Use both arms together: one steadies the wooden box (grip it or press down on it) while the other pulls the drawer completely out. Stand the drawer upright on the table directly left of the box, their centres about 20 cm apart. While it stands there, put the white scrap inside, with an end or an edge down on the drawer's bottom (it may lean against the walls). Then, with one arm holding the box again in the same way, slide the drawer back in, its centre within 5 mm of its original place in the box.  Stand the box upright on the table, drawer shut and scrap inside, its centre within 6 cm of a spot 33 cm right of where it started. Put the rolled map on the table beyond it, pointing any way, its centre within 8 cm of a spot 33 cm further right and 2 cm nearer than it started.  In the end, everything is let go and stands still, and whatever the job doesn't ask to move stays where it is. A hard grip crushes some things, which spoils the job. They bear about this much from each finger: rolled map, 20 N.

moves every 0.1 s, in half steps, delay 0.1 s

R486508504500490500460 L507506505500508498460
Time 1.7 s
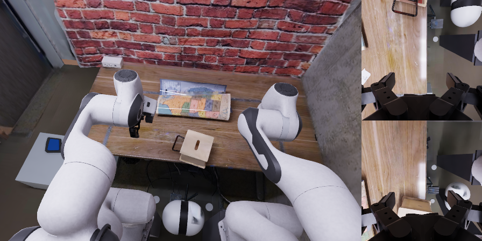C559 R579702349499600498492498400085e570617232 L455701360498600500488500401085e445617242

R474518505500482500460 L513514509500516496460
R453534511500466500460 L524526517497532492460
R435550513500456500464 L535538524497542488467
R423564517500448500480 L544550529494548485482
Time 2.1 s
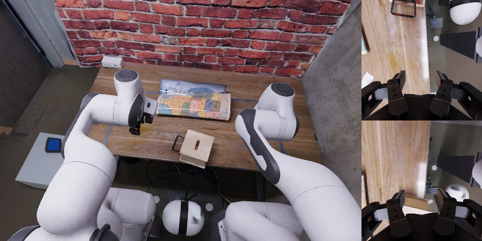C559 R576703349500600499502499400049e571617232 L456702361499600501479500402046e445617243

R419570517498444502490 L548560531492550483493
R419572517496444502500 L550562531490552481500
R419570517496444502500 L550562533490552481500
R419570517496444502500 L550558535490552481500
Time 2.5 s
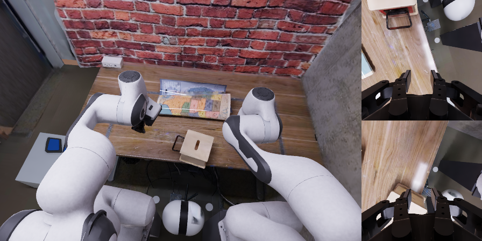C559 R565710352501600500530500404034e575615237 L461708364504600499455501411034e442614250

R417568517496444504500 L550552536490552483500
R417570517496444504500 L551550538490552483500
R417570516496444504500 L551550538492552483500
R417570516496446502500 L551550540492552483500
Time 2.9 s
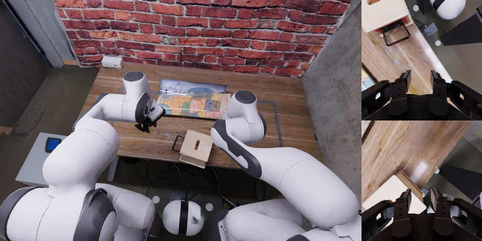C559 R554718355501600500556500417034e576612245 L467715367510599493433502426034e441611260

R417570516496446502500 L549552539492552483500
R421570515496446502500 L549552539492552483500
R425570517496444502500 L549552541492552483500
R437570515496446502500 L547554541492550485500
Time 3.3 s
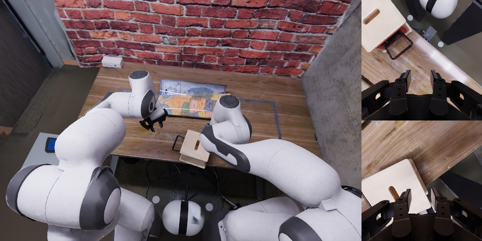C559 R542727357501600501577500436034e575610255 L474720371514598487415506447034e442609272

R449570514496448502500 L547554541492550485500
R463574512496450502500 L547554541492550485500
R475576511496452502500 L547554543492552485500
R485558508496468502500 L547556539492552485500
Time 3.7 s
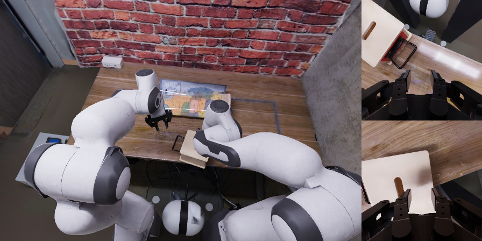C559 R536736359501600501591500459034e572609265 L480727375517597481405511471034e446609283

R491540505496482500500 L544556535492552483500
R494522503496492500500 L539556528492548483500
R494510505 L535554520492546483500
R494506505 L530550513492544483500
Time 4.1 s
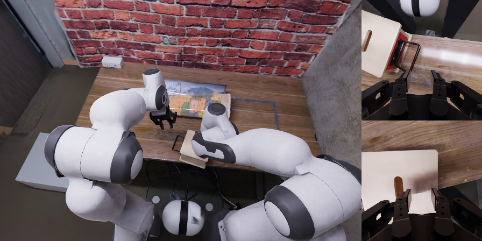C559 R535741359501600500595499468034e570609270 L485733379517595475402517497034e451611294

R496506504 L527546507494538483500
R496508502 L525538503494532485500
R496508502 L520530500495524489500
R496508502 L518526500495520491500
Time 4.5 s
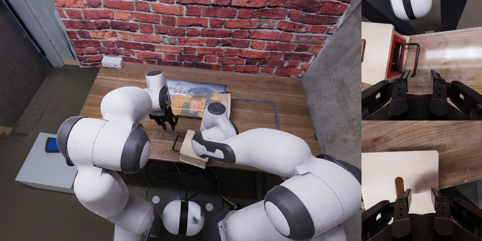C559 R535741359501600500595499468034e570609270 L487739380518594471404524516034e454612301

R496508502 L518524498495518489500
R496508502 L520524496495518489500
R496508502 L520526496495518489500
R498508502 L518526496495516489500
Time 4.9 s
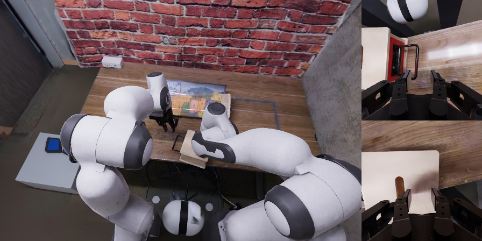C559 R534741359501600500595499469034e570609270 L488741379519593469407527525034e456613303

R498506502 L516522498495510493500
R498504502 L514516500495506494500
L514512502495504494500
L512510503495502494500
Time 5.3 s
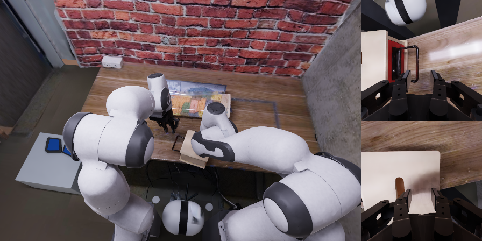C559 R534742359501600499595499469034e570609272 L488743378519593467409529529034e456614304

L512510503495502494500
L512510501496502496500
L512510501496500496500
L512510501496500496500
L510510501496500496500
L510510501496500496500
L510510501496500496500
L510510501496500496500
L510510501496500496500
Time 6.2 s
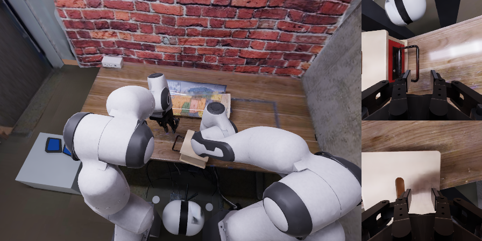C559 R534742359501600499595499469034e570609272 L489743378519593467409529530034e456614304

L510510501496502496500
L508508501
L504506502
L504502502
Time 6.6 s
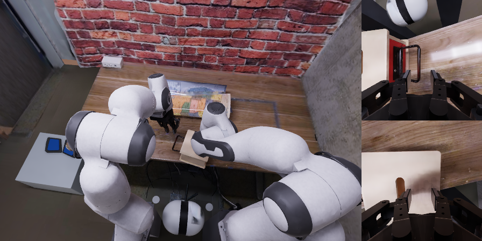C559 R534742360501600499595499469034e570609272 L490744378520592466410531530034e457614306

hold
hold
hold
hold
hold
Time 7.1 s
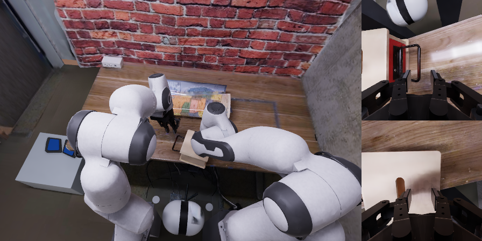C559 R534742360500600499595499469034e570609272 L490745379520592466410531530034e457615306

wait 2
R504506496 L505518491
R505514493 L510536485
R505518493 L515560474
R505522493 L518580466
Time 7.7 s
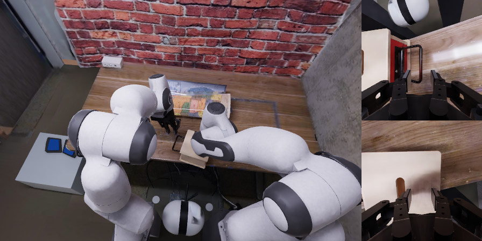C559 R534743360500600499595499469034e570609272 L491746378521591464410532530034e458615307

R505520493 L511568473
R506516495 L509566473
R506514495 L509556477
R506510495 L506542483
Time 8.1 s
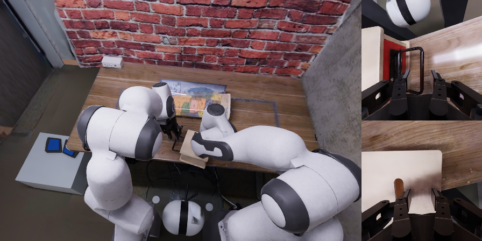C559 R534745359500600499595499469034e569609274 L494756373521591463410532529034e461617311

R506512495 L504540483
R506512495 L504536485
R506512495 L501528490e493502509
R505512493 L501528490e491502509
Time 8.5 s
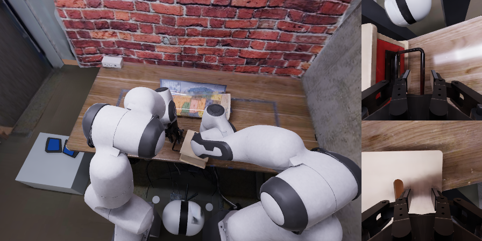C559 R534745360500600499595499469034e569609275 L496761371521591463410533529034e463619314

R505514493 L499526490
R505516493 L491524493504496502500
R505518493 L489522493504496504500
R505522493 L491516495504496504500
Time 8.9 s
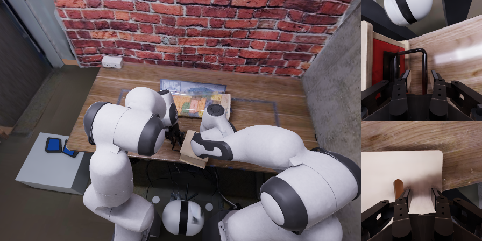C559 R534745360500600499595499469034e569609275 L497765370521591463410533530034e462620316

R505528493 L492510497504496502500
R505528493 L492504499504496502500
R505528493 L490500501506496501500
R505528493 L490498503506496501500e481494496
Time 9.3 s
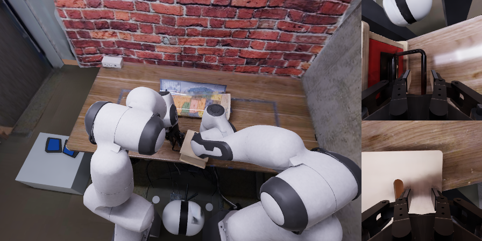C559 R534745360500600499595499469034e569609275 L497766369521591463410533529034e463620316

R505528493 L490498501506498501500e481494496
R505528493 L490498501504498502466
R505528493 L486500500504498504466
R505528493 L484500500505498506469
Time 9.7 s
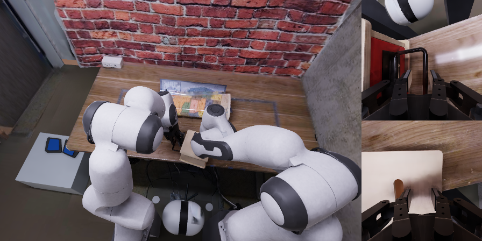C559 R534745360500600499595499469034e569609275 L498766370523590463411534529024e461620317

R505528493 L486500498505500506484
R505528491 L493500495505500506494
R505528491 L493500495505500506494
R505528491 L492500497505500506494
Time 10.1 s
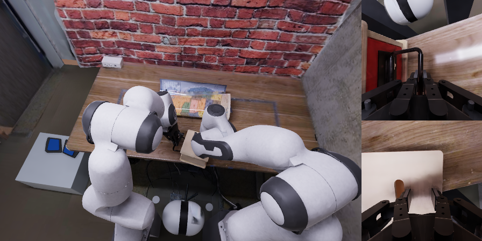C559 R534745360500600499595500469034e569609275 L497766370523590464410534528006e461620317

R505528491 L492500497505500506494
R505528491 L492500497505500506494
R505528491 L492500497505500506494
R505528491 L492500497505500506494
R505528491 L492500497505500506494
R505528491 L491498495505500506494
R505528491 L491498495
R505528491 L491496495
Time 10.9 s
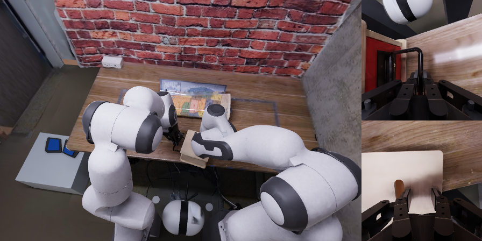C559 R534745360500600499595500469034e569609275 L497766370522591465410533529006e461620317

R505528491 L491496495
R505528491 L491496495
R505528491 L491496495
R505528491 L491496495
R505528491 L491496495
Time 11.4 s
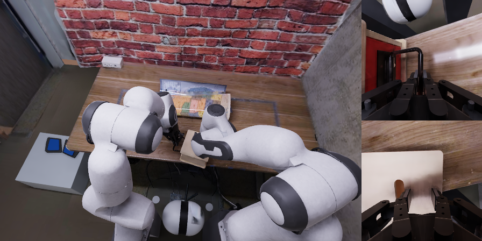C559 R534745360500600499595500469034e569609275 L497766370522591465410532529006e461620317

R505528491 L491498495
R505528491 L494498497
R505528491 L494498499
R505528491 L494498499
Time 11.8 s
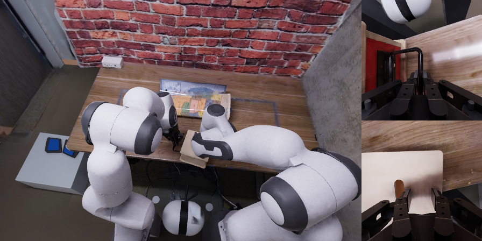C559 R534745360500600499595500469034e569609275 L496766370521592466409531529006e461619316

R505528491 L494498499
R505528491 L494498499
R505528491 L494498499
R505528491 L496498498
R505528491 L496498496
R505528491 L498498496
R505528491
R505528491
R505528491
R505528491
R505528491
R505528491
R505528491
R505528491
R505528491 L492498499
R505528491 L486498502
R505528491 L473498507498502502494
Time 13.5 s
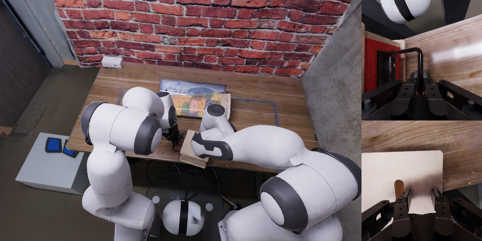C559 R534745360500600500595500469034e569609275 L496766370520592466409531529006e460619316

R505528491 L463498512500502504494
R505528491 L448496518501500506494
R505528491 L436496523501500508494
R505528491 L423496527501500508494
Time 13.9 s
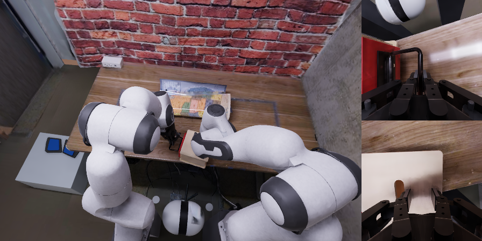C559 R534745360500600500595500469034e569609275 L490766371518593467409528530006e459619316

R505528491 L415496532501500510494e471500507
R505528491 L436496525501500506494e473502507
R507528491 L437496527501500506494
R507528491 L435498530501500508494
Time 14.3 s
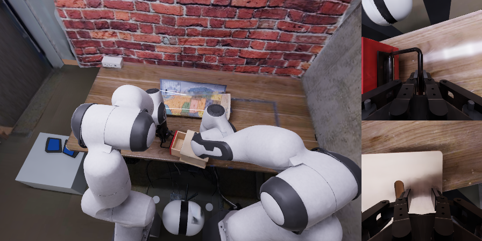C559 R534745360500600500595500469034e569609275 L477765375513594468408523530006e455619316

R507528491 L445498528503500506494
R507528491 L437498531503498508494
R507528491 L425498535503498508494
R507528491 L433498534503498508494
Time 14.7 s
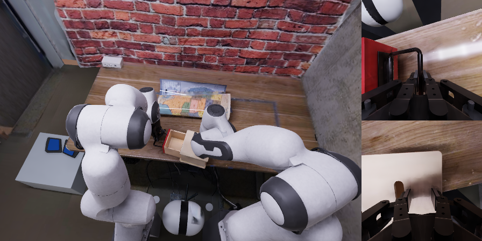C559 R534745360500600500595500469034e569609275 L467765377510595469407520530006e452618316

R507528491 L433500512503486508494
R507528491 L438504489503476508494e475494489
R507528491 L454504485503476506494e476492487
R507528491 L453506475505470506494
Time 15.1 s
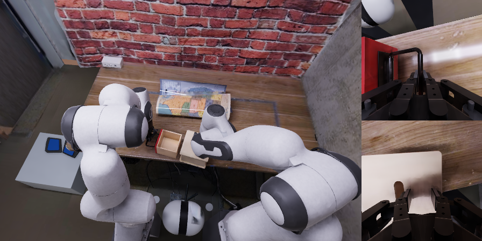C559 R534745360500600500595500469034e569609275 L456766375507595468405516526006e450618316

R507528491 L454508471507466505494
R507528491 L452512469509464507494
R507528491 L450516469507464507494
R507528491 L466512484507474505494
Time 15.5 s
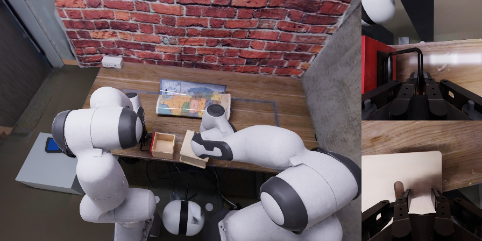C559 R534745360500600500595500469034e569609275 L448767369509595470402513512006e447616312

R507528491 L480510498506482503494
R507528491 L493508513506488501524
R507528491 L500506520506492501524
R507528491 L499482530506492501524
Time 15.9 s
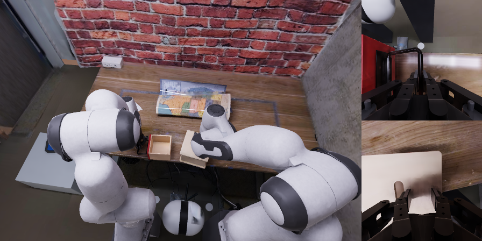C559 R534745360500600500595500469034e569609275 L445768365509595470401511506012e446615310

R507528491 L498458536506492501512
R507528491 L495434543506492501500
R507528491 L493418545504492502500
R507528491 L493434543504492502500
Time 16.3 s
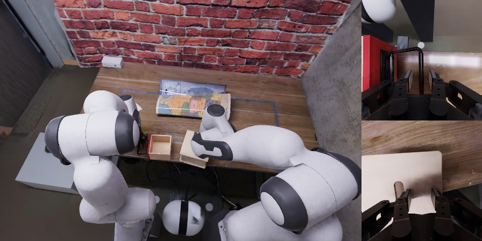C559 R534745360500600500595500469034e569609275 L444764366509595471401511506030e446614307

R507528491 L496458537504492500500
R507528491 L497482530502494500500
R507528491 L499498524500494500500
R507528491 L499502524500494500500
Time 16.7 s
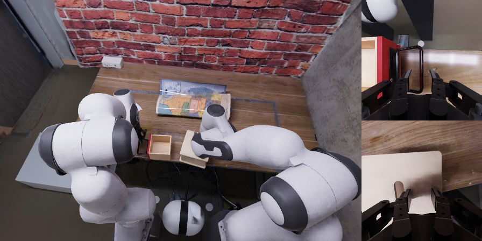C559 R534745360500600500595500469034e569609275 L444756368509596473401511506030e446612301

R507528491 L499502526500494500500
R507528491 L499502526500494500500
R507528491 L499502526500494500500
R507528491 L499502526500494500500
R507528491 L499502526500494500500
R507528491 L501504524
R507528491 L502506520
R507528491 L504508514
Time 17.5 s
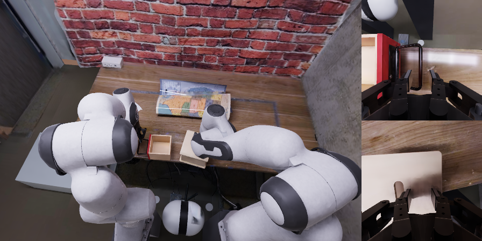C559 R534745360500600500595500469034e569609275 L443755369509596474401511504030e446612301

R507528491 L505510509
R507528491 L505510507
R507528491 L505510507
R507528491 L505508507
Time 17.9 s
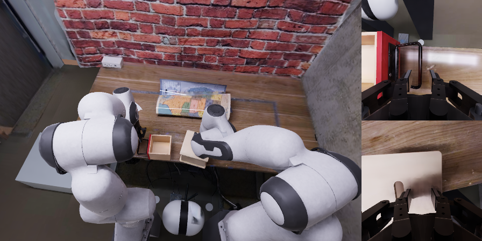C559 R534745360500600500595500469034e569609275 L443756370509596473401511504030e446612302

R507528491 L505508507
R507528491 L505508507
R507528491 L505508507
R507528491 L505508507
R507528491 L505508507
R507528491 L505506506
R507528491 L506504503
R507528491 L506502503
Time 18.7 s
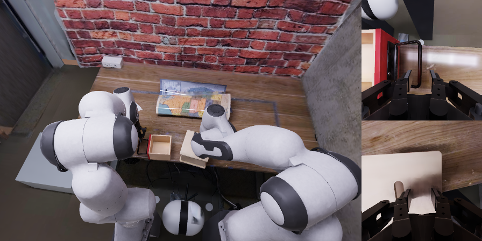C559 R534745360500600500595500469034e569609275 L443757371509596473401511504030e446613303

R507528491 L506500501
R507528491 L506498501
R507528491 L506498501
R507528491 L506498501
R507528491 L506498501
R507528491 L506498501
R507528491 L506498501
R507528491 L506498499
R507528491 L504500500
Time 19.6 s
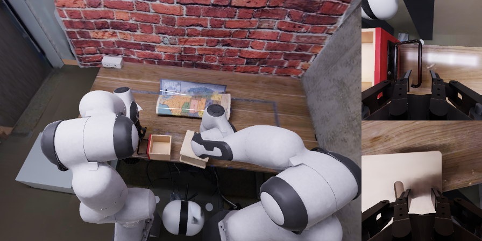C559 R534745360500600500595500469034e569609275 L443757371509596473401511504030e446613303

R507528491
R507528491
R507528491
R507528491 L501496506500490502500
R507528491 L497494512498480504500
R507528491 L493490525497468506500
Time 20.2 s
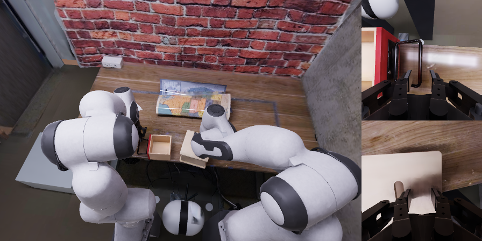C559 R534745360500600500595500469034e569609275 L443757371509596473401510501030e446613304

R507528491 L488490534495460509500
R507528491 L484490540493454509500
R507528491 L485494542493450511500
R507528491 L485496542493448511500
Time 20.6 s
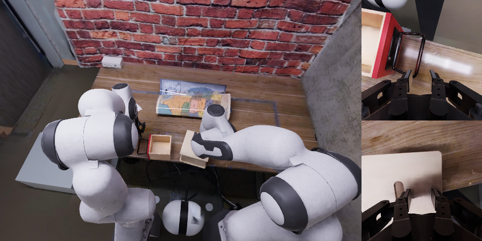C559 R534745360500600500595500469034e569609275 L441754376510596473402505480030e445613305

R507528491 L485496542493448511500
R507528491 L487496542493448509500
R507528491 L487494544493448509500
R507528491 L487494544493448509500
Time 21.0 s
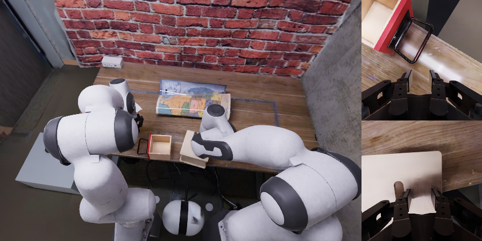C559 R534745360500600500595500469034e569609275 L438753381511596473411497454030e445615308

R507528491 L485496544491448509500
R507528491 L485496544491448511530
R507528491 L485498546491448511530
R507528491 L487498546491448511528
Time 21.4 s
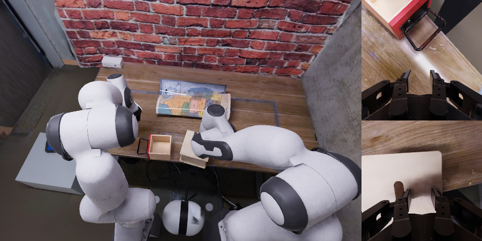C559 R534745360500600500595500469034e569609275 L436752388512595473427490432038e444617312

R507528491 L487500546491448509515
R507528491 L485500546493448509500
R507528489 L483500546493448509500
R507528491 L483500544491450511500
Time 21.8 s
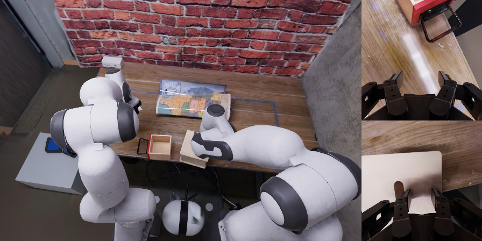C559 R534745360500600500595500469034e569609275 L433752394514595473449483415060e444619317

R507528491 L485500544491450511500
R507528491 L485502546491448511500
R507528491 L485502548491448509500
R507528491 L483502546491448509500
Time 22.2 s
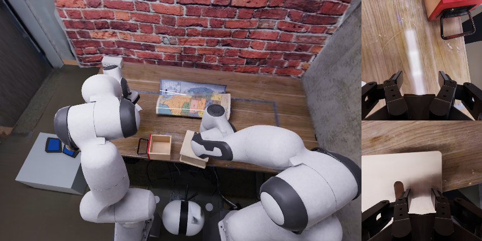C559 R534745360500600500595500469034e569609275 L430751400514595473475477406060e443622322

R507528491 L481502548491448509500
R507528491 L481502548491448511500
R507528491 L483502548491448511500
R507528491 L483500548489448511500
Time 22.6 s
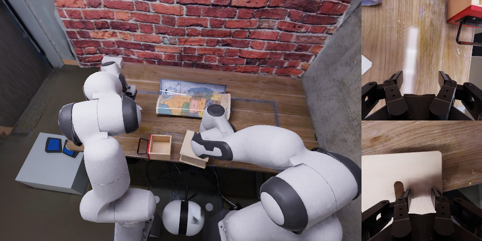C559 R534745360500600500595500469034e569609275 L427752406516595473503472404060e443625326

R507528491 L483500546489448511500
R507528491 L481500548489448511500
R507528491 L481502548491450511500
R507528491 L479502549491450511500
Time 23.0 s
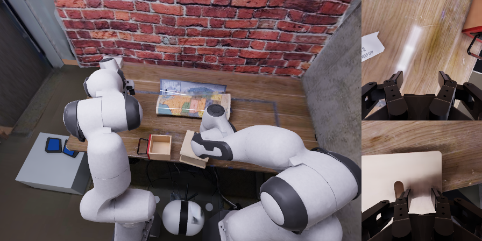C559 R534745360500600500595500469034e569609275 L425752412516595472530468410060e443629331

R507528491 L479502549491448511500
R507528491 L479502549489448511500
R507528491 L479502549489448511500
R507528491 L479502549489448511500
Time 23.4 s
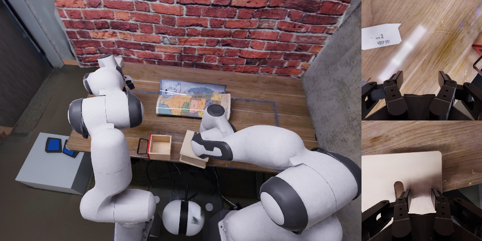C559 R534745360500600500595500469034e569609275 L422752418517594472555467423060e443633336

R507528491 L479504549489448511500
R507528491 L479506549489448511500
R507528491 L477506549489448511500
R507528491 L477508547489448511500
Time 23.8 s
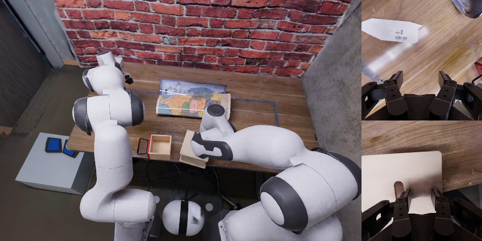C559 R534745360500600500595500469034e569609275 L420752424519594471576468443060e443639341

R507528491 L475510547489448511500
R507528491 L475510547489448511500
R507528491 L475512547489448511500
R507528491 L475514547489448511500
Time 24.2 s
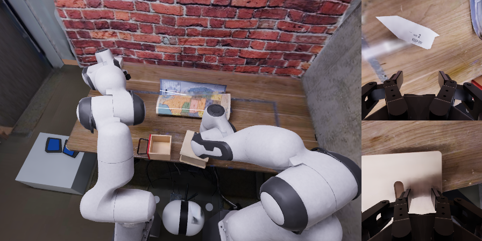C559 R534745360500600500595500469034e569609275 L418754430520594471590471467060e443645345

R507528491 L473514547489448511500
R507528491 L471516548489448511500
R507528491 L471516548489448511500
R507528491 L469518548489448511500
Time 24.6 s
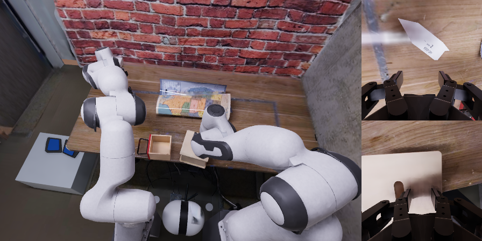C559 R534745360500600500595500469034e569609275 L416756435520593470597477494060e442653350

R507528491 L467518548489448511500
R507528491 L465518546489448511500
R507528491 L465520546489448509500
R507528491 L466520540489450509500
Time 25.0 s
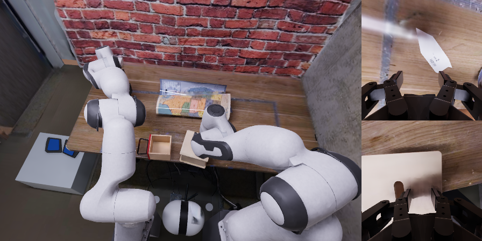C559 R534745360500600500595500469034e569609275 L414759441521593469597485521060e440662354

R507528491 L466522536491452509500
R507528491 L469524530491454509500
R507528491 L471522525493458509500
R507528491 L472518519495462507500
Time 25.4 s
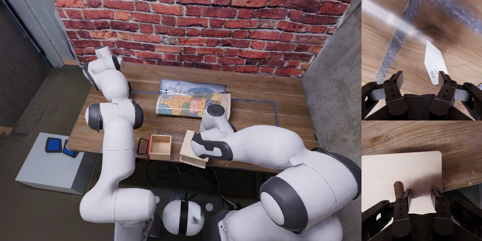C559 R534745360500600500595500469034e569609275 L412763445522592468590493543060e437671356

R507528491 L474508515498474504500
R507528491 L475506511498476502500
R507528491 L477504509498474502500
R507528491 L477506509496472502500
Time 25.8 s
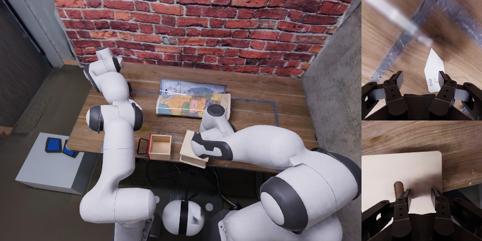C559 R534745360500600500595500469034e569609275 L412766446522592468584499554060e435676357

R507528491 L475508507496472502500
R507528491 L475506507500480500500
R507528491 L475502507502486498500
R507528491 L474496505502490498500
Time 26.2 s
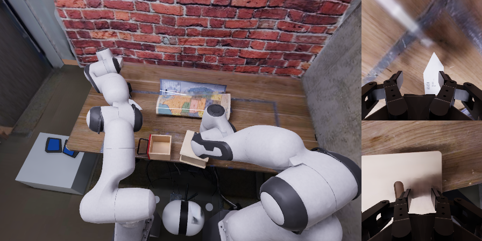C559 R534745360500600500595500469034e569609275 L412768446523592468578502562060e434679357

R507528491 L475492507504492498500
R507528491 L477492507504494498500
R507528491 L476492505504494498500
R507528491 L476492505504494498500
R507528491 L476492505504494498500
R507528491 L476492505504494498500
R507528491 L476492505504494498500
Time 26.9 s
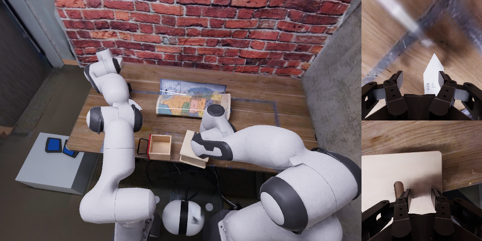C559 R534745360500600500595500469034e569609275 L412768446523592468578503563060e434679357

R507528491 L478492504504494498500
R507528491 L484494504
R507528491 L492496503
R507528491
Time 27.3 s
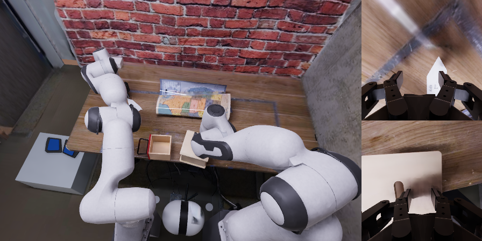C559 R534745360500600500595500469034e569609275 L409767446524592470576501565060e433679357

R507528491 L504500504
R507528491 L504500504
R507528491
R507528491
R507528491
R507528491 L520502498500498498500
R507528489 L536502494500494498500
R507528491 L547502491500492500500
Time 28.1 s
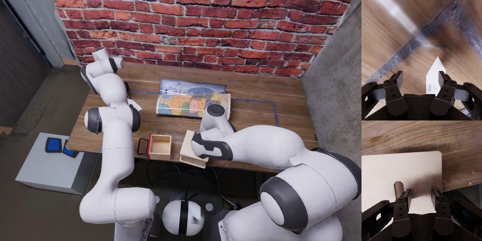C559 R534745360500600500595500469034e569609275 L410767447525592471576500565060e433679357

R507528491 L553500486500492500500
R507528491 L550494480498492500500
R507528491 L540490477498494500500
R507528491 L532488478500494500500
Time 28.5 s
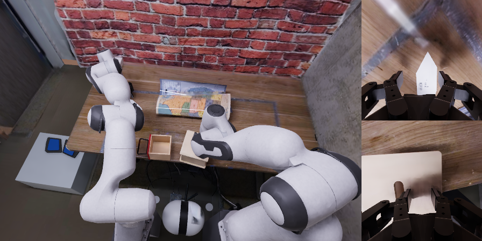C559 R534745360500600500595500469034e569609275 L416768447525592471574501568060e437676357

R507528489 L526490479500494498500
R507528491 L524492479500494498500
R507528491 L524494479
R507528491 L524494481500494500500
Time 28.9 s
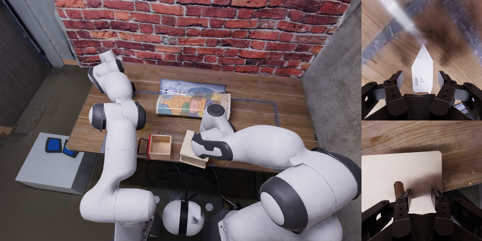C559 R534745360500600500595500469034e569609275 L419768446526592472572501569060e439673357

R507528491 L522494483
R507528491 L518494484
R507528491 L512494484
R507528491 L508494485
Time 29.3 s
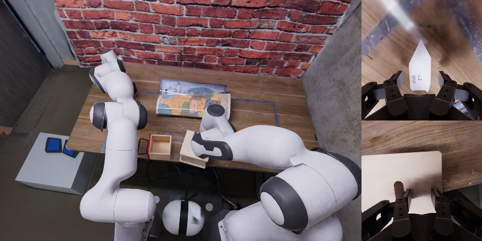C559 R534745360500600500595500469034e569609275 L422768446527592472571501570060e441671357

R507528491 L506494485
R507528491 L507494487
R507528489 L509494487
R507528489 L509494487
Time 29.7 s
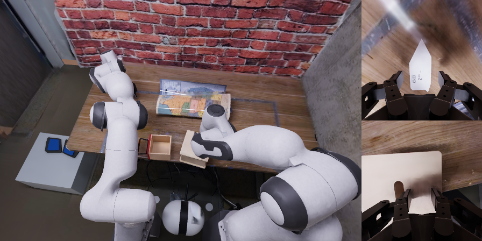C559 R534745360500600500595500469034e569609275 L422768446527592472571501571060e441670356

R507528491 L509494487
R507528491 L507494487
R507528491 L507494489
R507528489 L507494489
R507528489 L507494489
R507528491 L507494489
R507528491 L509504487
R507528491 L512514483
R507528491 L510524483
R507528489 L506530483
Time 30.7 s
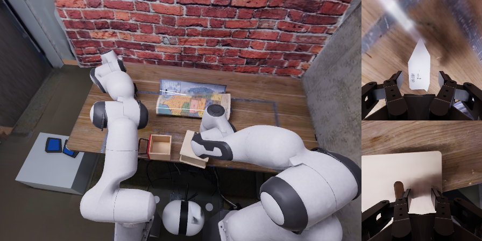C559 R534745360500600500595500469034e569609275 L423768445527592473571501571060e442669356

R507528491 L502532486
R507528491 L501532490
R507528491 L501528492
R507528491 L501524494
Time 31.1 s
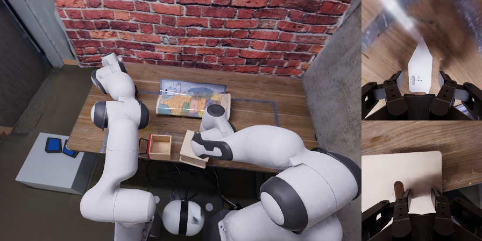C559 R534745360500600500595500469034e569609275 L423771444527592473570501572060e443669356

R507528491 L502520496
R507528489 L502518496
R507528491 L502518496500502498495
R507528491 L502518496500502498495
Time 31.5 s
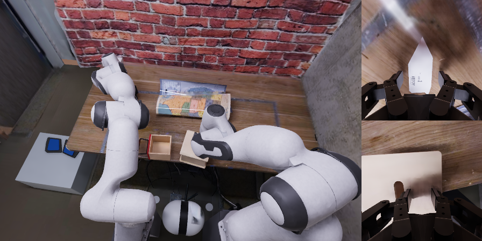C559 R534745360500600500595500469034e569609275 L423771444527592473570501572059e443669356

R507528491 L500518496500504498491
R507528491 L500516496500504498495
R507528491 L500516496500504500491
R507528491 L500516496500504500495
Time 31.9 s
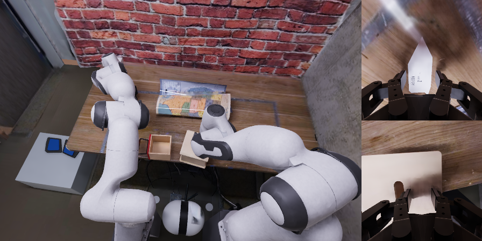C559 R534746360500600500595500469034e569609275 L423771444527592473570501572049e443669356

R507528489 L500514496500504498460
R507528491 L499514494500504498460
R507528491 L499508494500504498460
R507528491 L499502494500504498473
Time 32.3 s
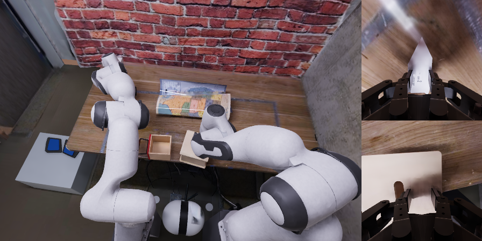C559 R534746360500600500595500469034e569609275 L423771444527592473570501572019e443669356

R507528489 L499488494500504498488
R507528489 L499474494
R507528491 L501456490500506498500
R507528491 L504444483500510498500
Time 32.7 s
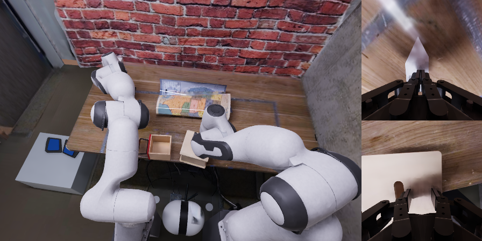C559 R534746360500600500595500469034e569609275 L423769445527593474570500572001e443668356

R507528491 L509452471502520496500
R507528489 L511464456501530494499
R507528491 L514478444503538494499
R507528491 L513488438505542493499
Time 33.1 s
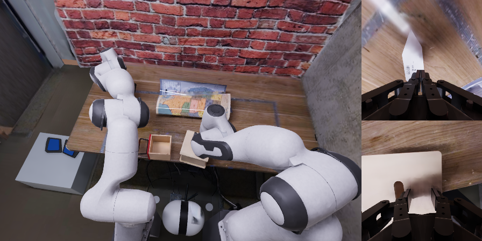C559 R534746360500600500595500469034e569609275 L425762445529593476575494566001e444662354

R507528491 L513492434507548495499
R507528489 L514492432509552495499
R507528491 L518488429511554493499
R507528491 L522486429511556493499
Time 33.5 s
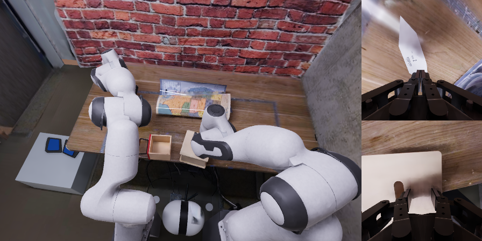C559 R534746360500600500595500469034e569609275 L428760440528593475586487549001e447655351

R507528491 L522486429513558492499
R507528491 L524486429513558492499
R507528491 L524486429513558492499
R507528491 L524486429513558492499
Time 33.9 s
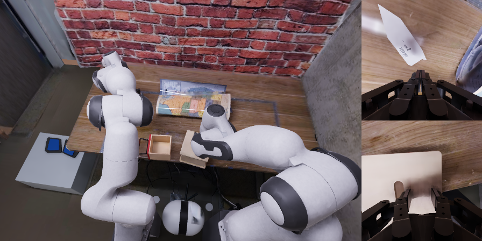C559 R534746360500600500595500469034e569609275 L432758433527593476595478524001e449646346

R507528491 L522484431513560492499
R507528491 L522484431513560492499
R507528489 L522484431513560492499
R507528489 L523486433513560492499
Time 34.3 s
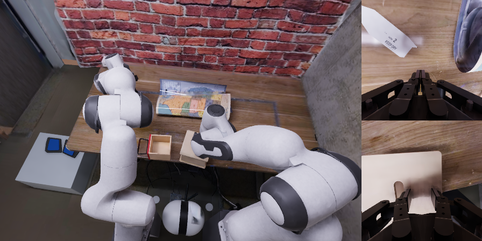C559 R534746360500600500595500469034e569609275 L437755426527593476596472496001e450638340

R507528489 L523486433513560494499
R507528491 L523486433513560494499
R507528489 L523484435513560494499
R507528491 L523484435513560494499
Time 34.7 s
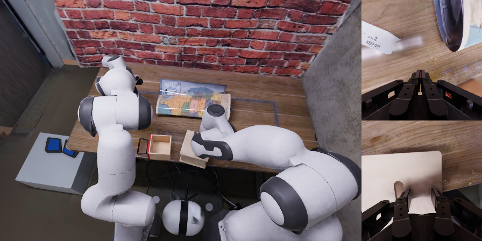C559 R534746360500600500595500469034e569609275 L441753420526594477589468469001e451632334

R507528491 L521484435513560494499
R507528489 L521484435513560494499
R507528489 L519484435513560494499
R507528491 L519484437513560494499
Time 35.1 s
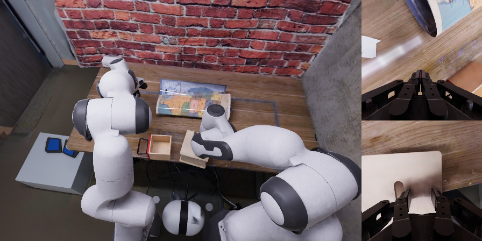C559 R534746360500600500595500469034e569609275 L445750413525594477576466445001e451626328

R507528491 L519484437513560494499
R507528491 L521484439513560494499
R507528491 L521484439513562494499
R507528491 L519484439515562494499
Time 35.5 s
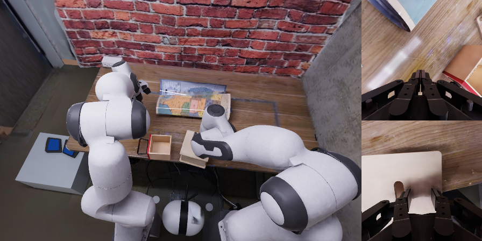C559 R534746360500600500595500469034e569609275 L450748406525594477557467425001e450622322

R507528491 L519484439516562496499
R507528491 L519484439516562496499
R507528491 L519482439514562496499
R507528489 L519482441514562496499
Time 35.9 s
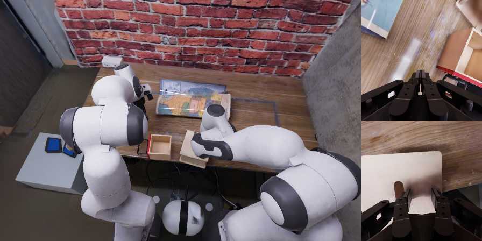C559 R534746360500600500595500469034e569609275 L454746399524595478532471410001e450618315

R507528489 L518484444514558496499
R507528491 L514486450512552497499
R507528491 L509488455510546499499
R507528491 L502492468508534501499
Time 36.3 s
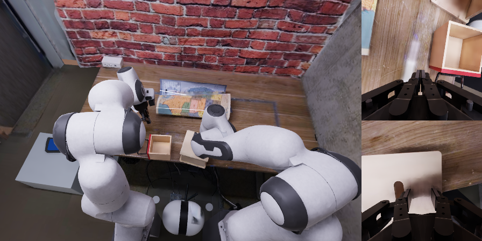C559 R534746360500600500595500469034e569609275 L458743393524595478508476403001e450615308

R507528491 L499496474506530503499
R507528491 L499496476506528503499
R507528491 L499498476506530503499
R507528491 L501496474506530503499
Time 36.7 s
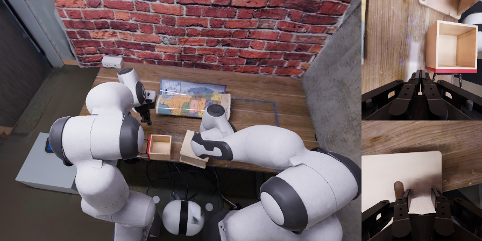C559 R534746360500600500595500469034e569609275 L460742390523595478497478402001e449613305

R507528491 L501496474506530503499
R507528491 L499496476506526503499
R507528491 L496496480504520504499
R507528491 L492498485503516506499
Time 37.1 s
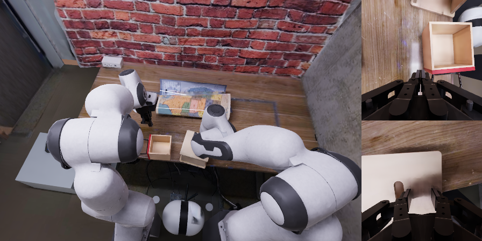C559 R534746360500600500595500469034e569609275 L461741388523595479489481403001e449613303

R507528489 L491500489503514506499
R507528491 L491500491503514506499
R507528491 L491502491503512506499
R507528489 L491502491503512506499
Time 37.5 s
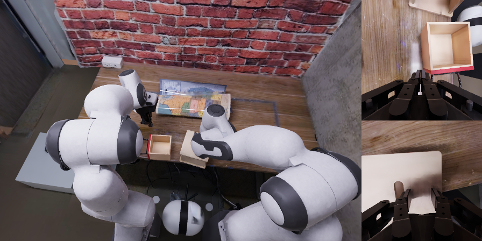C559 R534746360500600500595500469034e569609275 L461741387523595479487481403001e449612302

R507528491 L491502491503512506499
R507528489 L493500491501512506499
R507528491 L493500491501512506499
R507528491 L493500491501512506499
R507528489 L491500491501512506499
R507528491 L491500491501512506499
R507528491 L491500491501512506499
R507528491 L481506510507516509540
R507528491 L469512528512522513540
R507528489 L460520551518526516540
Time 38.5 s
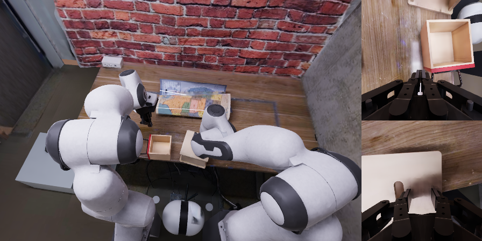C559 R534746360500600500595500469034e569609275 L460741388521596480484483403009e449613302

R507528491 L453530566520528518540
R507528491 L453536568518526518532
R507528491 L448544576516526518519
R507528489 L443548585516528520507
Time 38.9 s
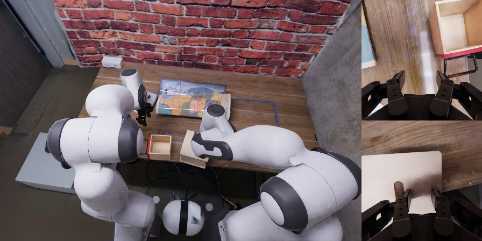C559 R534746360500600500595500469034e569609275 L455743395512599490475493403057e449613304

R507528491 L443546585514528520500
R507528489 L440546589514528520500
R507528491 L438546592515528522500
R507528491 L442544587512528521500
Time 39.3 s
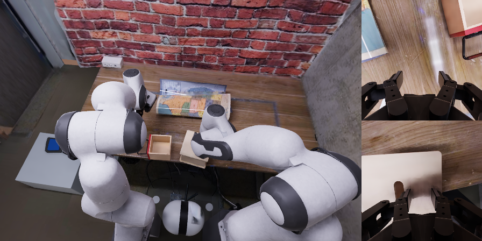C559 R534746360500600500595500469034e569609275 L449747406503600499464500407060e450616311

R507528491 L440546589513528523500
R507528491 L440546591513528523500
R507528489 L442544589513526523500
R507528491 L442546589513528525500
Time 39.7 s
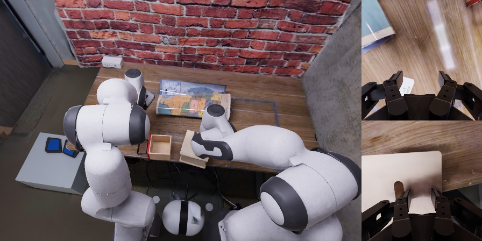C559 R534746360500600500595500469034e569609275 L442751417494600507453504412060e451620318

R507528491 L440546591513528527500
R507528491 L444546589511526525500
R507528491 L451548580511526525500
R507528489 L460546571509524523500
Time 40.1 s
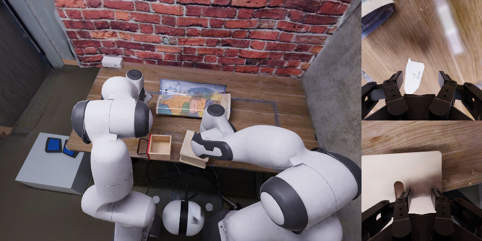C559 R534746360500600500595500469034e569609275 L434755428485598516443505418060e452625326

R507528489 L469544560506522521500
R507528489 L474538551504518518500
R507528491 L480538540504516516500
R507528489 L484536532504514516500
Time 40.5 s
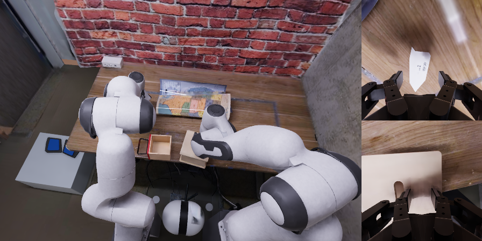C559 R534746360500600500595500469034e569609275 L431760435479595522437504423060e454629332

R507528491 L485536524504512514500
R507528491 L488534519504510514500
R507528491 L490534519501510512500
R507528491 L490534517501508512500
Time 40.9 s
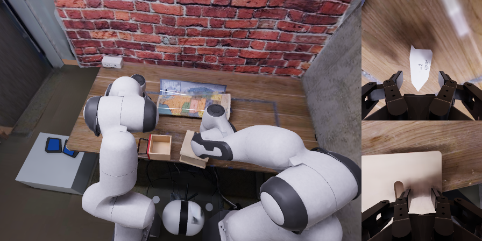C559 R534746360500600500595500469034e569609275 L429763437477594525433503426060e455632334

R507528489 L490532517501506512500
R507528489 L490526517503504510500
R507528491 L492520517501504508500
R507528489 L492516515501502506500
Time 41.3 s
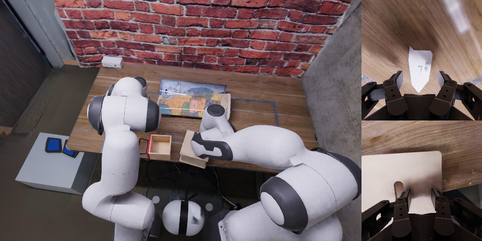C559 R534746360500600500595500469034e569609275 L429765437475593526431502427060e457633335

R507528491 L492514515501502506500
R507528491 L492514515501502506500
R507528491 L491516513501502506500
R507528491 L491516513501502506500
R507528491 L491516513501502506500
R507528489 L491516513501502506500
R507528489 L491516513501502506500
R507528491 L493516511
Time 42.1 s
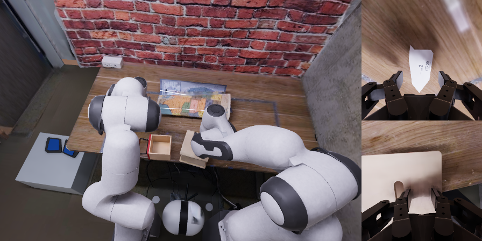C559 R534746360500600500595500469034e569609275 L429765437474593527431502428060e457634336

R507528491 L495512511
R507528489 L499506506
R507528491 L498502504
R507528491
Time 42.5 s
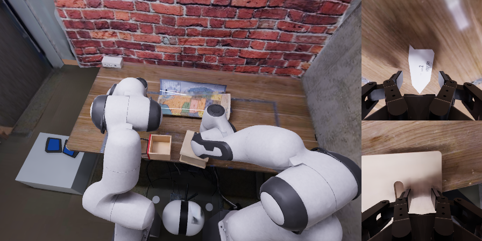C559 R534746360500600500595500469034e569609275 L428767439473592527430501428060e458636338

R507528491
R507528491
R507528491 L498508502
R507528491 L498518502
R507528489 L498518502
R507528489 L498520502
R507528491 L498520502
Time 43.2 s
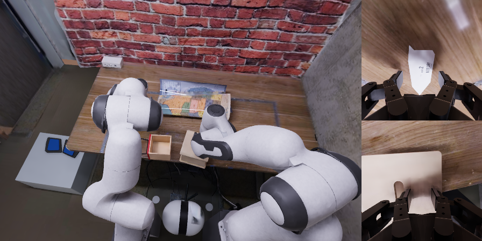C559 R534746360500600500595500469034e569609275 L428769439473592527430501428060e458637338

R507528491 L498520502
R507528491 L498520502
R507528491 L498514502
R507528491 L498514502
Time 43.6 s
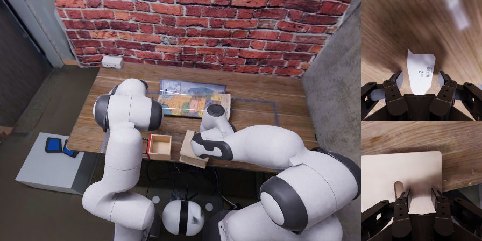C559 R534746360500600500595500469034e569609275 L428772439473592527430500428060e459639340

R507528489 L498514502
R507528491 L498512502
R507528491 L498508502
R507528489 L498506502
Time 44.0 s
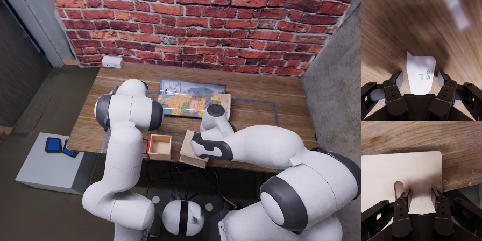C559 R534746360500600500595500469034e569609275 L428773439473592527430500429060e459640341

R507528489 L498506502
R507528489 L498506502
R507528491 L498506502
R507528491 L498506502
R507528491 L498506502
R507528489 L498506502
R507528489 L498506502
R507528491 L498506502
R507528491 L498506502
R507528489 L498506502
R507528491 L498506502
R507528491 L498504502500500500495
R507528491 L498502502500500500495
R507528489 L498502502500500500490
R507528489 L498502500500500500495
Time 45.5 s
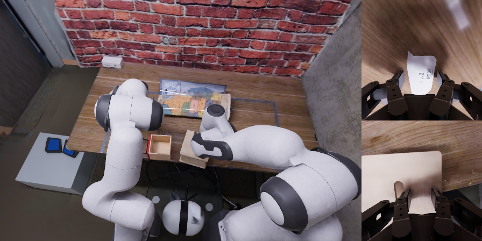C559 R534746360500600500595500469034e569609275 L428773439472592527430500429055e459640341

R507528491 L498502500500500500491
R507528489 L500498496498500498495
R507528491 L500498496498500498460
R507528491 L499498494498500498460
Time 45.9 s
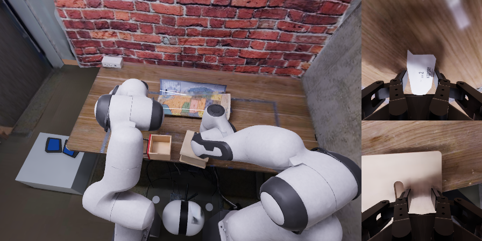C559 R534746360500600500595500469034e569609275 L428772439472592528430500429045e459640341

R507528491 L499492494498500498460
R507528489 L499486494498500498460
R507528489 L499472494498500498460
R507528489 L499458494498500498460
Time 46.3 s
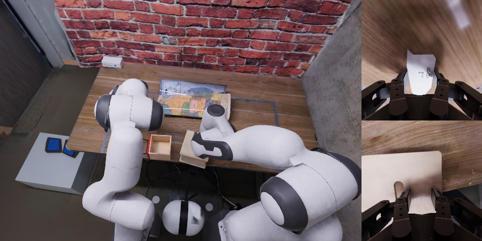C559 R534746360500600500595500469034e569609275 L428772440472592528430501429042e459639340

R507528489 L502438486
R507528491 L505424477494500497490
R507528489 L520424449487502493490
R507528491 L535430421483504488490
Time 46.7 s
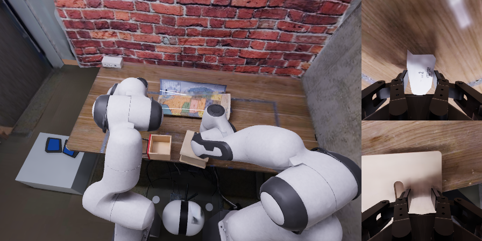C559 R534746360500600500595500469034e569609275 L428766441472592529431501428042e458637338

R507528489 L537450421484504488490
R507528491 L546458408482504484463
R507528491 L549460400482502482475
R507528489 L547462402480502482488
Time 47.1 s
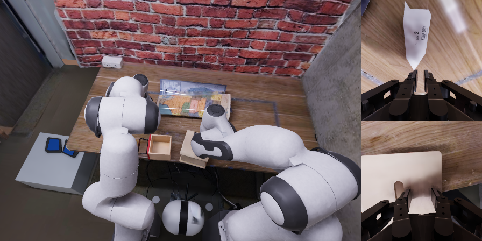C559 R534746360500600500595500469034e569609275 L432760434475594524430499428007e457630332

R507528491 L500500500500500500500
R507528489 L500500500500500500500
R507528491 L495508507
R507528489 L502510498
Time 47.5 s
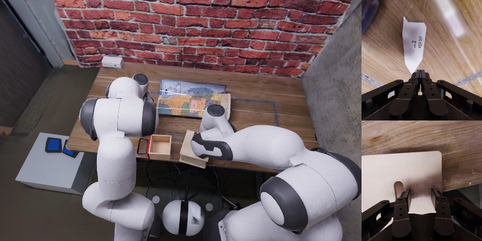C559 R534746360500600500595500469034e569609275 L434758431476595522430499428001e456627328

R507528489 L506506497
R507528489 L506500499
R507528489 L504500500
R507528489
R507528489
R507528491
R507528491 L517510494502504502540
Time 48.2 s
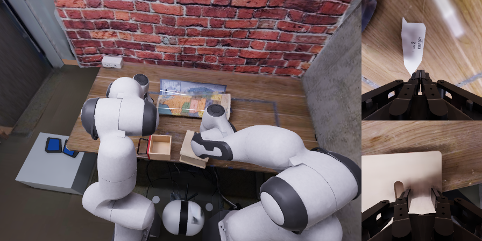C559 R534746360500600500595500469034e569609275 L434759430476595521430499428001e456627329

R507528489 L533518488504506504540
R507528491 L531518486504506502540
R507528491 L534522480504506502540
R507528489 L528520479504506502532
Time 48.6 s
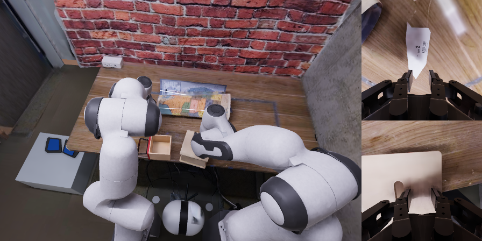C559 R534746360500600500595500469034e569609275 L438760431476594524429499430035e459628329

R507528489 L522518477504506504519
R507528491 L520516478504504502507
R507528489 L514512482
R507528489 L508512485
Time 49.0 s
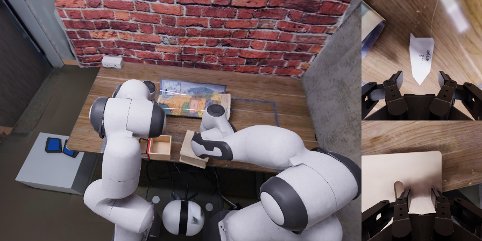C559 R534746360500600500595500469034e569609275 L441763429475593527427500432060e462629329

R507528491 L504514485502502500500
R507528489 L502516486
R507528491 L504520485
R507528491 L506520485500502502500
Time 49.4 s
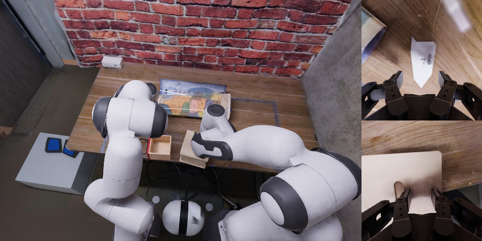C559 R534746360500600500595500469034e569609275 L443765429475593528426501433060e463630330

R507528491 L505514487
R507528489 L503510488
R507528491 L501504490
R507528489 L499502490
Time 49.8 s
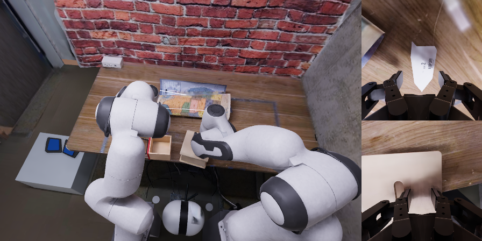C559 R534746360500600500595500469034e569609275 L443767428474592529426500433060e465631331

R507528489 L499500490
R507528491 L499500490
R507528489 L499500490
R507528489 L499500490
R507528491 L499500490
R507528491 L501502490
R507528489 L501500490
R507528489 L501500492
R507528489 L502498496
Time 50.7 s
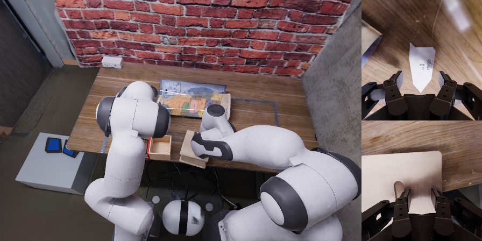C559 R534746360500600500595500469034e569609275 L443767427474592529426500433060e465631331

R507528491 L502498496
R507528491 L502496496
R507528489 L502496496
R507528491 L502496496
R507528489 L502498496
R507528491 L502498496
R507528489 L502496496
R507528491 L502496498
R507528491 L500496498
R507528491 L502506498
R507528491 L502516498502500498500
R507528491 L502518498
R507528491 L500522498
R507528489 L498524498
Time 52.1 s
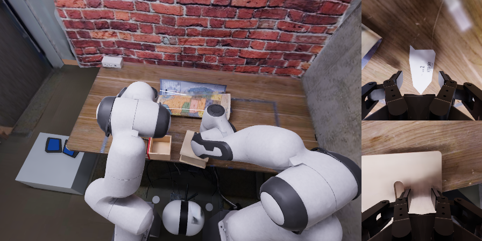C559 R534746360500600500595500469034e569609275 L444768427475592529425501433060e465631331

R507528491 L498522502
R507528489 L498522502
R507528491 L498522504
R507528491 L498520504
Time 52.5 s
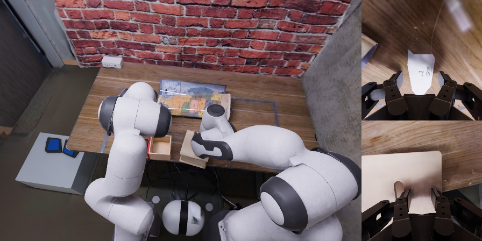C559 R534746360500600500595500469034e569609275 L444771426475592529425501433060e466633332

R507528491 L499516506
R507528491 L499510508
R507528491 L499508508
R507528489 L499506508
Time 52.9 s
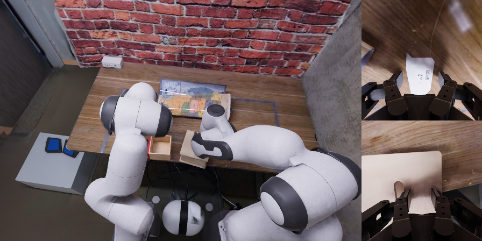C559 R534746360500600500595500469034e569609275 L444773426475592529425501433060e466634333

R507528489 L499504508500498500495
R507528491 L499504508500498500495
R507528491 L499504508500498500490
R507528489 L499504508500498500495
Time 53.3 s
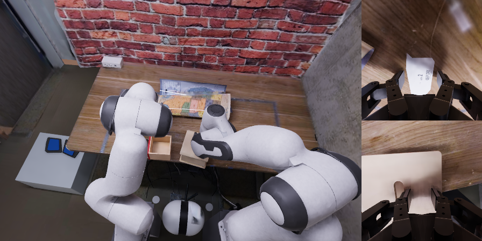C559 R534746360500600500595500469034e569609275 L444773426475592529425501433055e466634333

R507528489 L499504508
R507528489 L499504508
R507528491 L499504508
R507528491 L499504506
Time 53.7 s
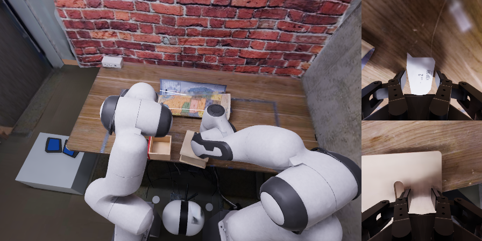C559 R534746360500600500595500469034e569609275 L444773426475592529426501433050e466634334

R507528491 L498504504
R507528489 L498504502
R507528491 L498504500
R507528489 L498504500
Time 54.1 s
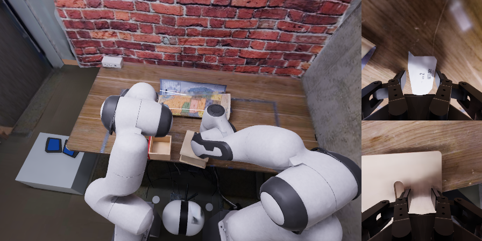C559 R534746360500600500595500469034e569609275 L444773427475592530426501433050e467634334

R507528491 L498504500
R507528491 L498504500
R507528489
R507528491 L498504498
R507528491
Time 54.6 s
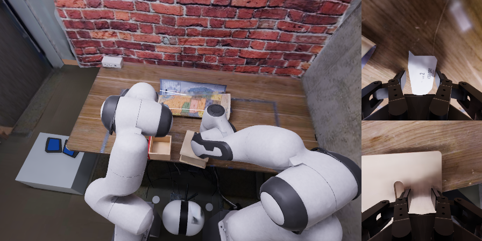C559 R534746360500600500595500469034e569609275 L444773427475592530426501433050e467634334

R507528489
R507528491
R507528489 L498504498
R507528489 L498504498
R507528491 L500504498
R507528491 L500504498
R507528489 L500504498498502500460
R507528489 L500502498498502500460
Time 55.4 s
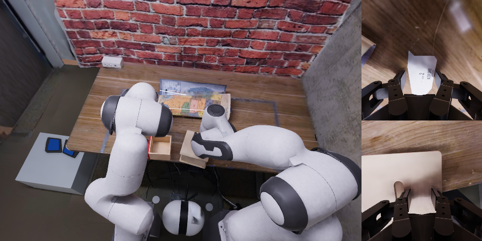C559 R534746360500600500595500469034e569609275 L443773427475592529426501432049e467634334

R507528491 L500502498498502500460
R507528491 L497502492498502500460
R507528489 L499500494498502500460
R507528491 L499500494498502500460
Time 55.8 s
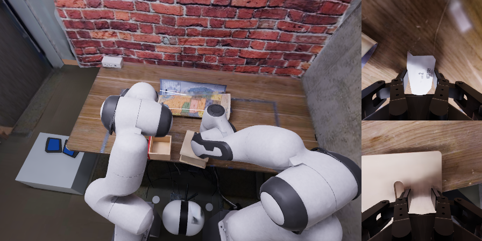C559 R534746360500600500595500469034e569609275 L443772427475592529426501432042e467634334

R507528491 L499500494
R507528491 L499500494
R507528489 L499500494
R507528491 L499500494
R507528491 L499500494
R507528491 L499500494
R507528491 L499500494
R507528491 L499500494
R507528491 L499500494
R507528491 L499498494
R507528489 L499494494
R507528489 L499490494
R507528489 L499486494
R507528489 L499482494
R507528491 L499476494
R507528489 L501472494
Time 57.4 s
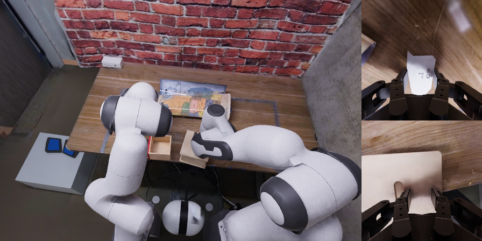C559 R534746360500600500595500469034e569609275 L443772427474592529426500433042e466634334

R507528491 L503466494
R507528491 L505466493
R507528489 L507466493
R507528491 L507466493
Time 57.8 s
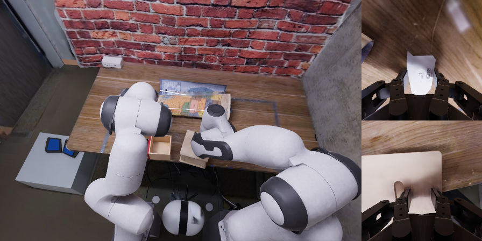C559 R534746360500600500595500469034e569609275 L442772427474592528426500432042e466634334

R507528489 L507468493
R507528491 L507470493
R507528491 L507478489
R507528489 L507486487
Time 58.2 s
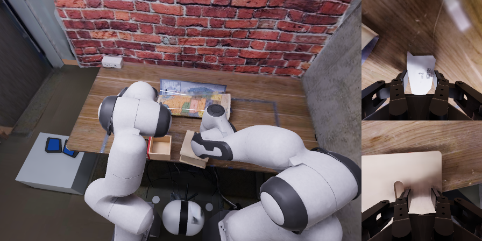C559 R534746360500600500595500469034e569609275 L443769428474592529426500433042e466633333

R507528489 L506492485
R507528489 L504494485
R507528489 L505494487
R507528489 L507494487
R507528489 L507494487
R507528491 L507494487
R507528489 L507494487
R507528491 L507492487
R507528491 L507492489
R507528491 L505492493
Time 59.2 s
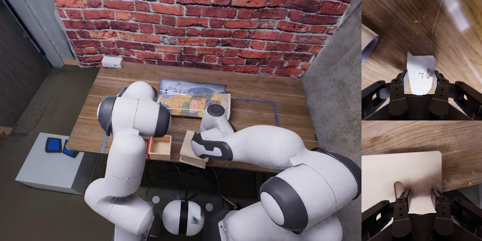C559 R534746360500600500595500469034e569609275 L443769427474592528426500433042e465632332

R507528491 L506494495
R507528491 L506496495
R507528491 L506498495
R507528491 L506498495
R507528489 L506496497
R507528489 L504496498
R507528491 L504496498
R507528491 L504496498
R507528491 L504498498
R507528489 L504498498
R507528489 L504498498
R507528489 L504498500
R507528491
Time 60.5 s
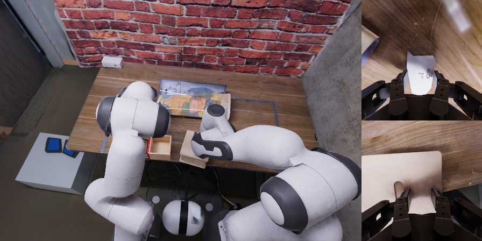C559 R534746360500600500595500469034e569609275 L443768427475593528426500433042e465631331

R507528491
R507528489
R507528489
R507528489
R507528489 L500494500
R507528491 L498488500
R507528489 L498476498
R507528489 L498466496
R507528491 L504458481496500498490
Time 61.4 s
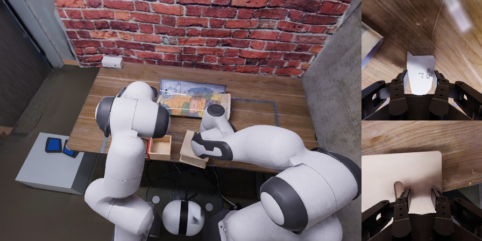C559 R534746360500600500595500469034e569609275 L444767427475592529426501433042e464630330

R507528491 L508456467491500495490
R507528489 L518454446487500489490
R507528489 L526454431482498486490
R507528489 L529454420480498482490
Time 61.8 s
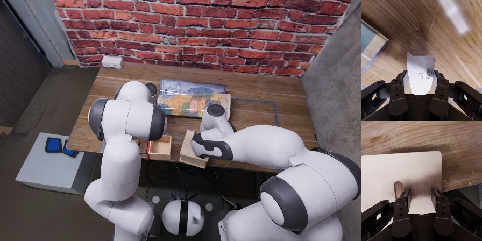C559 R534746360500600500595500469034e569609275 L446761423477594525425500433042e462625325

R507528489 L529450416480498480490
R507528489 L521460433484498484490
R507528491 L520460431484498484490
R507528491 L524460429484496484490
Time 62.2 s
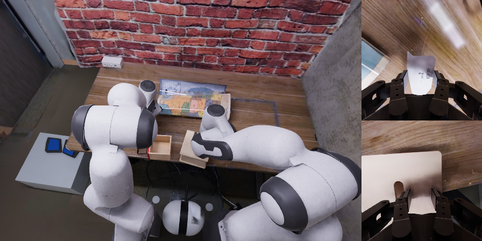C559 R534746360500600500595500469034e569609275 L451755412486598516426500433042e456618315

R507528491 L526462429484496484490
R507528489 L528456426482496482490
R507528489 L527452422482498482490
R507528489 L527450422482498482490
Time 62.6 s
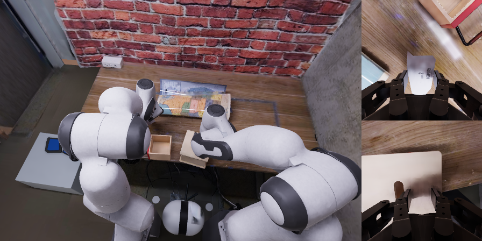C559 R534746360500600500595500469034e569609275 L456749401493600507426500432042e453614306

R507528489 L527450420482496482490
R507528489 L529450420482496480490
R507528491 L529450422482496480490
R507528489 L528450424482496482490
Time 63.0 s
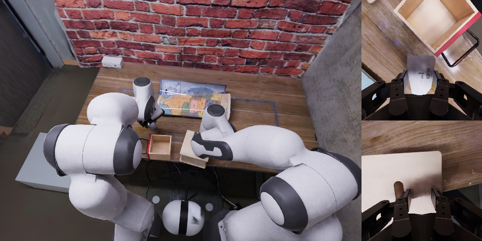C559 R534746360500600500595500469034e569609275 L462743388503600496427499432042e449611295

R507528489 L525454433484496484490
R507528491 L522460443486496485490
R507528491 L519468454488498487490
R507528489 L512476466493498491490
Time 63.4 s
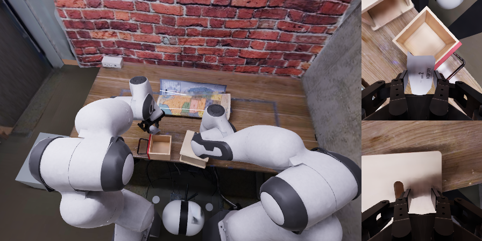C559 R534746360500600500595500469034e569609275 L466736378511599487427499432042e446609287

R507528489 L509480475493498493490
R507528491 L508484479495496493490
R507528489 L508484483495496494490
R507528491 L506486485495496494490
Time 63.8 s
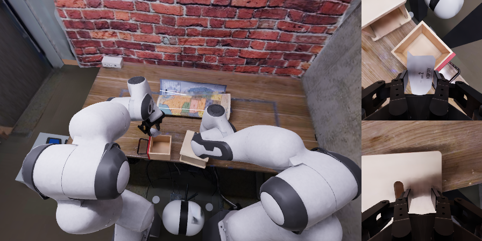C559 R534746360500600500595500469034e569609275 L468734373514598483427499432042e444609283

R507528489 L506484485495496494490
R507528489 L507484487495496494490
R507528491 L507484487495496494490
R507528491 L505488491
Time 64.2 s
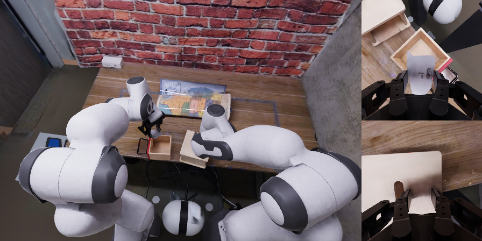C559 R534746360500600500595500469034e569609275 L469732370516597481427499432042e444609281

R507528489 L504490498
R507528489 L502492500
R507528491 L500494502
R507528491 L500494504
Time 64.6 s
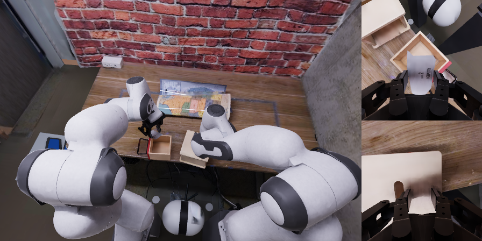C559 R534746360500600500595500469034e569609275 L470732369517596480427499431042e443609280

R507528491 L500494504
R507528489 L500494504
R507528489 L500494504
R507528491 L500494504
R507528491 L498494504
R507528489 L498496504
R507528489 L496496504
R507528491 L496498504
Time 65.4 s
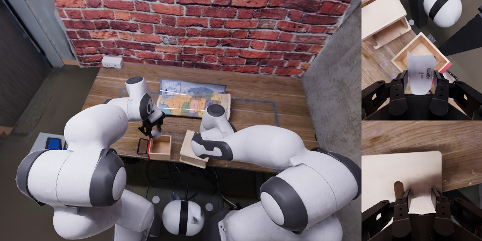C559 R534746360500600500595500469034e569609275 L470731369518596480428500431042e443609279

R507528491 L496498504
R507528489 L496498504
R507528489 L514502484
R507528491 L532506466
R507528489 L541526455
R507528489 L541546451502498502490
R507528489 L527566469
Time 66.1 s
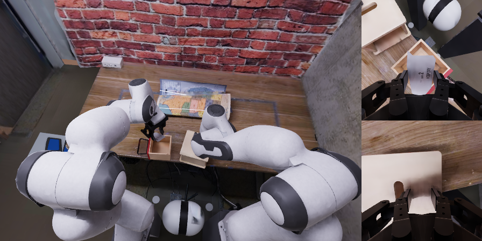C559 R534746360500600500595500469034e569609275 L474733365519596479427499432042e444609278

R507528491 L514582484504496502490
R507528491 L508588497
R507528491 L503594508
R507528489 L500586514
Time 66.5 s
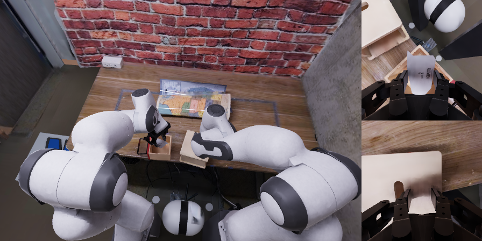C559 R534746360500600500595500469034e569609275 L476741361520596481428501430042e445609279

R507528489 L498574518
R507528491 L496562521
R507528491 L495552523
R507528491 L495546525
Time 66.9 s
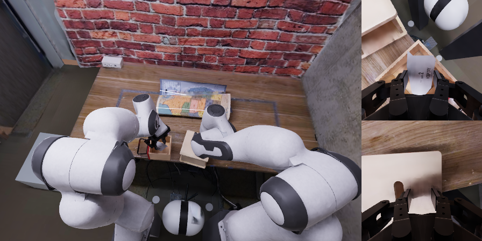C559 R534746360500600500595500469034e569609275 L476750361519596480428500430042e448609287

R507528489 L493542527
R507528489 L495536525
R507528491 L495530523
R507528491 L496524521
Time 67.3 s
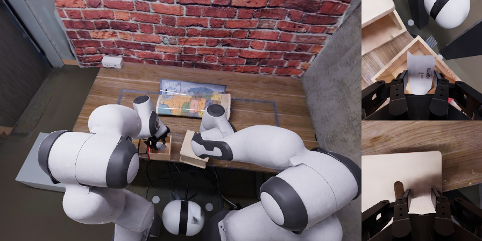C559 R534746360500600500595500469034e569609275 L475753362519596480428500430042e449610290

R507528489 L496520521
R507528489 L496518519502502504514
R507528491 L496518519502502504509
R507528489 L496518519502502504509
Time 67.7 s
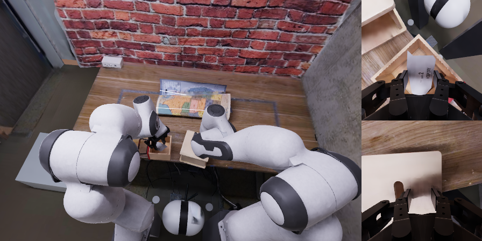C559 R534746360500600500595500469034e569609275 L475753362519596480428500430045e449610291

R507528489 L496518519
R507528491 L492496521
R507528491 L489474523
R507528489 L482454522500510502500
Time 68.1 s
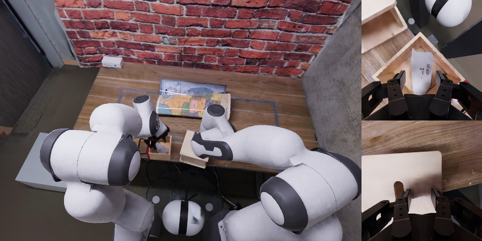C559 R534746360500600500595500469034e569609275 L475753364519596481428501430051e449610291

R507528489 L474440517498518504500
R507528489 L467448510496532504489
R507528489 L462462502496542502489
R507528491 L459478497496548502490
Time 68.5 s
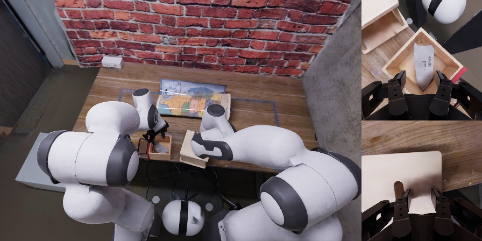C559 R534746360500600500595500469034e569609275 L473747367517596479422501437045e448610291

R507528489 L455490495496550502500
R507528489 L453496495494550505500
R507528489 L453500497494550505500
R507528489 L454502501493550505500
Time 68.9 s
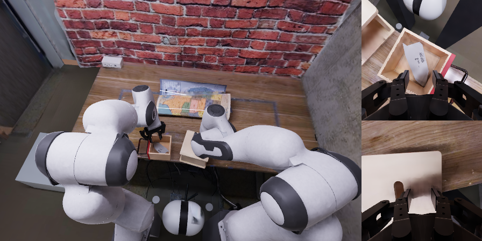C559 R534746360500600500595500469034e569609275 L469746367513596475409502458040e448610291

R507528489 L454504503491548505500
R507528491 L460506505493536505500
R507528491 L462506504493534505500
R507528489 L462506504491534505500
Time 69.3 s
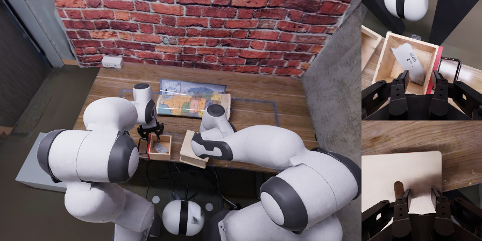C559 R534746360500600500595500469034e569609275 L466746367508595471402502479040e448610292

R507528489 L462504502491532505500
R507528489 L464506504491534505500
R507528489 L466510504490536503500
R507528489 L470510501493526505500
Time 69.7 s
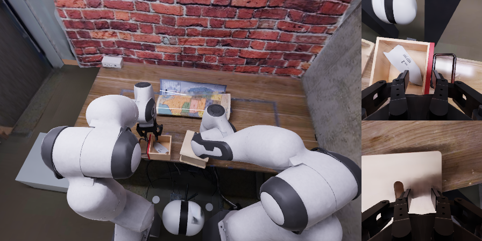C559 R534746360500600500595500469034e569609275 L464746367504595468400503495040e449611295

R507528489 L474506501495516507500
R507528491 L476504501495508507500
R507528489 L478500501497506506500
R507528489 L478498501497506506500
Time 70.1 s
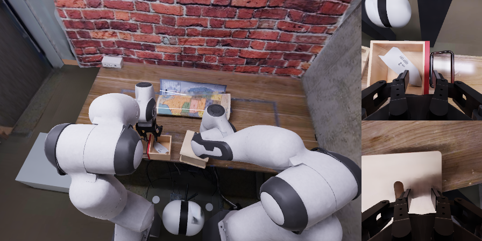C559 R534746360500600500595500469034e569609275 L463748367503594467400504502040e450611297

R507528491 L478498501497504506500
R507528489 L478498501497504506500
R507528489 L478498501497504506500
R507528489 L478498501497504506500
R507528489 L478498501497504506500
R507528489 L478498501497504506500
R507528489 L478498501497504506500
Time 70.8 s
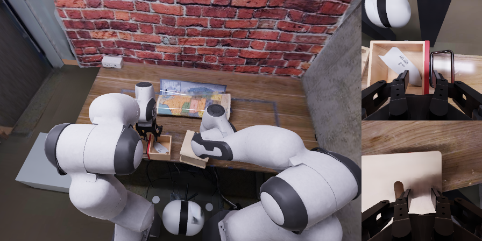C559 R534746360500600500595500469034e569609275 L463748367502594466400504503040e450611297

R507528491 L482498500497502506500
R507528491 L488500499
R507528489 L496502500
R507528489
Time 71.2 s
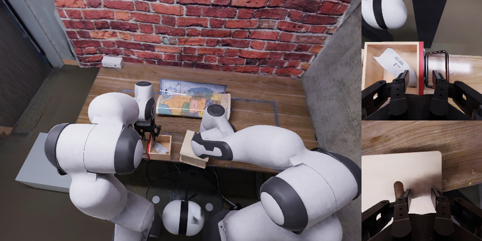C559 R534746360500600500595500469034e569609275 L460747367500594465400502505040e450611297

R507528491
R507528491
R507528491
R507528489
R507528491 L501512494
R507528491 L501524490
R507528489 L500534486
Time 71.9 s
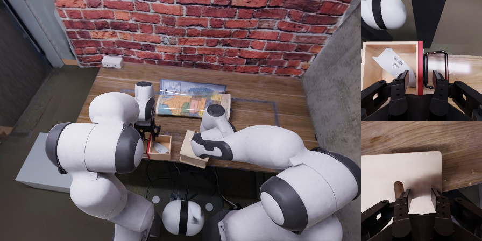C559 R534746360500600500595500469034e569609275 L460748367499594465400501505040e450611298

R507528489 L502542484
R507528489 L504546483
R507528491 L504546483
R507528491 L507534487
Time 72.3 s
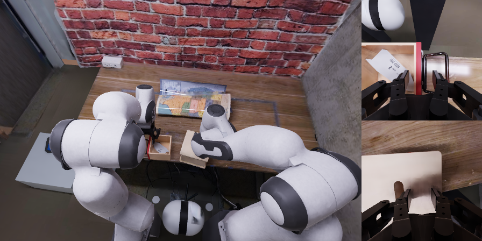C559 R534746360500600500595500469034e569609275 L459753365498593463400500505040e451612301

R507528489 L507522491
R507528489 L509512495506498497500
R507528491 L510506497506498497500
R507528491 L509502495504498496460
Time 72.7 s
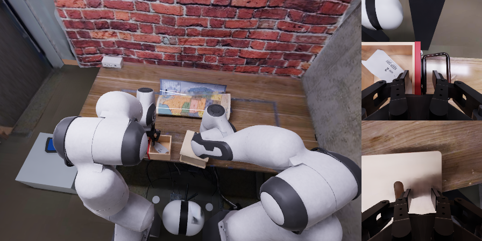C559 R534746360500600500595500469034e569609275 L459756365497593463400499505040e452613303

R507528489 L507500495504498496460
R507528489 L508500497504498496463
R507528489 L508500497504498496478
R507528489 L507500495504498496490
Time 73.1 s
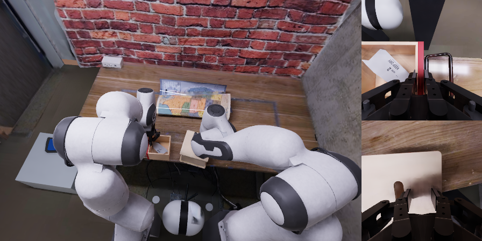C559 R534746360500600500595500469034e569609275 L459756364497593464400499506010e452613303

R507528491 L507500495504498496490
R507528491 L507496495504498496490
R507528489 L507490495
R507528489 L508478497
R507528491 L510466497
R507528489 L523458503503498494490
R507528489 L535450510503498492490
R507528491 L548456517503500490490
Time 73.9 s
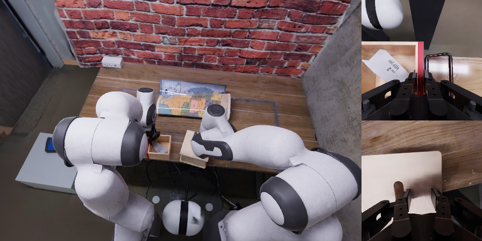C559 R534746360500600500595500469034e569609275 L459755365498593464400500506010e452613302

R507528491 L555466520501498488490
R507528489 L556476518500498486490
R507528489 L548482511499498488490
R507528491 L541490509499498488490
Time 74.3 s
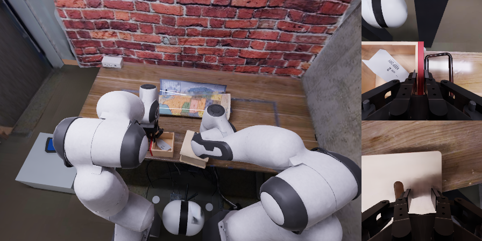C559 R534746360500600500595500469034e569609275 L464752368499594465400502507010e452612302

R507528491 L539496508499498488490
R507528489 L537500510497500488490
R507528489 L538502512499500490490
R507528491 L538502514499500490490
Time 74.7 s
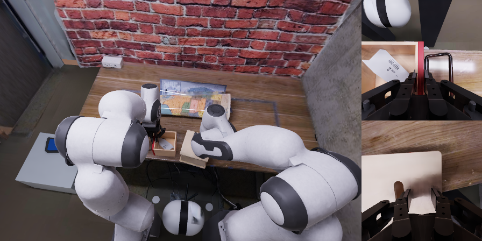C559 R534746360500600500595500469034e569609275 L467752369501594465400504506010e453613303

R507528491 L538502514499500490490
R507528491 L534500512499500490490
R507528489 L527496511501500490490
R507528489 L523494509501498490490
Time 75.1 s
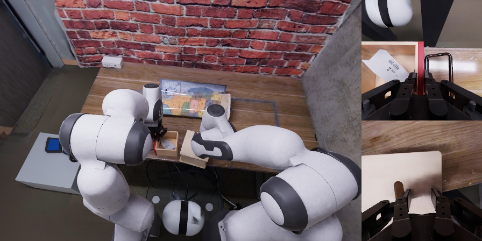C559 R534746360500600500595500469034e569609275 L469754370502593464400505507010e454614305

R507528489 L523492507501498492490
R507528489 L521490508501498492490
R507528489 L521492506501498492490
R507528491 L521492506501498492490
R507528489 L521492506501498492490
R507528489 L521492506501498492490
R507528491 L521492506501498492490
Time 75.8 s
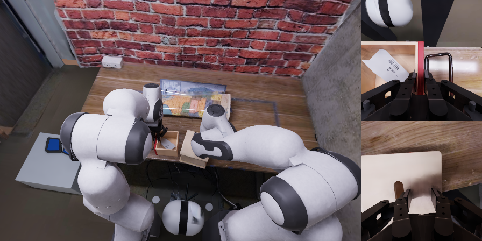C559 R534746360500600500595500469034e569609275 L470754370503593464400505507010e455614305

R507528489 L517492506501500494490
R507528489 L510494503
R507528489 L506496501
R507528491 L502496500
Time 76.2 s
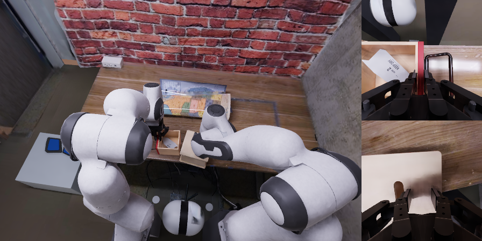C559 R534746360500600500595500469034e569609275 L472753371505593465401508507010e455614305

R507528489
R507528489
R507528489
R507528491
R507528491
R507528489
R507528489
R507528491
R507528491
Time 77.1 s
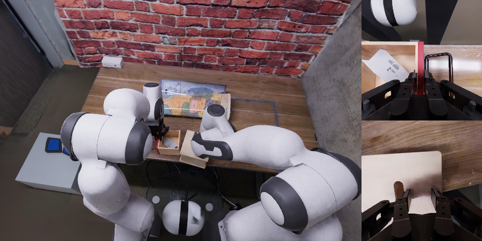C559 R534746360500600500595500469034e569609275 L472753371505593465401508507010e455614305

R507528489
R507528489
R507528491 L508502497498500498490
R507528491 L518508496496500496490
R507528489 L518512496
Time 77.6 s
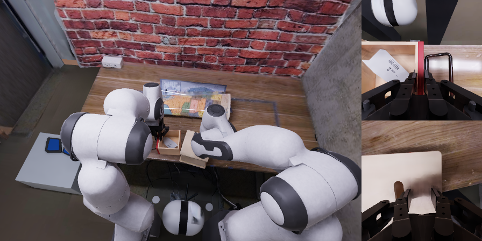C559 R534746360500600500595500469034e569609275 L473753371506593465401509507010e455614305

R507528491 L516518496
R507528489 L512524499496500504490
R507528489 L508528499499500506490
R507528491 L506530503499500508490
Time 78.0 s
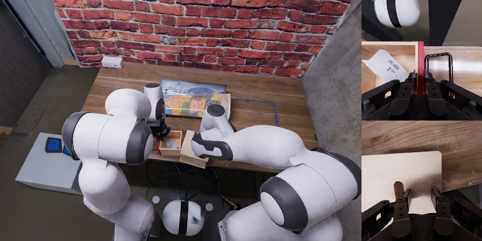C559 R534746360500600500595500469034e569609275 L475754370507593463401510507010e456614306

R507528489 L505530506499500510490
R507528489 L505526507501500512490
R507528489 L505524507502498514490
R507528489 L507518507504498514490
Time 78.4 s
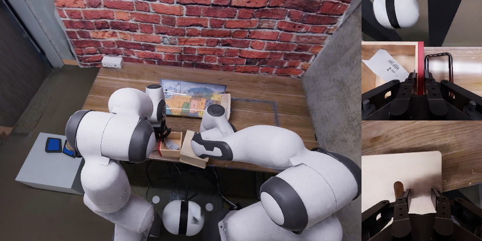C559 R534746360500600500595500469034e569609275 L475756369506592462401509507010e457615307

R507528489 L505516507504500514490
R507528489 L505514506504502514490
R507528489 L505510506504502514490
R507528489 L506508503503502512490
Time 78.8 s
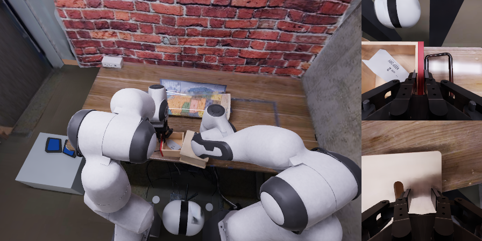C559 R534746360500600500595500469034e569609275 L477756369505593462400508506010e457615307

R507528489 L508506501503500512490
R507528489 L504504500501500512490
R507528489 L500504500501500512490
R507528489 L496502498501506510490
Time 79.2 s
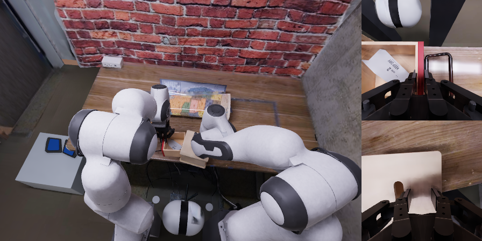C559 R534746360500600500595500469034e569609275 L480755369504593463400507506010e458615307

R507528489 L496500498501510510490
R507528489 L496500498503514510490
R507528489 L496500498501518510490
R507528489 L498498496501520508490
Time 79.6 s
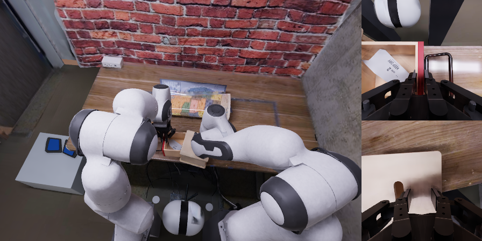C559 R534746360500600500595500469034e569609275 L480755369502593463401506509010e458615307

R507528489 L498498496501522508490
R507528489 L500498500501522508490
R507528489 L504498504501524506490
R507528489 L505498506501522506490
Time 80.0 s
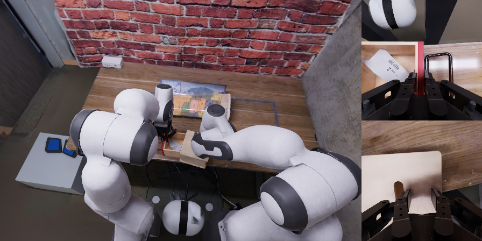C559 R534746360500600500595500469034e569609275 L481755370499593464401505516010e459615307

R507528489 L498500502501516506490
R507528489 L494502499499512508490
R507528489 L492504497499510508490
R507528489 L490504497499510508490
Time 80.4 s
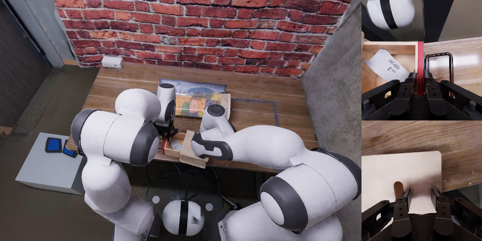C559 R534746360500600500595500469034e569609275 L483754371498594465402505520010e459615307

R507528489 L490504497497508508490
R507528489 L489504495497508506490
R507528489 L489504495497508506490
R507528489 L489506495499508506490
R507528489 L489506495499508506490
R507528489 L489506495499508506490
R507528489 L489506495499508506490
R507528489 L489506495499508506490
R507528489 L489506495499508506490
R507528489 L489506493497506506490
R507528489 L489506491496502504490
R507528489 L487508491496500504490
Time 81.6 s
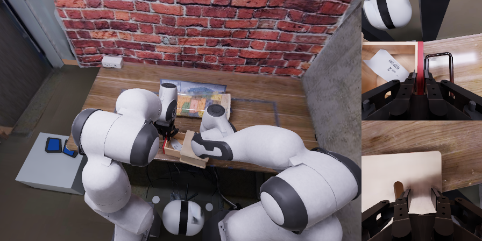C559 R534746360500600500595500469034e569609275 L483753371495594466403504524010e459615307

R507528489 L487508489
R507528489 L487508489
R507528489 L492504497496502504490
R507528489 L498502502497504506490
R507528489 L508500499497502506490
R507528489 L516498496497502508490
R507528489 L525498493499500508490
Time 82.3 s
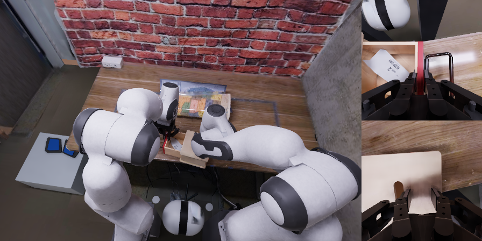C559 R534746360500600500595500469034e569609275 L484753372493594465404503526010e460615307

R507528489 L535498490499498508490
R507528489 L539500488499496506490
R507528489 L539500488498496504490
R507528489 L527502491
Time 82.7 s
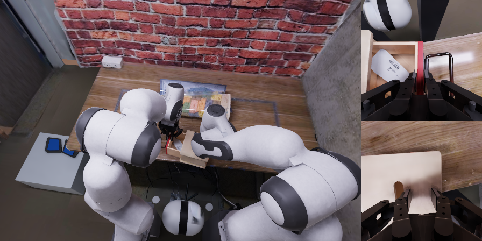C559 R534746360500600500595500469034e569609275 L488753371491593466404501527010e461615307

R507528489 L517502492
R507528489 L509502495498496502520
R507528489 L507500495498496502520
R507528489 L507502495498496502520
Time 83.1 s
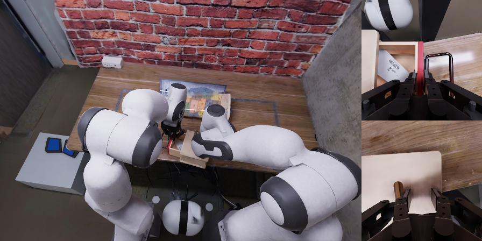C559 R534746360500600500595500469034e569609275 L490753370490593465404500528015e462616307

R507528489 L508502499500496502509
R507528489 L509480511
R507528489 L510458521502494502500
R507528489 L488448536503494492508
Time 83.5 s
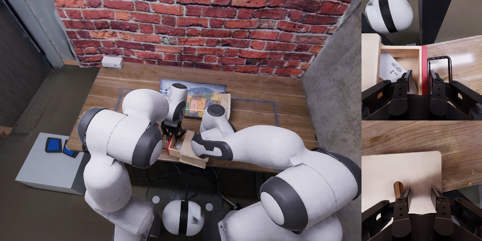C559 R534746360500600500595500469034e569609275 L490752369490593464404500528030e462615307

R507528489 L463446545506492481508
R507528489 L432470542507492473507
R507528489 L413492534506490465500
R507528489 L414512522506490461500
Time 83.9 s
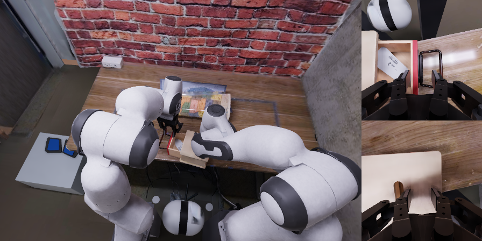C559 R534746360500600500595500469034e569609275 L485746376496594465405506529038e459615306

R507528489 L432544508506490465500
R507528489 L451566498509490471500
R507528489 L475564493508490479500
R507528489 L495568491507490487500
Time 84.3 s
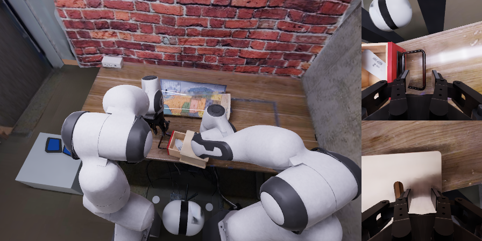C559 R534746360500600500595500469034e569609275 L473750377511593465406522528038e455615307

R507528489 L507566491505492493500
R507528489 L511564495506492495500
R507528489 L514558496504492496500
R507528489 L514546498504492496500
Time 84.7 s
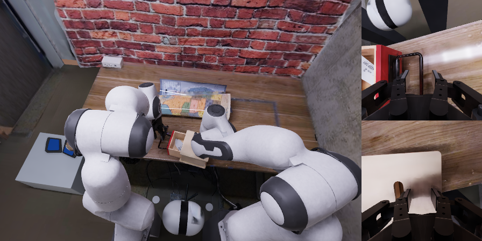C559 R534746360500600500595500469034e569609275 L473757374514593466407524528038e455616310

R507528489 L512540501506492497500
R507528489 L510536503506490497500
R507528489 L508534503506490497500e494508517
R507528489 L508532501506492497500e492508517
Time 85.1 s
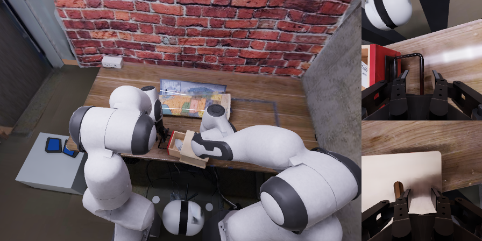C559 R534746360500600500595500469034e569609275 L474761373514593465407524528038e456617313

R507528489 L506532501506490497500
R507528489 L500532502506490497500
R507528489 L498528502504490500500
R507528489 L498524504504490500500
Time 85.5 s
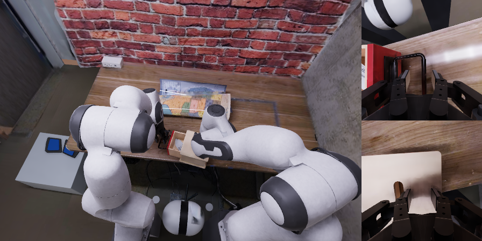C559 R534746360500600500595500469034e569609275 L475764372515593465408525529038e456618314

R507528489 L501520506504490500500
R507528489 L501516508506490499500
R507528489 L501514508506490499500
R507528489 L499514508506490499500
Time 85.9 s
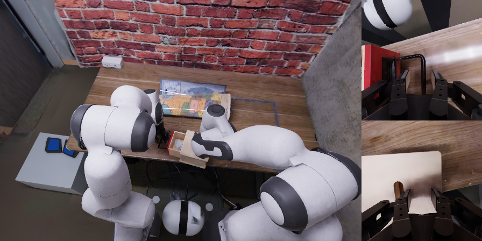C559 R534746360500600500595500469034e569609275 L475765372514593465407525529038e456618315

R507528489 L499514508506490499500
R507528489 L499514508506490499500
R507528489 L499514506504490500500
R507528489 L499514506504490498500
R507528489 L499514506504490498500
R507528489 L499514506504490498500
R507528489 L499514506504490498500
R507528489 L501514506504490498500
R507528489 L501514506504492500500
R507528489 L500510502504494500500
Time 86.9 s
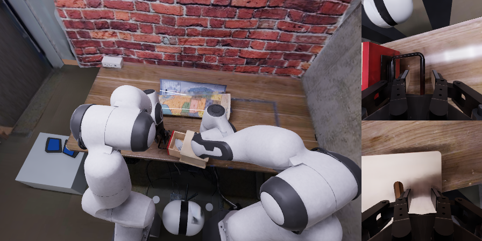C559 R534746360500600500595500469034e569609275 L475766373515593466407525527038e456618315

R507528489 L502506502
R507528489 L502504502
R507528489 L502502502
R507528489 L502502504
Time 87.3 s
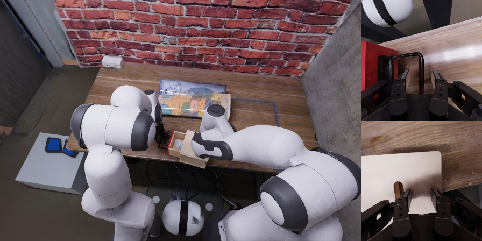C559 R534746360500600500595500469034e569609275 L475767373516593467407525526038e456618316

R507528489
R507528489
R507528489
R507528489 L502500502500498500462
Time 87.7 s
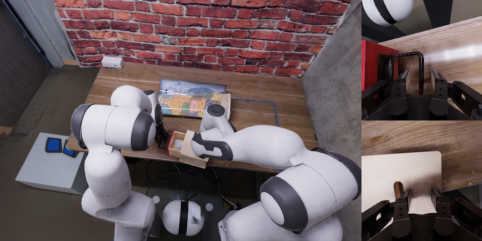C559 R534746360500600500595500469034e569609275 L475767373516593468407525526038e456618316

R507528489 L502500500500498500462
R507528489 L500500500500498500465
R507528489 L500500500500498500480
R505528489 L508498499500500500494
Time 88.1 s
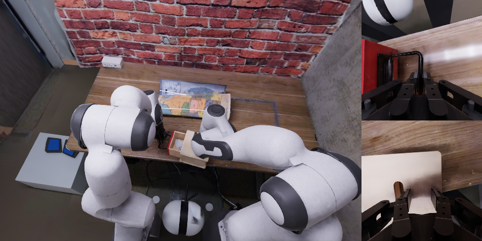C559 R534746360500600500595500469034e569609275 L475767373516593468407525525006e456618316

R505528489 L514496496500500498494
R507528489 L526492495500500498494
R507528489 L537490492
R505528489 L559488487499502494494
R505528489 L577486483497502492494e501496492
R505528489 L596488477497502490494e503496492
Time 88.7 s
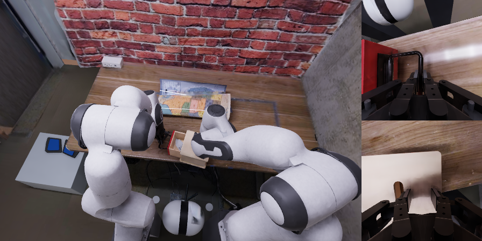C559 R534746360500600500595500469034e569609275 L476767373517593468407525526006e456618316

R505528489 L603488472497502490494
R505528487 L500500500500500500494
R505528487 L500500500
R503528488 L478500504
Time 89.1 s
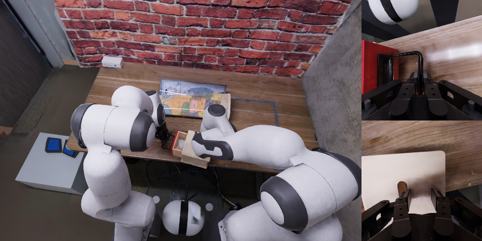C559 R534746360500600500595500469034e569609275 L480766373519593468407528526006e456618315

R503528488 L478500504
R503528488 L484500502
R503528488 L488500501
R503528488 L498500498
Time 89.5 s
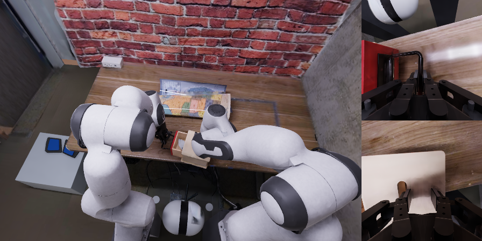C559 R534746360500600500595500469034e569609275 L479766373519593468407528525006e455618316

R503528488 L504500498
R503528488 L507500495
R503528488 L513500494
R503528488 L519500492
R503528488 L525500491e496500500
R503528488 L523500491e496500500
R503528488 L521500492
R503528488 L521502492
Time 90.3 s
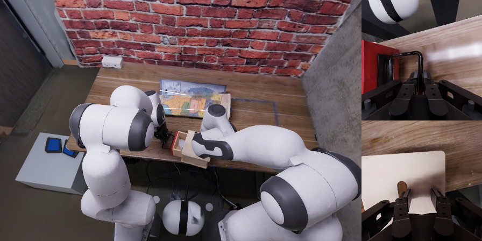C559 R535746360500600500595501469034e569609275 L480766373520593468407528525006e455618316

R503528488 L519502492
R501528488 L519502492
R501528488 L517502492
R501528488 L517502492
R501528488 L517502492
R501528488 L517502492
R501528488 L517502492
R501528488 L517502492
R501528488 L517502492
R501528488 L517502492
R501528488 L517502492
R501528488 L515502492
R501528488 L513500494
R501528488 L513500494
R501528488 L513500494
R501528488 L513500494
R501528488 L513500494
R501528488 L513500494
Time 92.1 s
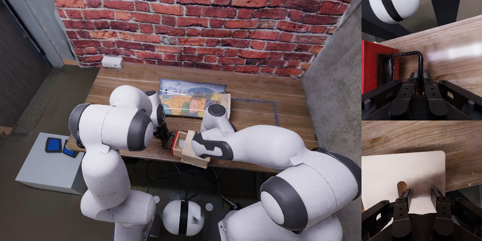C559 R535746360500600500595501469034e569609275 L480766373520593468408528525006e454618316

R501528488 L513500494
R501528488 L513500494
R501528488 L513500494
R501528488 L513500494
R501528488 L513500494
R501528488 L511500495
R501528488 L511500495
R501528488 L511500495
R501528488 L513500494
R501528488 L513500494
R501528488 L513500494
R501528488 L513500494
R501528488 L513500494
R501528488 L513500494
R501528488 L513500494
R501528488 L513500494
R501528488 L513500494
R501528488 L513500494
R501528488 L513500494
R501528488 L513500494
R501528488 L513500494
R501528488 L513500494
R501528488 L513500494
R501528488 L504498496498500500494
R501528488 L494496499498502498494
R501528488 L484494502496502496494
R501528488 L476490503495502494494
R501528488 L472486505495502494494
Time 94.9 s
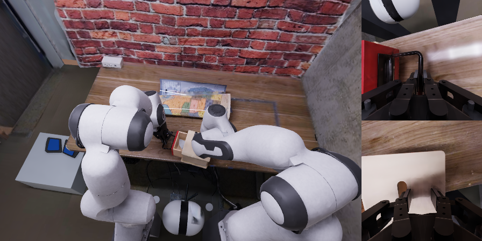C559 R535746360500600500595501469034e569609275 L481766373520593468408528525006e454618316

R501528488 L472482505495502494494
R501528488 L478482504
R501528488 L486482504e485496496
R501528488 L498484502
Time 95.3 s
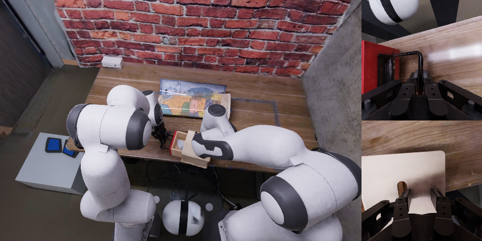C559 R535746360500600500595501469034e569609275 L478766373521592468408530525006e453618316

R501528488 L504484502
R501528488 L514486496
R501528488 L521486494
R501528488 L533488490
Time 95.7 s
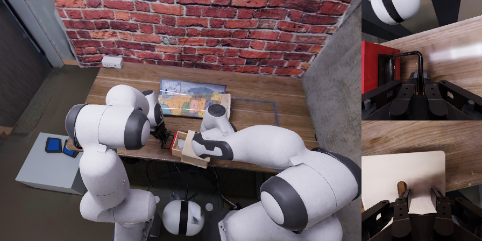C559 R535746360500600500595501469034e569609275 L479766372522592467408531525006e452618316

R501528488 L541488489
R501528488 L549490486
R501528488 L553492486e502498496
R501528488 L547492487e500498496
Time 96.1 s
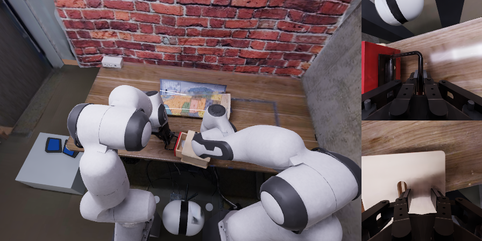C559 R535746360500600500595501469034e569609275 L485765371522592466409531526006e453618316

R501528488 L539494489
R501528488 L523498493
R501528488 L511500495
R501528488 L508502497
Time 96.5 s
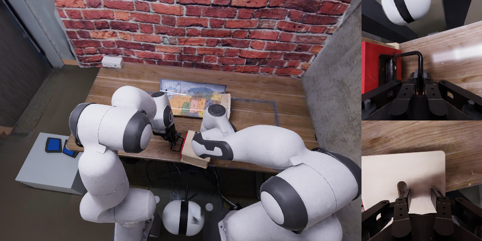C559 R535746360500600500595501469034e569609275 L493764369522592466409532526006e454618315

R501528488 L510502497
R501528488 L512502497
R501528488 L516502496
R501528488 L514502496
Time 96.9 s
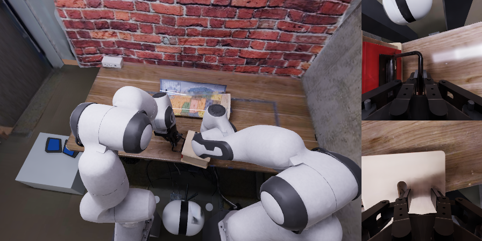C559 R535746360500600500595501469034e569609275 L495764368522592466409531526006e454618315

R501528488 L510502497
R501528488 L506502497
R501528488
R501528488
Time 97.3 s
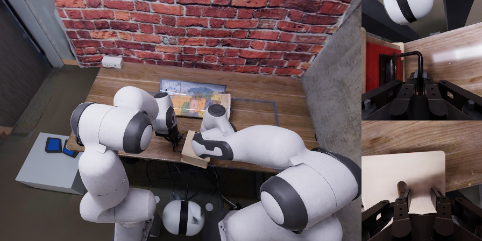C559 R535746360500600500595501469034e569609275 L496764368522592466409531526006e454618315

R501528488
R501528488
R501528488
R501528488
R501528488 L496502502
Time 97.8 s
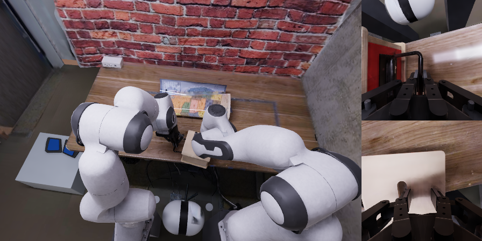C559 R535746360500600500595501469034e569609275 L496764368522591466409532526006e454618315

R501528488 L496502502
R501528488 L496502502
R501528488 L496502502
R501528488 L496502502
R501528488 L496502502
R501528488 L496502502
R501528488 L490502503500500502524
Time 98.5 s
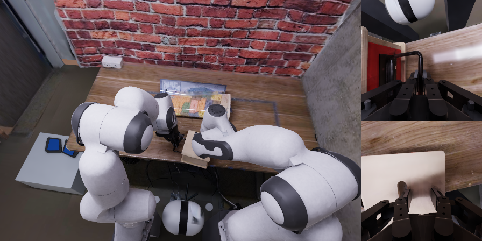C559 R535746360500600500595501469034e569609275 L496765368522591466409531525006e455618315

R501528488 L484502502500500502524
R501518488 L482502504500500502524
R501508488 L482500504500502500512
R503496488 L486494504
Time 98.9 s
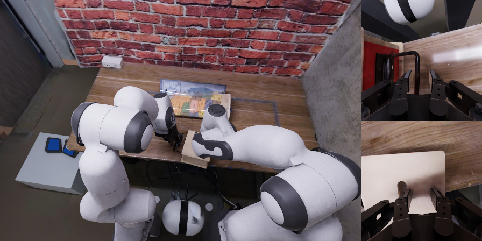C559 R535746360500600500595501469034e569609275 L495765368522591466408531524030e454618316

R505484487498498498500 L490488503
R507482487498496504540 L491478507
R509478487501494510540 L489470509
R511484487504494516540 L485456514
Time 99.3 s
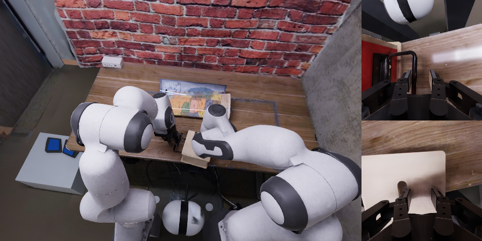C559 R534746360498600500595501470041e569609275 L494765368522591466408531523030e454618316

R513492488506496517538 L482442516
R511490487508498513526 L480430516500506500500
R506486485505498507514 L478426517500506500500
R500480486 L475430513500506502500
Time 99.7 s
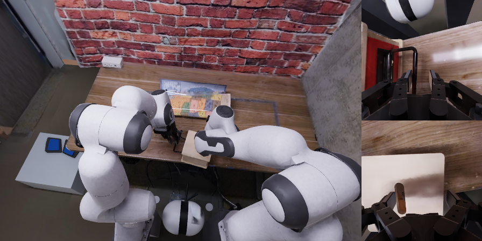C559 R536747361492600501596508472084e570609275 L494761371523591467408532523030e454618314

R496476486 L477444507500506502500
R497476488 L478452504500506502500
R499476488 L478458503500508502500
R499476490 L478460503498508502500
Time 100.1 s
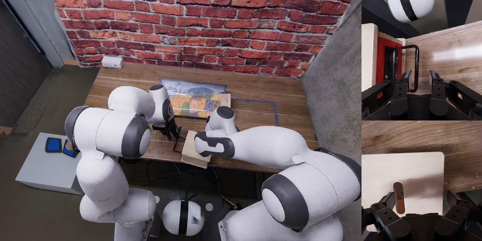C559 R536748360491600501596509472084e570609275 L493756373523592467408532523030e454616311

R499476490 L478458503498508502500
R499476490 L476458503500508502500
R499476490 L476458503500508502500
R499476490 L476462499500508504500
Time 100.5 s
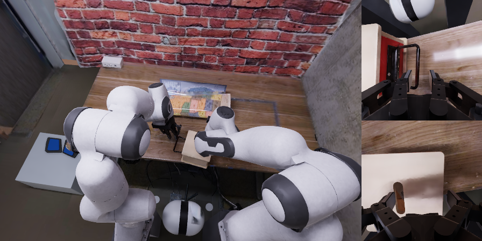C559 R536747360491600501596509472084e570609275 L492753374524591467408532522030e453615310

R501476488 L477466497500508504500
R501480490 L479472496500508504500
R501486490 L479474494498508504500
R501492492 L479476494498508504500
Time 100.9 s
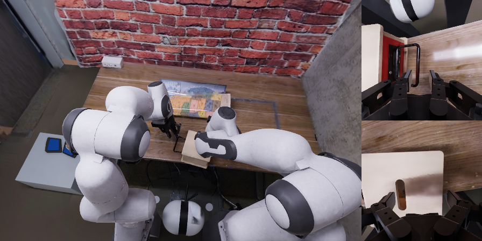C559 R536745360490599503596510473084e571609272 L492752375524591468408532523030e453615309

R501496494 L479476494498508504500
R502498496 L479476496498508504500
L479476496498508504500
L479476496500508504500
L479476496500508504500
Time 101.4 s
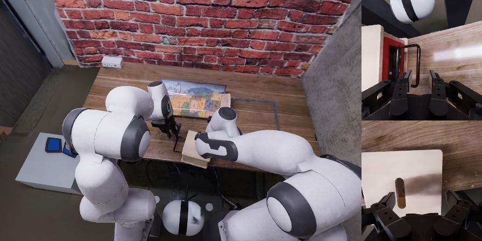C559 R536745359490599503596510473084e572609271 L492752375524591467408532523030e453615309

L477478497500508504500
L477478497500508504500
L477478497500508504500
L479478496500508504500
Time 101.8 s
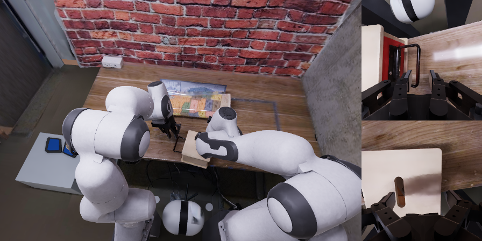C559 R536744359490599502596510473084e572609271 L492752375524591467408532523030e453615309

L479478496500508504500
L483478496500506502500
L485480496500506502500
L487482493498506502500
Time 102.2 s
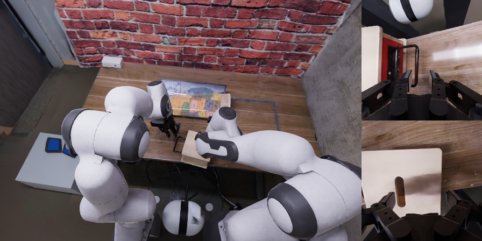C559 R536744359490599502596510473084e572609270 L491751375523592467408532523030e453615308

L487484493498506502500
L487484495498506502500
L487484495500506502500
L490484497500506502500
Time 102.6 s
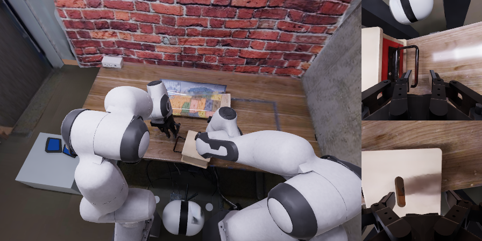C559 R536744359490599502596510473084e572609270 L491750375523591467408532523030e453615308

L481478512501498506500
L473470527501490510500
L462466553502476514500
L454464570502466518500
L460470557502472516500
L459476561500470516500
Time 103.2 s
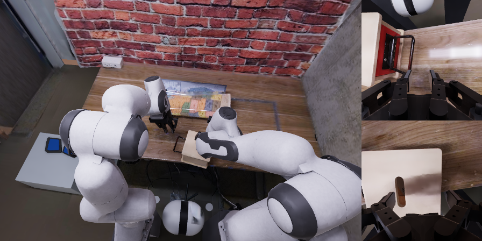C559 R536744359490599502596510473084e572609270 L487747382523593472404527512030e452615308

L459482567500466518500
L466488556500472516500
R500510500 L463492567500468514534
R502520500 L462498575500464516534
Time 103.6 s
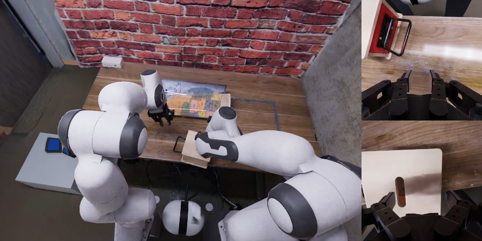C559 R536744359490599502596510473084e572609270 L481744391520595477402520496031e451615309

R502522500 L467500566500470514532
R504530500 L464502575502468514519
R502538502 L463504583502464514507
R502538502 L468506572501470512500
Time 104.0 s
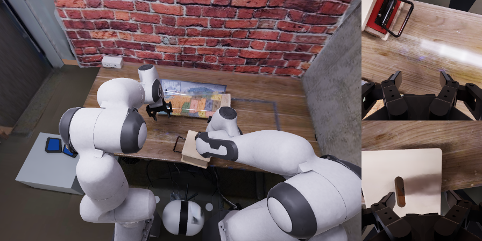C559 R536745359490599502596511473084e572609271 L476743400518597481403514478064e450617313

R500540504 L465506579503468512500
R500538504 L463506585506464513500
R500534504 L470506572505470511500
R500530504 L469504578505466511500
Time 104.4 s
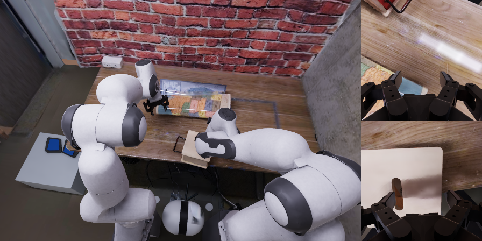C559 R536748358490599501596510473084e571609274 L471743410516598486408510461064e449619318

R502528504 L465504584505462511500
R502524504 L472504574505468511500
R502522504 L469504580505466511500
R500520504 L470504586507462511500
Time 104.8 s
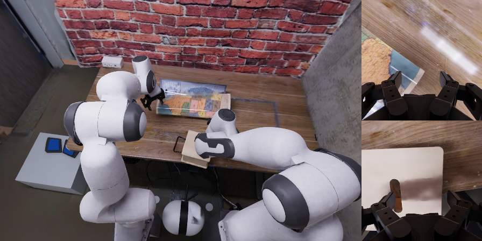C559 R536749358490599501596510473084e570609275 L466744420515598491417508445064e448622322

R500520502 L474502575505470509500
R500518500 L471502580507468509500
R502514500 L468502586507462509500
R502514500 L472502576507468509500
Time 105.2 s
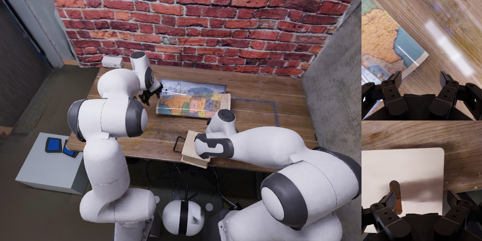C559 R536750359490599501596510473084e570609276 L461744430513599496428507431064e448625327

R502512500502498498494 L469504582507466509500
R502512500502498496494 L468504588509462509500
R502512500502498496494 L472502576507468507500
R508512497499500490500 L473508578509464507500
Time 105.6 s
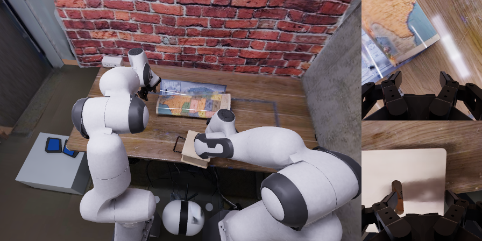C559 R536750359489599502596511474079e570609276 L456744440511599502442508419064e448629331

R508512497496500486500 L473516580509460507500
R508510497496500484494 L476530575511454507500
R507508495494502481494 L484544568513452507500
R507510495494502483493 L494558551513454505500
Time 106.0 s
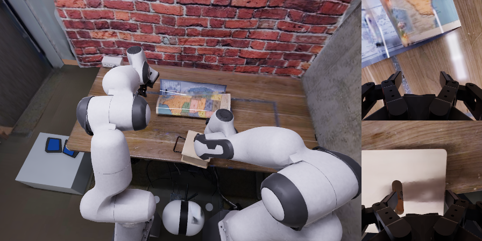C559 R536749359492600502596508475076e570609276 L452746449508599508460511409064e449634336

R510512497494504485500 L502562536510460503500
R510510503497504488500 L507556525508466501500
R511508507499504488500 L506540517506476501500
R509506509499504490500 L508530513506480501500
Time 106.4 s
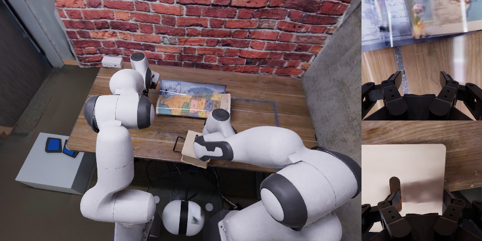C559 R536750358496600500597504475071e569609276 L451756454504599514479514403064e451638341

R509506509499504490500 L507522511506482499500
R507506509499504492500 L507518509506484499500
R507508509499504492500 L507516505506486499500
R509508507499504492500 L506518503506486499500
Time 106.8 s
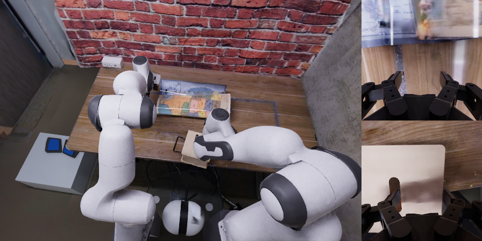C559 R536750358496600499597503475071e569609276 L451760455502599516486516402064e452641342

R507508507499504492500 L506518503506486499500
R507508507499504492500 L508518503504486498500
R507506507499502492500 L508514503504488498500
R507506507499502492500 L506508503504492498500
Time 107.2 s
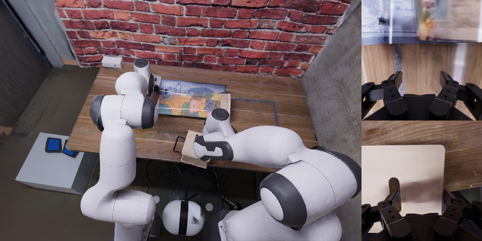C559 R536750358496600499597503475071e569609276 L452763455501599517491517402064e453642343

R507506507499502492500 L506502503504494498500
R507506507499504492500 L506500503504496498500
R507506507499504492500 L506498503
R507506507499502492460 L506498503
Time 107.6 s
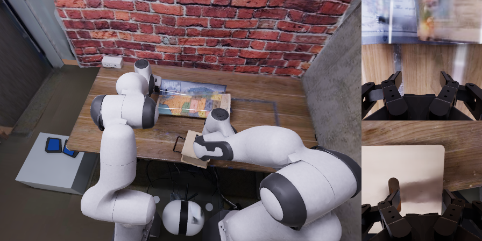C559 R536750358497600499597503474071e569609276 L452764455501598518492518402064e454642343

R507506507499502494460 L506498501
R507506505501502494460 L506498501
R505506506501502494460 L506500501
R507506505501502494460 L506500499
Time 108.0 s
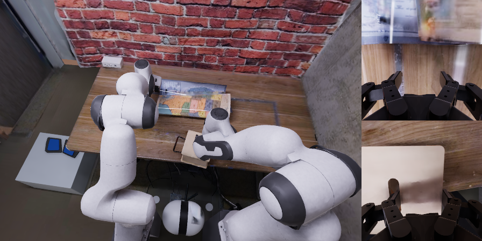C559 R536750358498600499597502474064e569609277 L452764455501598518493518402064e454642343

R507506505501502494460 L506498499
R507506505501502494490 L506498501
R507506505501502494490 L504498502
R507506505501502494490 L504498502
R507506505 L504498502
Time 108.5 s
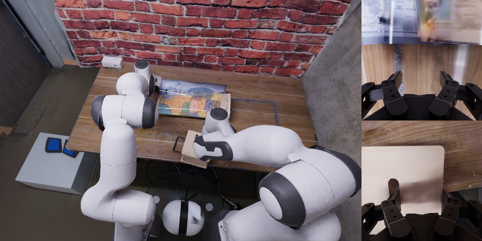C559 R536750358499600499597501474064e569609277 L452764455501598518493518402064e454642343

R506506503 L504498502
R506508503 L506498501
R506508501 L504498500
R506508501
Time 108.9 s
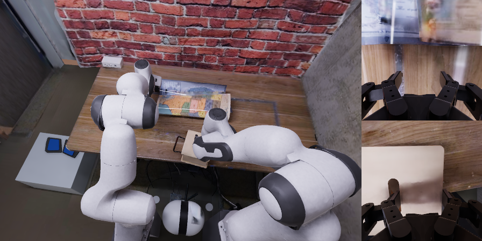C559 R536750359500600500597500474064e569609277 L452764455501598519494519402064e454642343

R506508501
R506508501
R506508501
R506508501
R506508501
R504508500
R504506500
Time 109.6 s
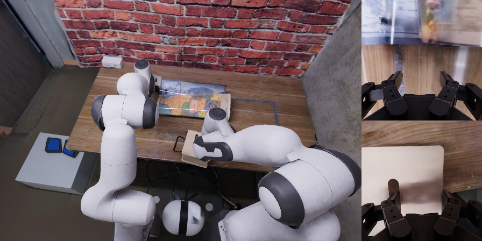C559 R536750359500600500597500474064e568609277 L452764455501598519494519402064e454642343

R502506498
R502506498
R502506498
R502506498
R502506498
R502506498
R502506498
R502506498
R502500496
R502494496
R501480494 L519502494
R501464492 L539508489
R515450488 L551508488
R527438487 L553506490
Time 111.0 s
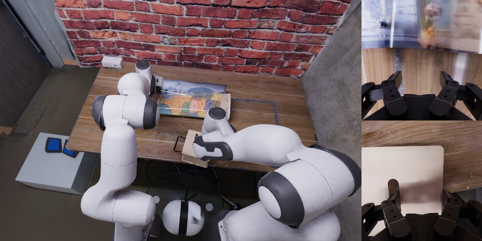C559 R537749359501600499596499474064e569609277 L455764455502598519495519402064e455642343

R555440486 L549504492
R575444487 L544500495
R559448491507498507490 L528500497
R563452489507494509490 L540500493498500500500
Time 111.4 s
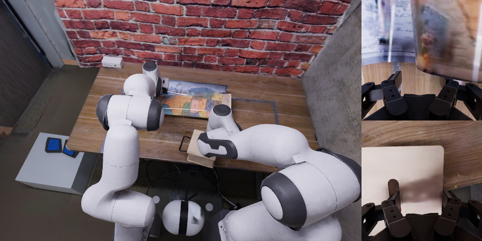C559 R546748359504600496595495471064e570609275 L464765453502598519495519402064e459642342

R563454489509492509490 L555500492
R557454487509490509490 L559500491
R565454489509492509490 L573500488498500498500
R569456488509492509490 L579500487
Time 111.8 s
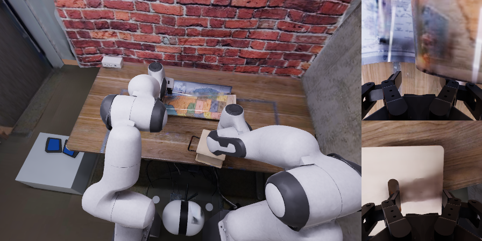C559 R557748359504600495595495470064e573609273 L472765452503598519495519402064e462642342

R561456489509490509490 L569500488
R565458489509490509490 L575500489
R567458488509490509490 L577502489498502498500
R557458489509490509490 L570502492
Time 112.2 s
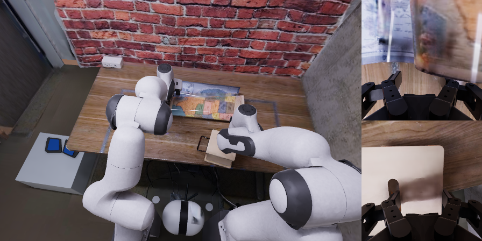C559 R570748359504600495595495470064e575609272 L484765450504598519495519402064e467642340

R561458489511492509490 L574502494
R563460491511492509490 L580502495
R553460492511490509490 L574502498498500498500
R558460493511490509490 L578502499e521518506
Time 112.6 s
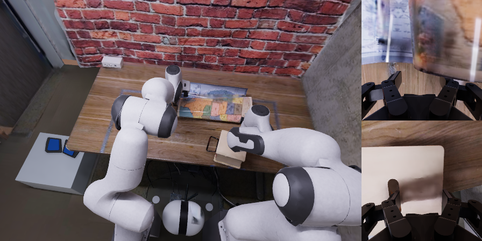C559 R583748358504600494595495469064e577609271 L496764448505598519495519402064e471642339

R562462497511490509490 L583504501
R554462500511492507490 L573508504496502500500
R561462505511492507490 L579510503
R563462509511490507490 L583514505496504500500
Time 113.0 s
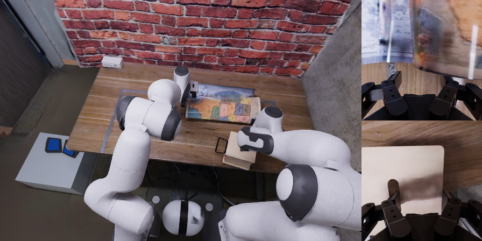C559 R596748356503600494595495469064e579609271 L508763445507598519496519402064e475642338

R556464514511490507490 L575516507
R562466517511490507490 L582518509
R569470518511490507490 L584520509
R561472521509490505490 L576520509
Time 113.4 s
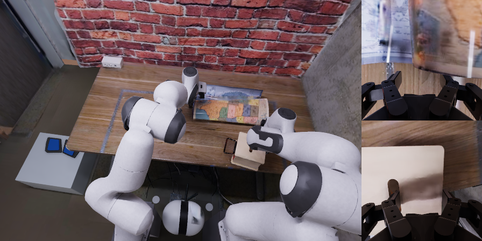C559 R607747355502600495595496469064e581609270 L520763443509598518496518402064e479643337

R553478522509492505490 L582518509496502504500
R541482523509492505490 L584518509
R525484523509490505490 L574518512498502504500
R511490525511490507490 L576518513
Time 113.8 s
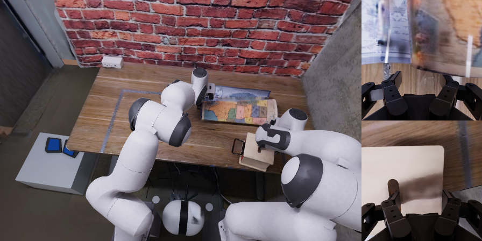C559 R618748354503600494595496470064e582609273 L533763441510598517497517402064e483646337

R499496526511492507490 L576518511498502504500
R491500525511494507490 L552518514
R487504524511494507490 L530518519
R484508522509494507490 L491508523
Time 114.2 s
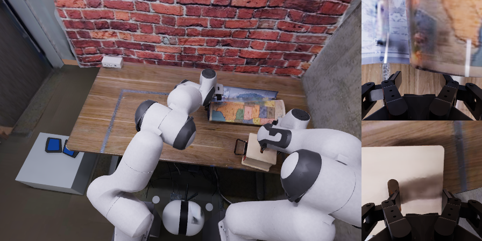C559 R621748355503600495596495471064e582610275 L544763440511598516497517401064e487649336

R482512520509496507490 L461498525499502506500
R482516520509496507490 L444472524499502506500
R480518520509496507490 L438444521499504506500
R480520520509496507490 L445438514499506506500
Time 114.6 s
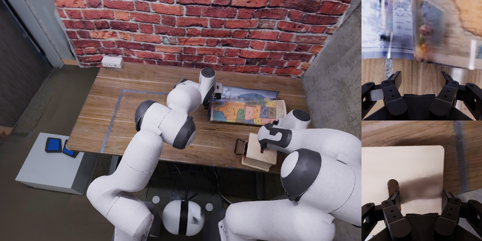C559 R621749355503600496596496471064e583610276 L541762442511598517498517401064e486649337

R480518520509496505490 L452422505499506506500
R478518521507496505490 L460416499499506506500
R478516519507496505490 L465426494497508506500
R478516519507496505490 L465432494497508508500
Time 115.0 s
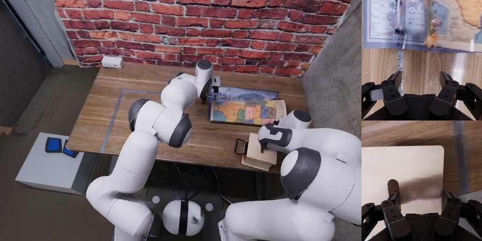C559 R622749355502600496596497472064e583610276 L537750444512598517499518402064e483644335

R478516519507496505490 L465438496497508508500
R476516519507496505514 L468460498499506508500
R476514519506496503509 L472480499499506508500
R476514519506496503509 L476498499499506508500
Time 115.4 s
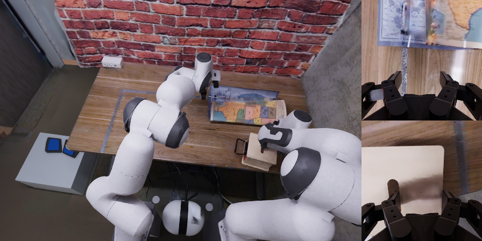C559 R622749355502600497596497472066e583610277 L535740444512598517499517402064e480639332

R476514519507496505505 L478506501499506508500
R474502517507496505500 L478508503499506508500
R472490517507496507500 L480506504499506508500
R470478516507496507500 L480504504499506508500
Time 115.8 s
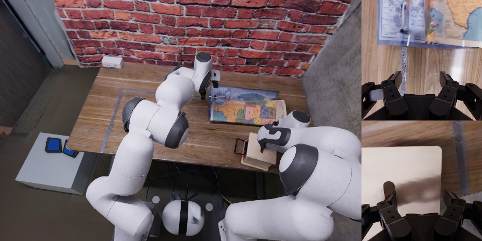C559 R622751356503600496596496472073e583610279 L535740443512598517499517401064e480638332

R470466516507496507500 L481502506499506508500
R470446516507496507500 L481502506499506508500
R470428516507496507500 L481502506499506508500
R469412514507496507500 L481502506499506508500
R469406510509498507500 L481502506499506508500
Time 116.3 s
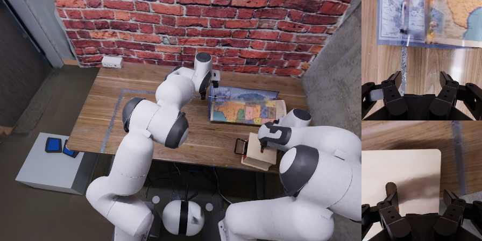C559 R623748357503600495596496472073e583610277 L535740443511598517498517401064e480638332

R468410504509498507500 L485502506499506506500
R466426500509496507500 L493500505
R466438498509496507500 L500498504
R466446498507496507500 L506498503
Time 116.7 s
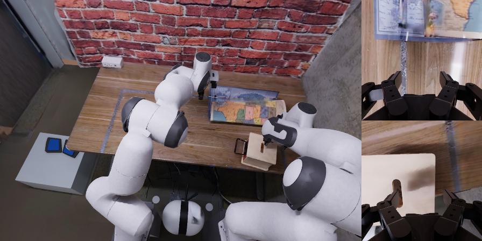C559 R623740358503600496596496472073e582609270 L532741443509598516496517401064e479638332

R466450498507496507500 L508498501
R468452500507496507500 L506498503
R468452500507496505500 L504500504
R468452500507496505500 L502500504
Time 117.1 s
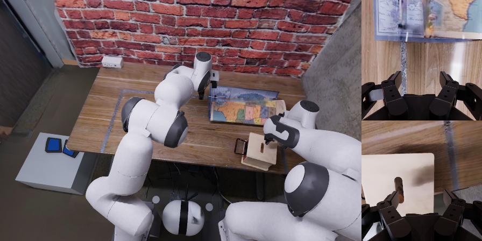C559 R623736358503600496596496471073e582609267 L532741443509598516495516401064e479638332

R466452500509496507500 L502500504
R466458500509496507500 L502500504
R466464498509496507500 L502502504
R465468496507494507500 L502502502
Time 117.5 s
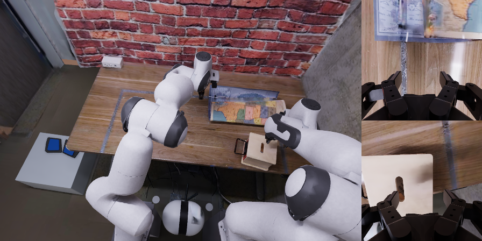C559 R623734358503600496596496471073e582609266 L532740443509598516495516401064e479638332

R465472496507494507500 L502504502
R466472498507494507500 L502504502
R466472498507494507500 L502504502
R466472498507494507500 L502504502
R466472498507494507500 L502504502
R466472498507494507500 L502504502
R466472498507494507500 L502504502
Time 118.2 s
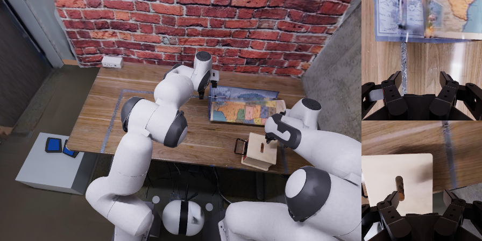C559 R623733358503600496596496471073e582609265 L532740443509598516495516401064e479638332

R468472500509496507500 L500504502
R472478501509496505500 L500504502
R478484501509498505500 L500504504
R482490502507498505500 L500504504
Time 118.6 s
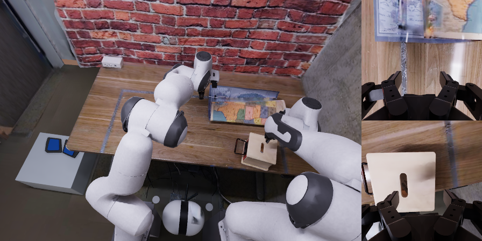C559 R621731357502600497596497472073e582609262 L532740443509598516495516401064e479638332

R484494502505498506500 L500504504
R486494504504498504500 L500504504
R486494504504498504500 L500502504
R486494504504498504500
R486494504504498504500
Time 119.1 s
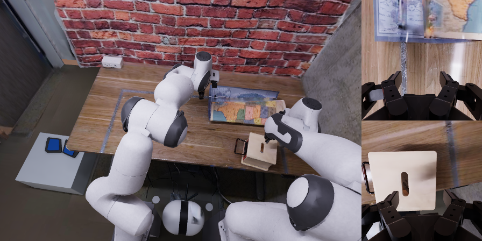C559 R620731357502600497596497472073e581609261 L532740443509598516495516401064e479638332

R487494506504498504500
R487494506504498504500
R487494506504498504500
R487494506504498504500
R489494505506498503500
R488494503504498504500
R490496503504500504500
R492498501504500504500
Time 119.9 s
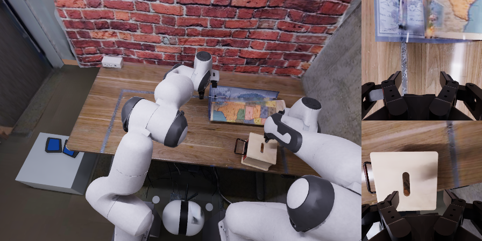C559 R620730357502600497596498473073e581609261 L532741444509598516495516401064e479639333

R492498501
R494498501
R494498503
R494498503
R494498503
R494500503
R494500503
R494500503
R494500503
R494500503
R494500503
R496500502
hold
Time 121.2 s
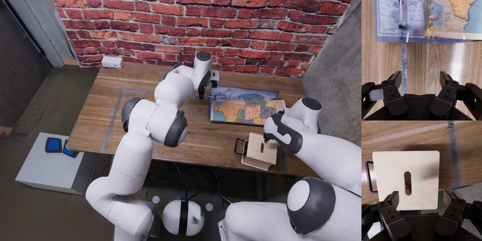C559 R619730357501600498596499473073e582610260 L532741444509598516495516401064e479639333

hold
hold
hold
hold
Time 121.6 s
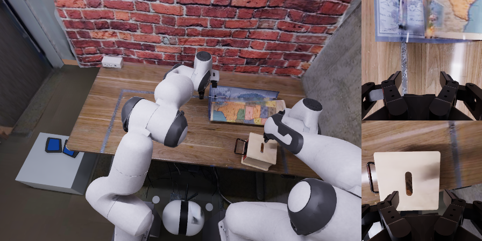C559 R619730357500600499596500473073e582610259 L532741444509598516495516401064e479639333

hold
hold
hold
hold
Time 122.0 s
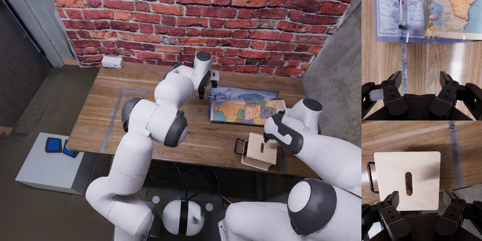C559 R619730358500600499596500473073e582610259 L532741444509598516495516401064e479639333

done
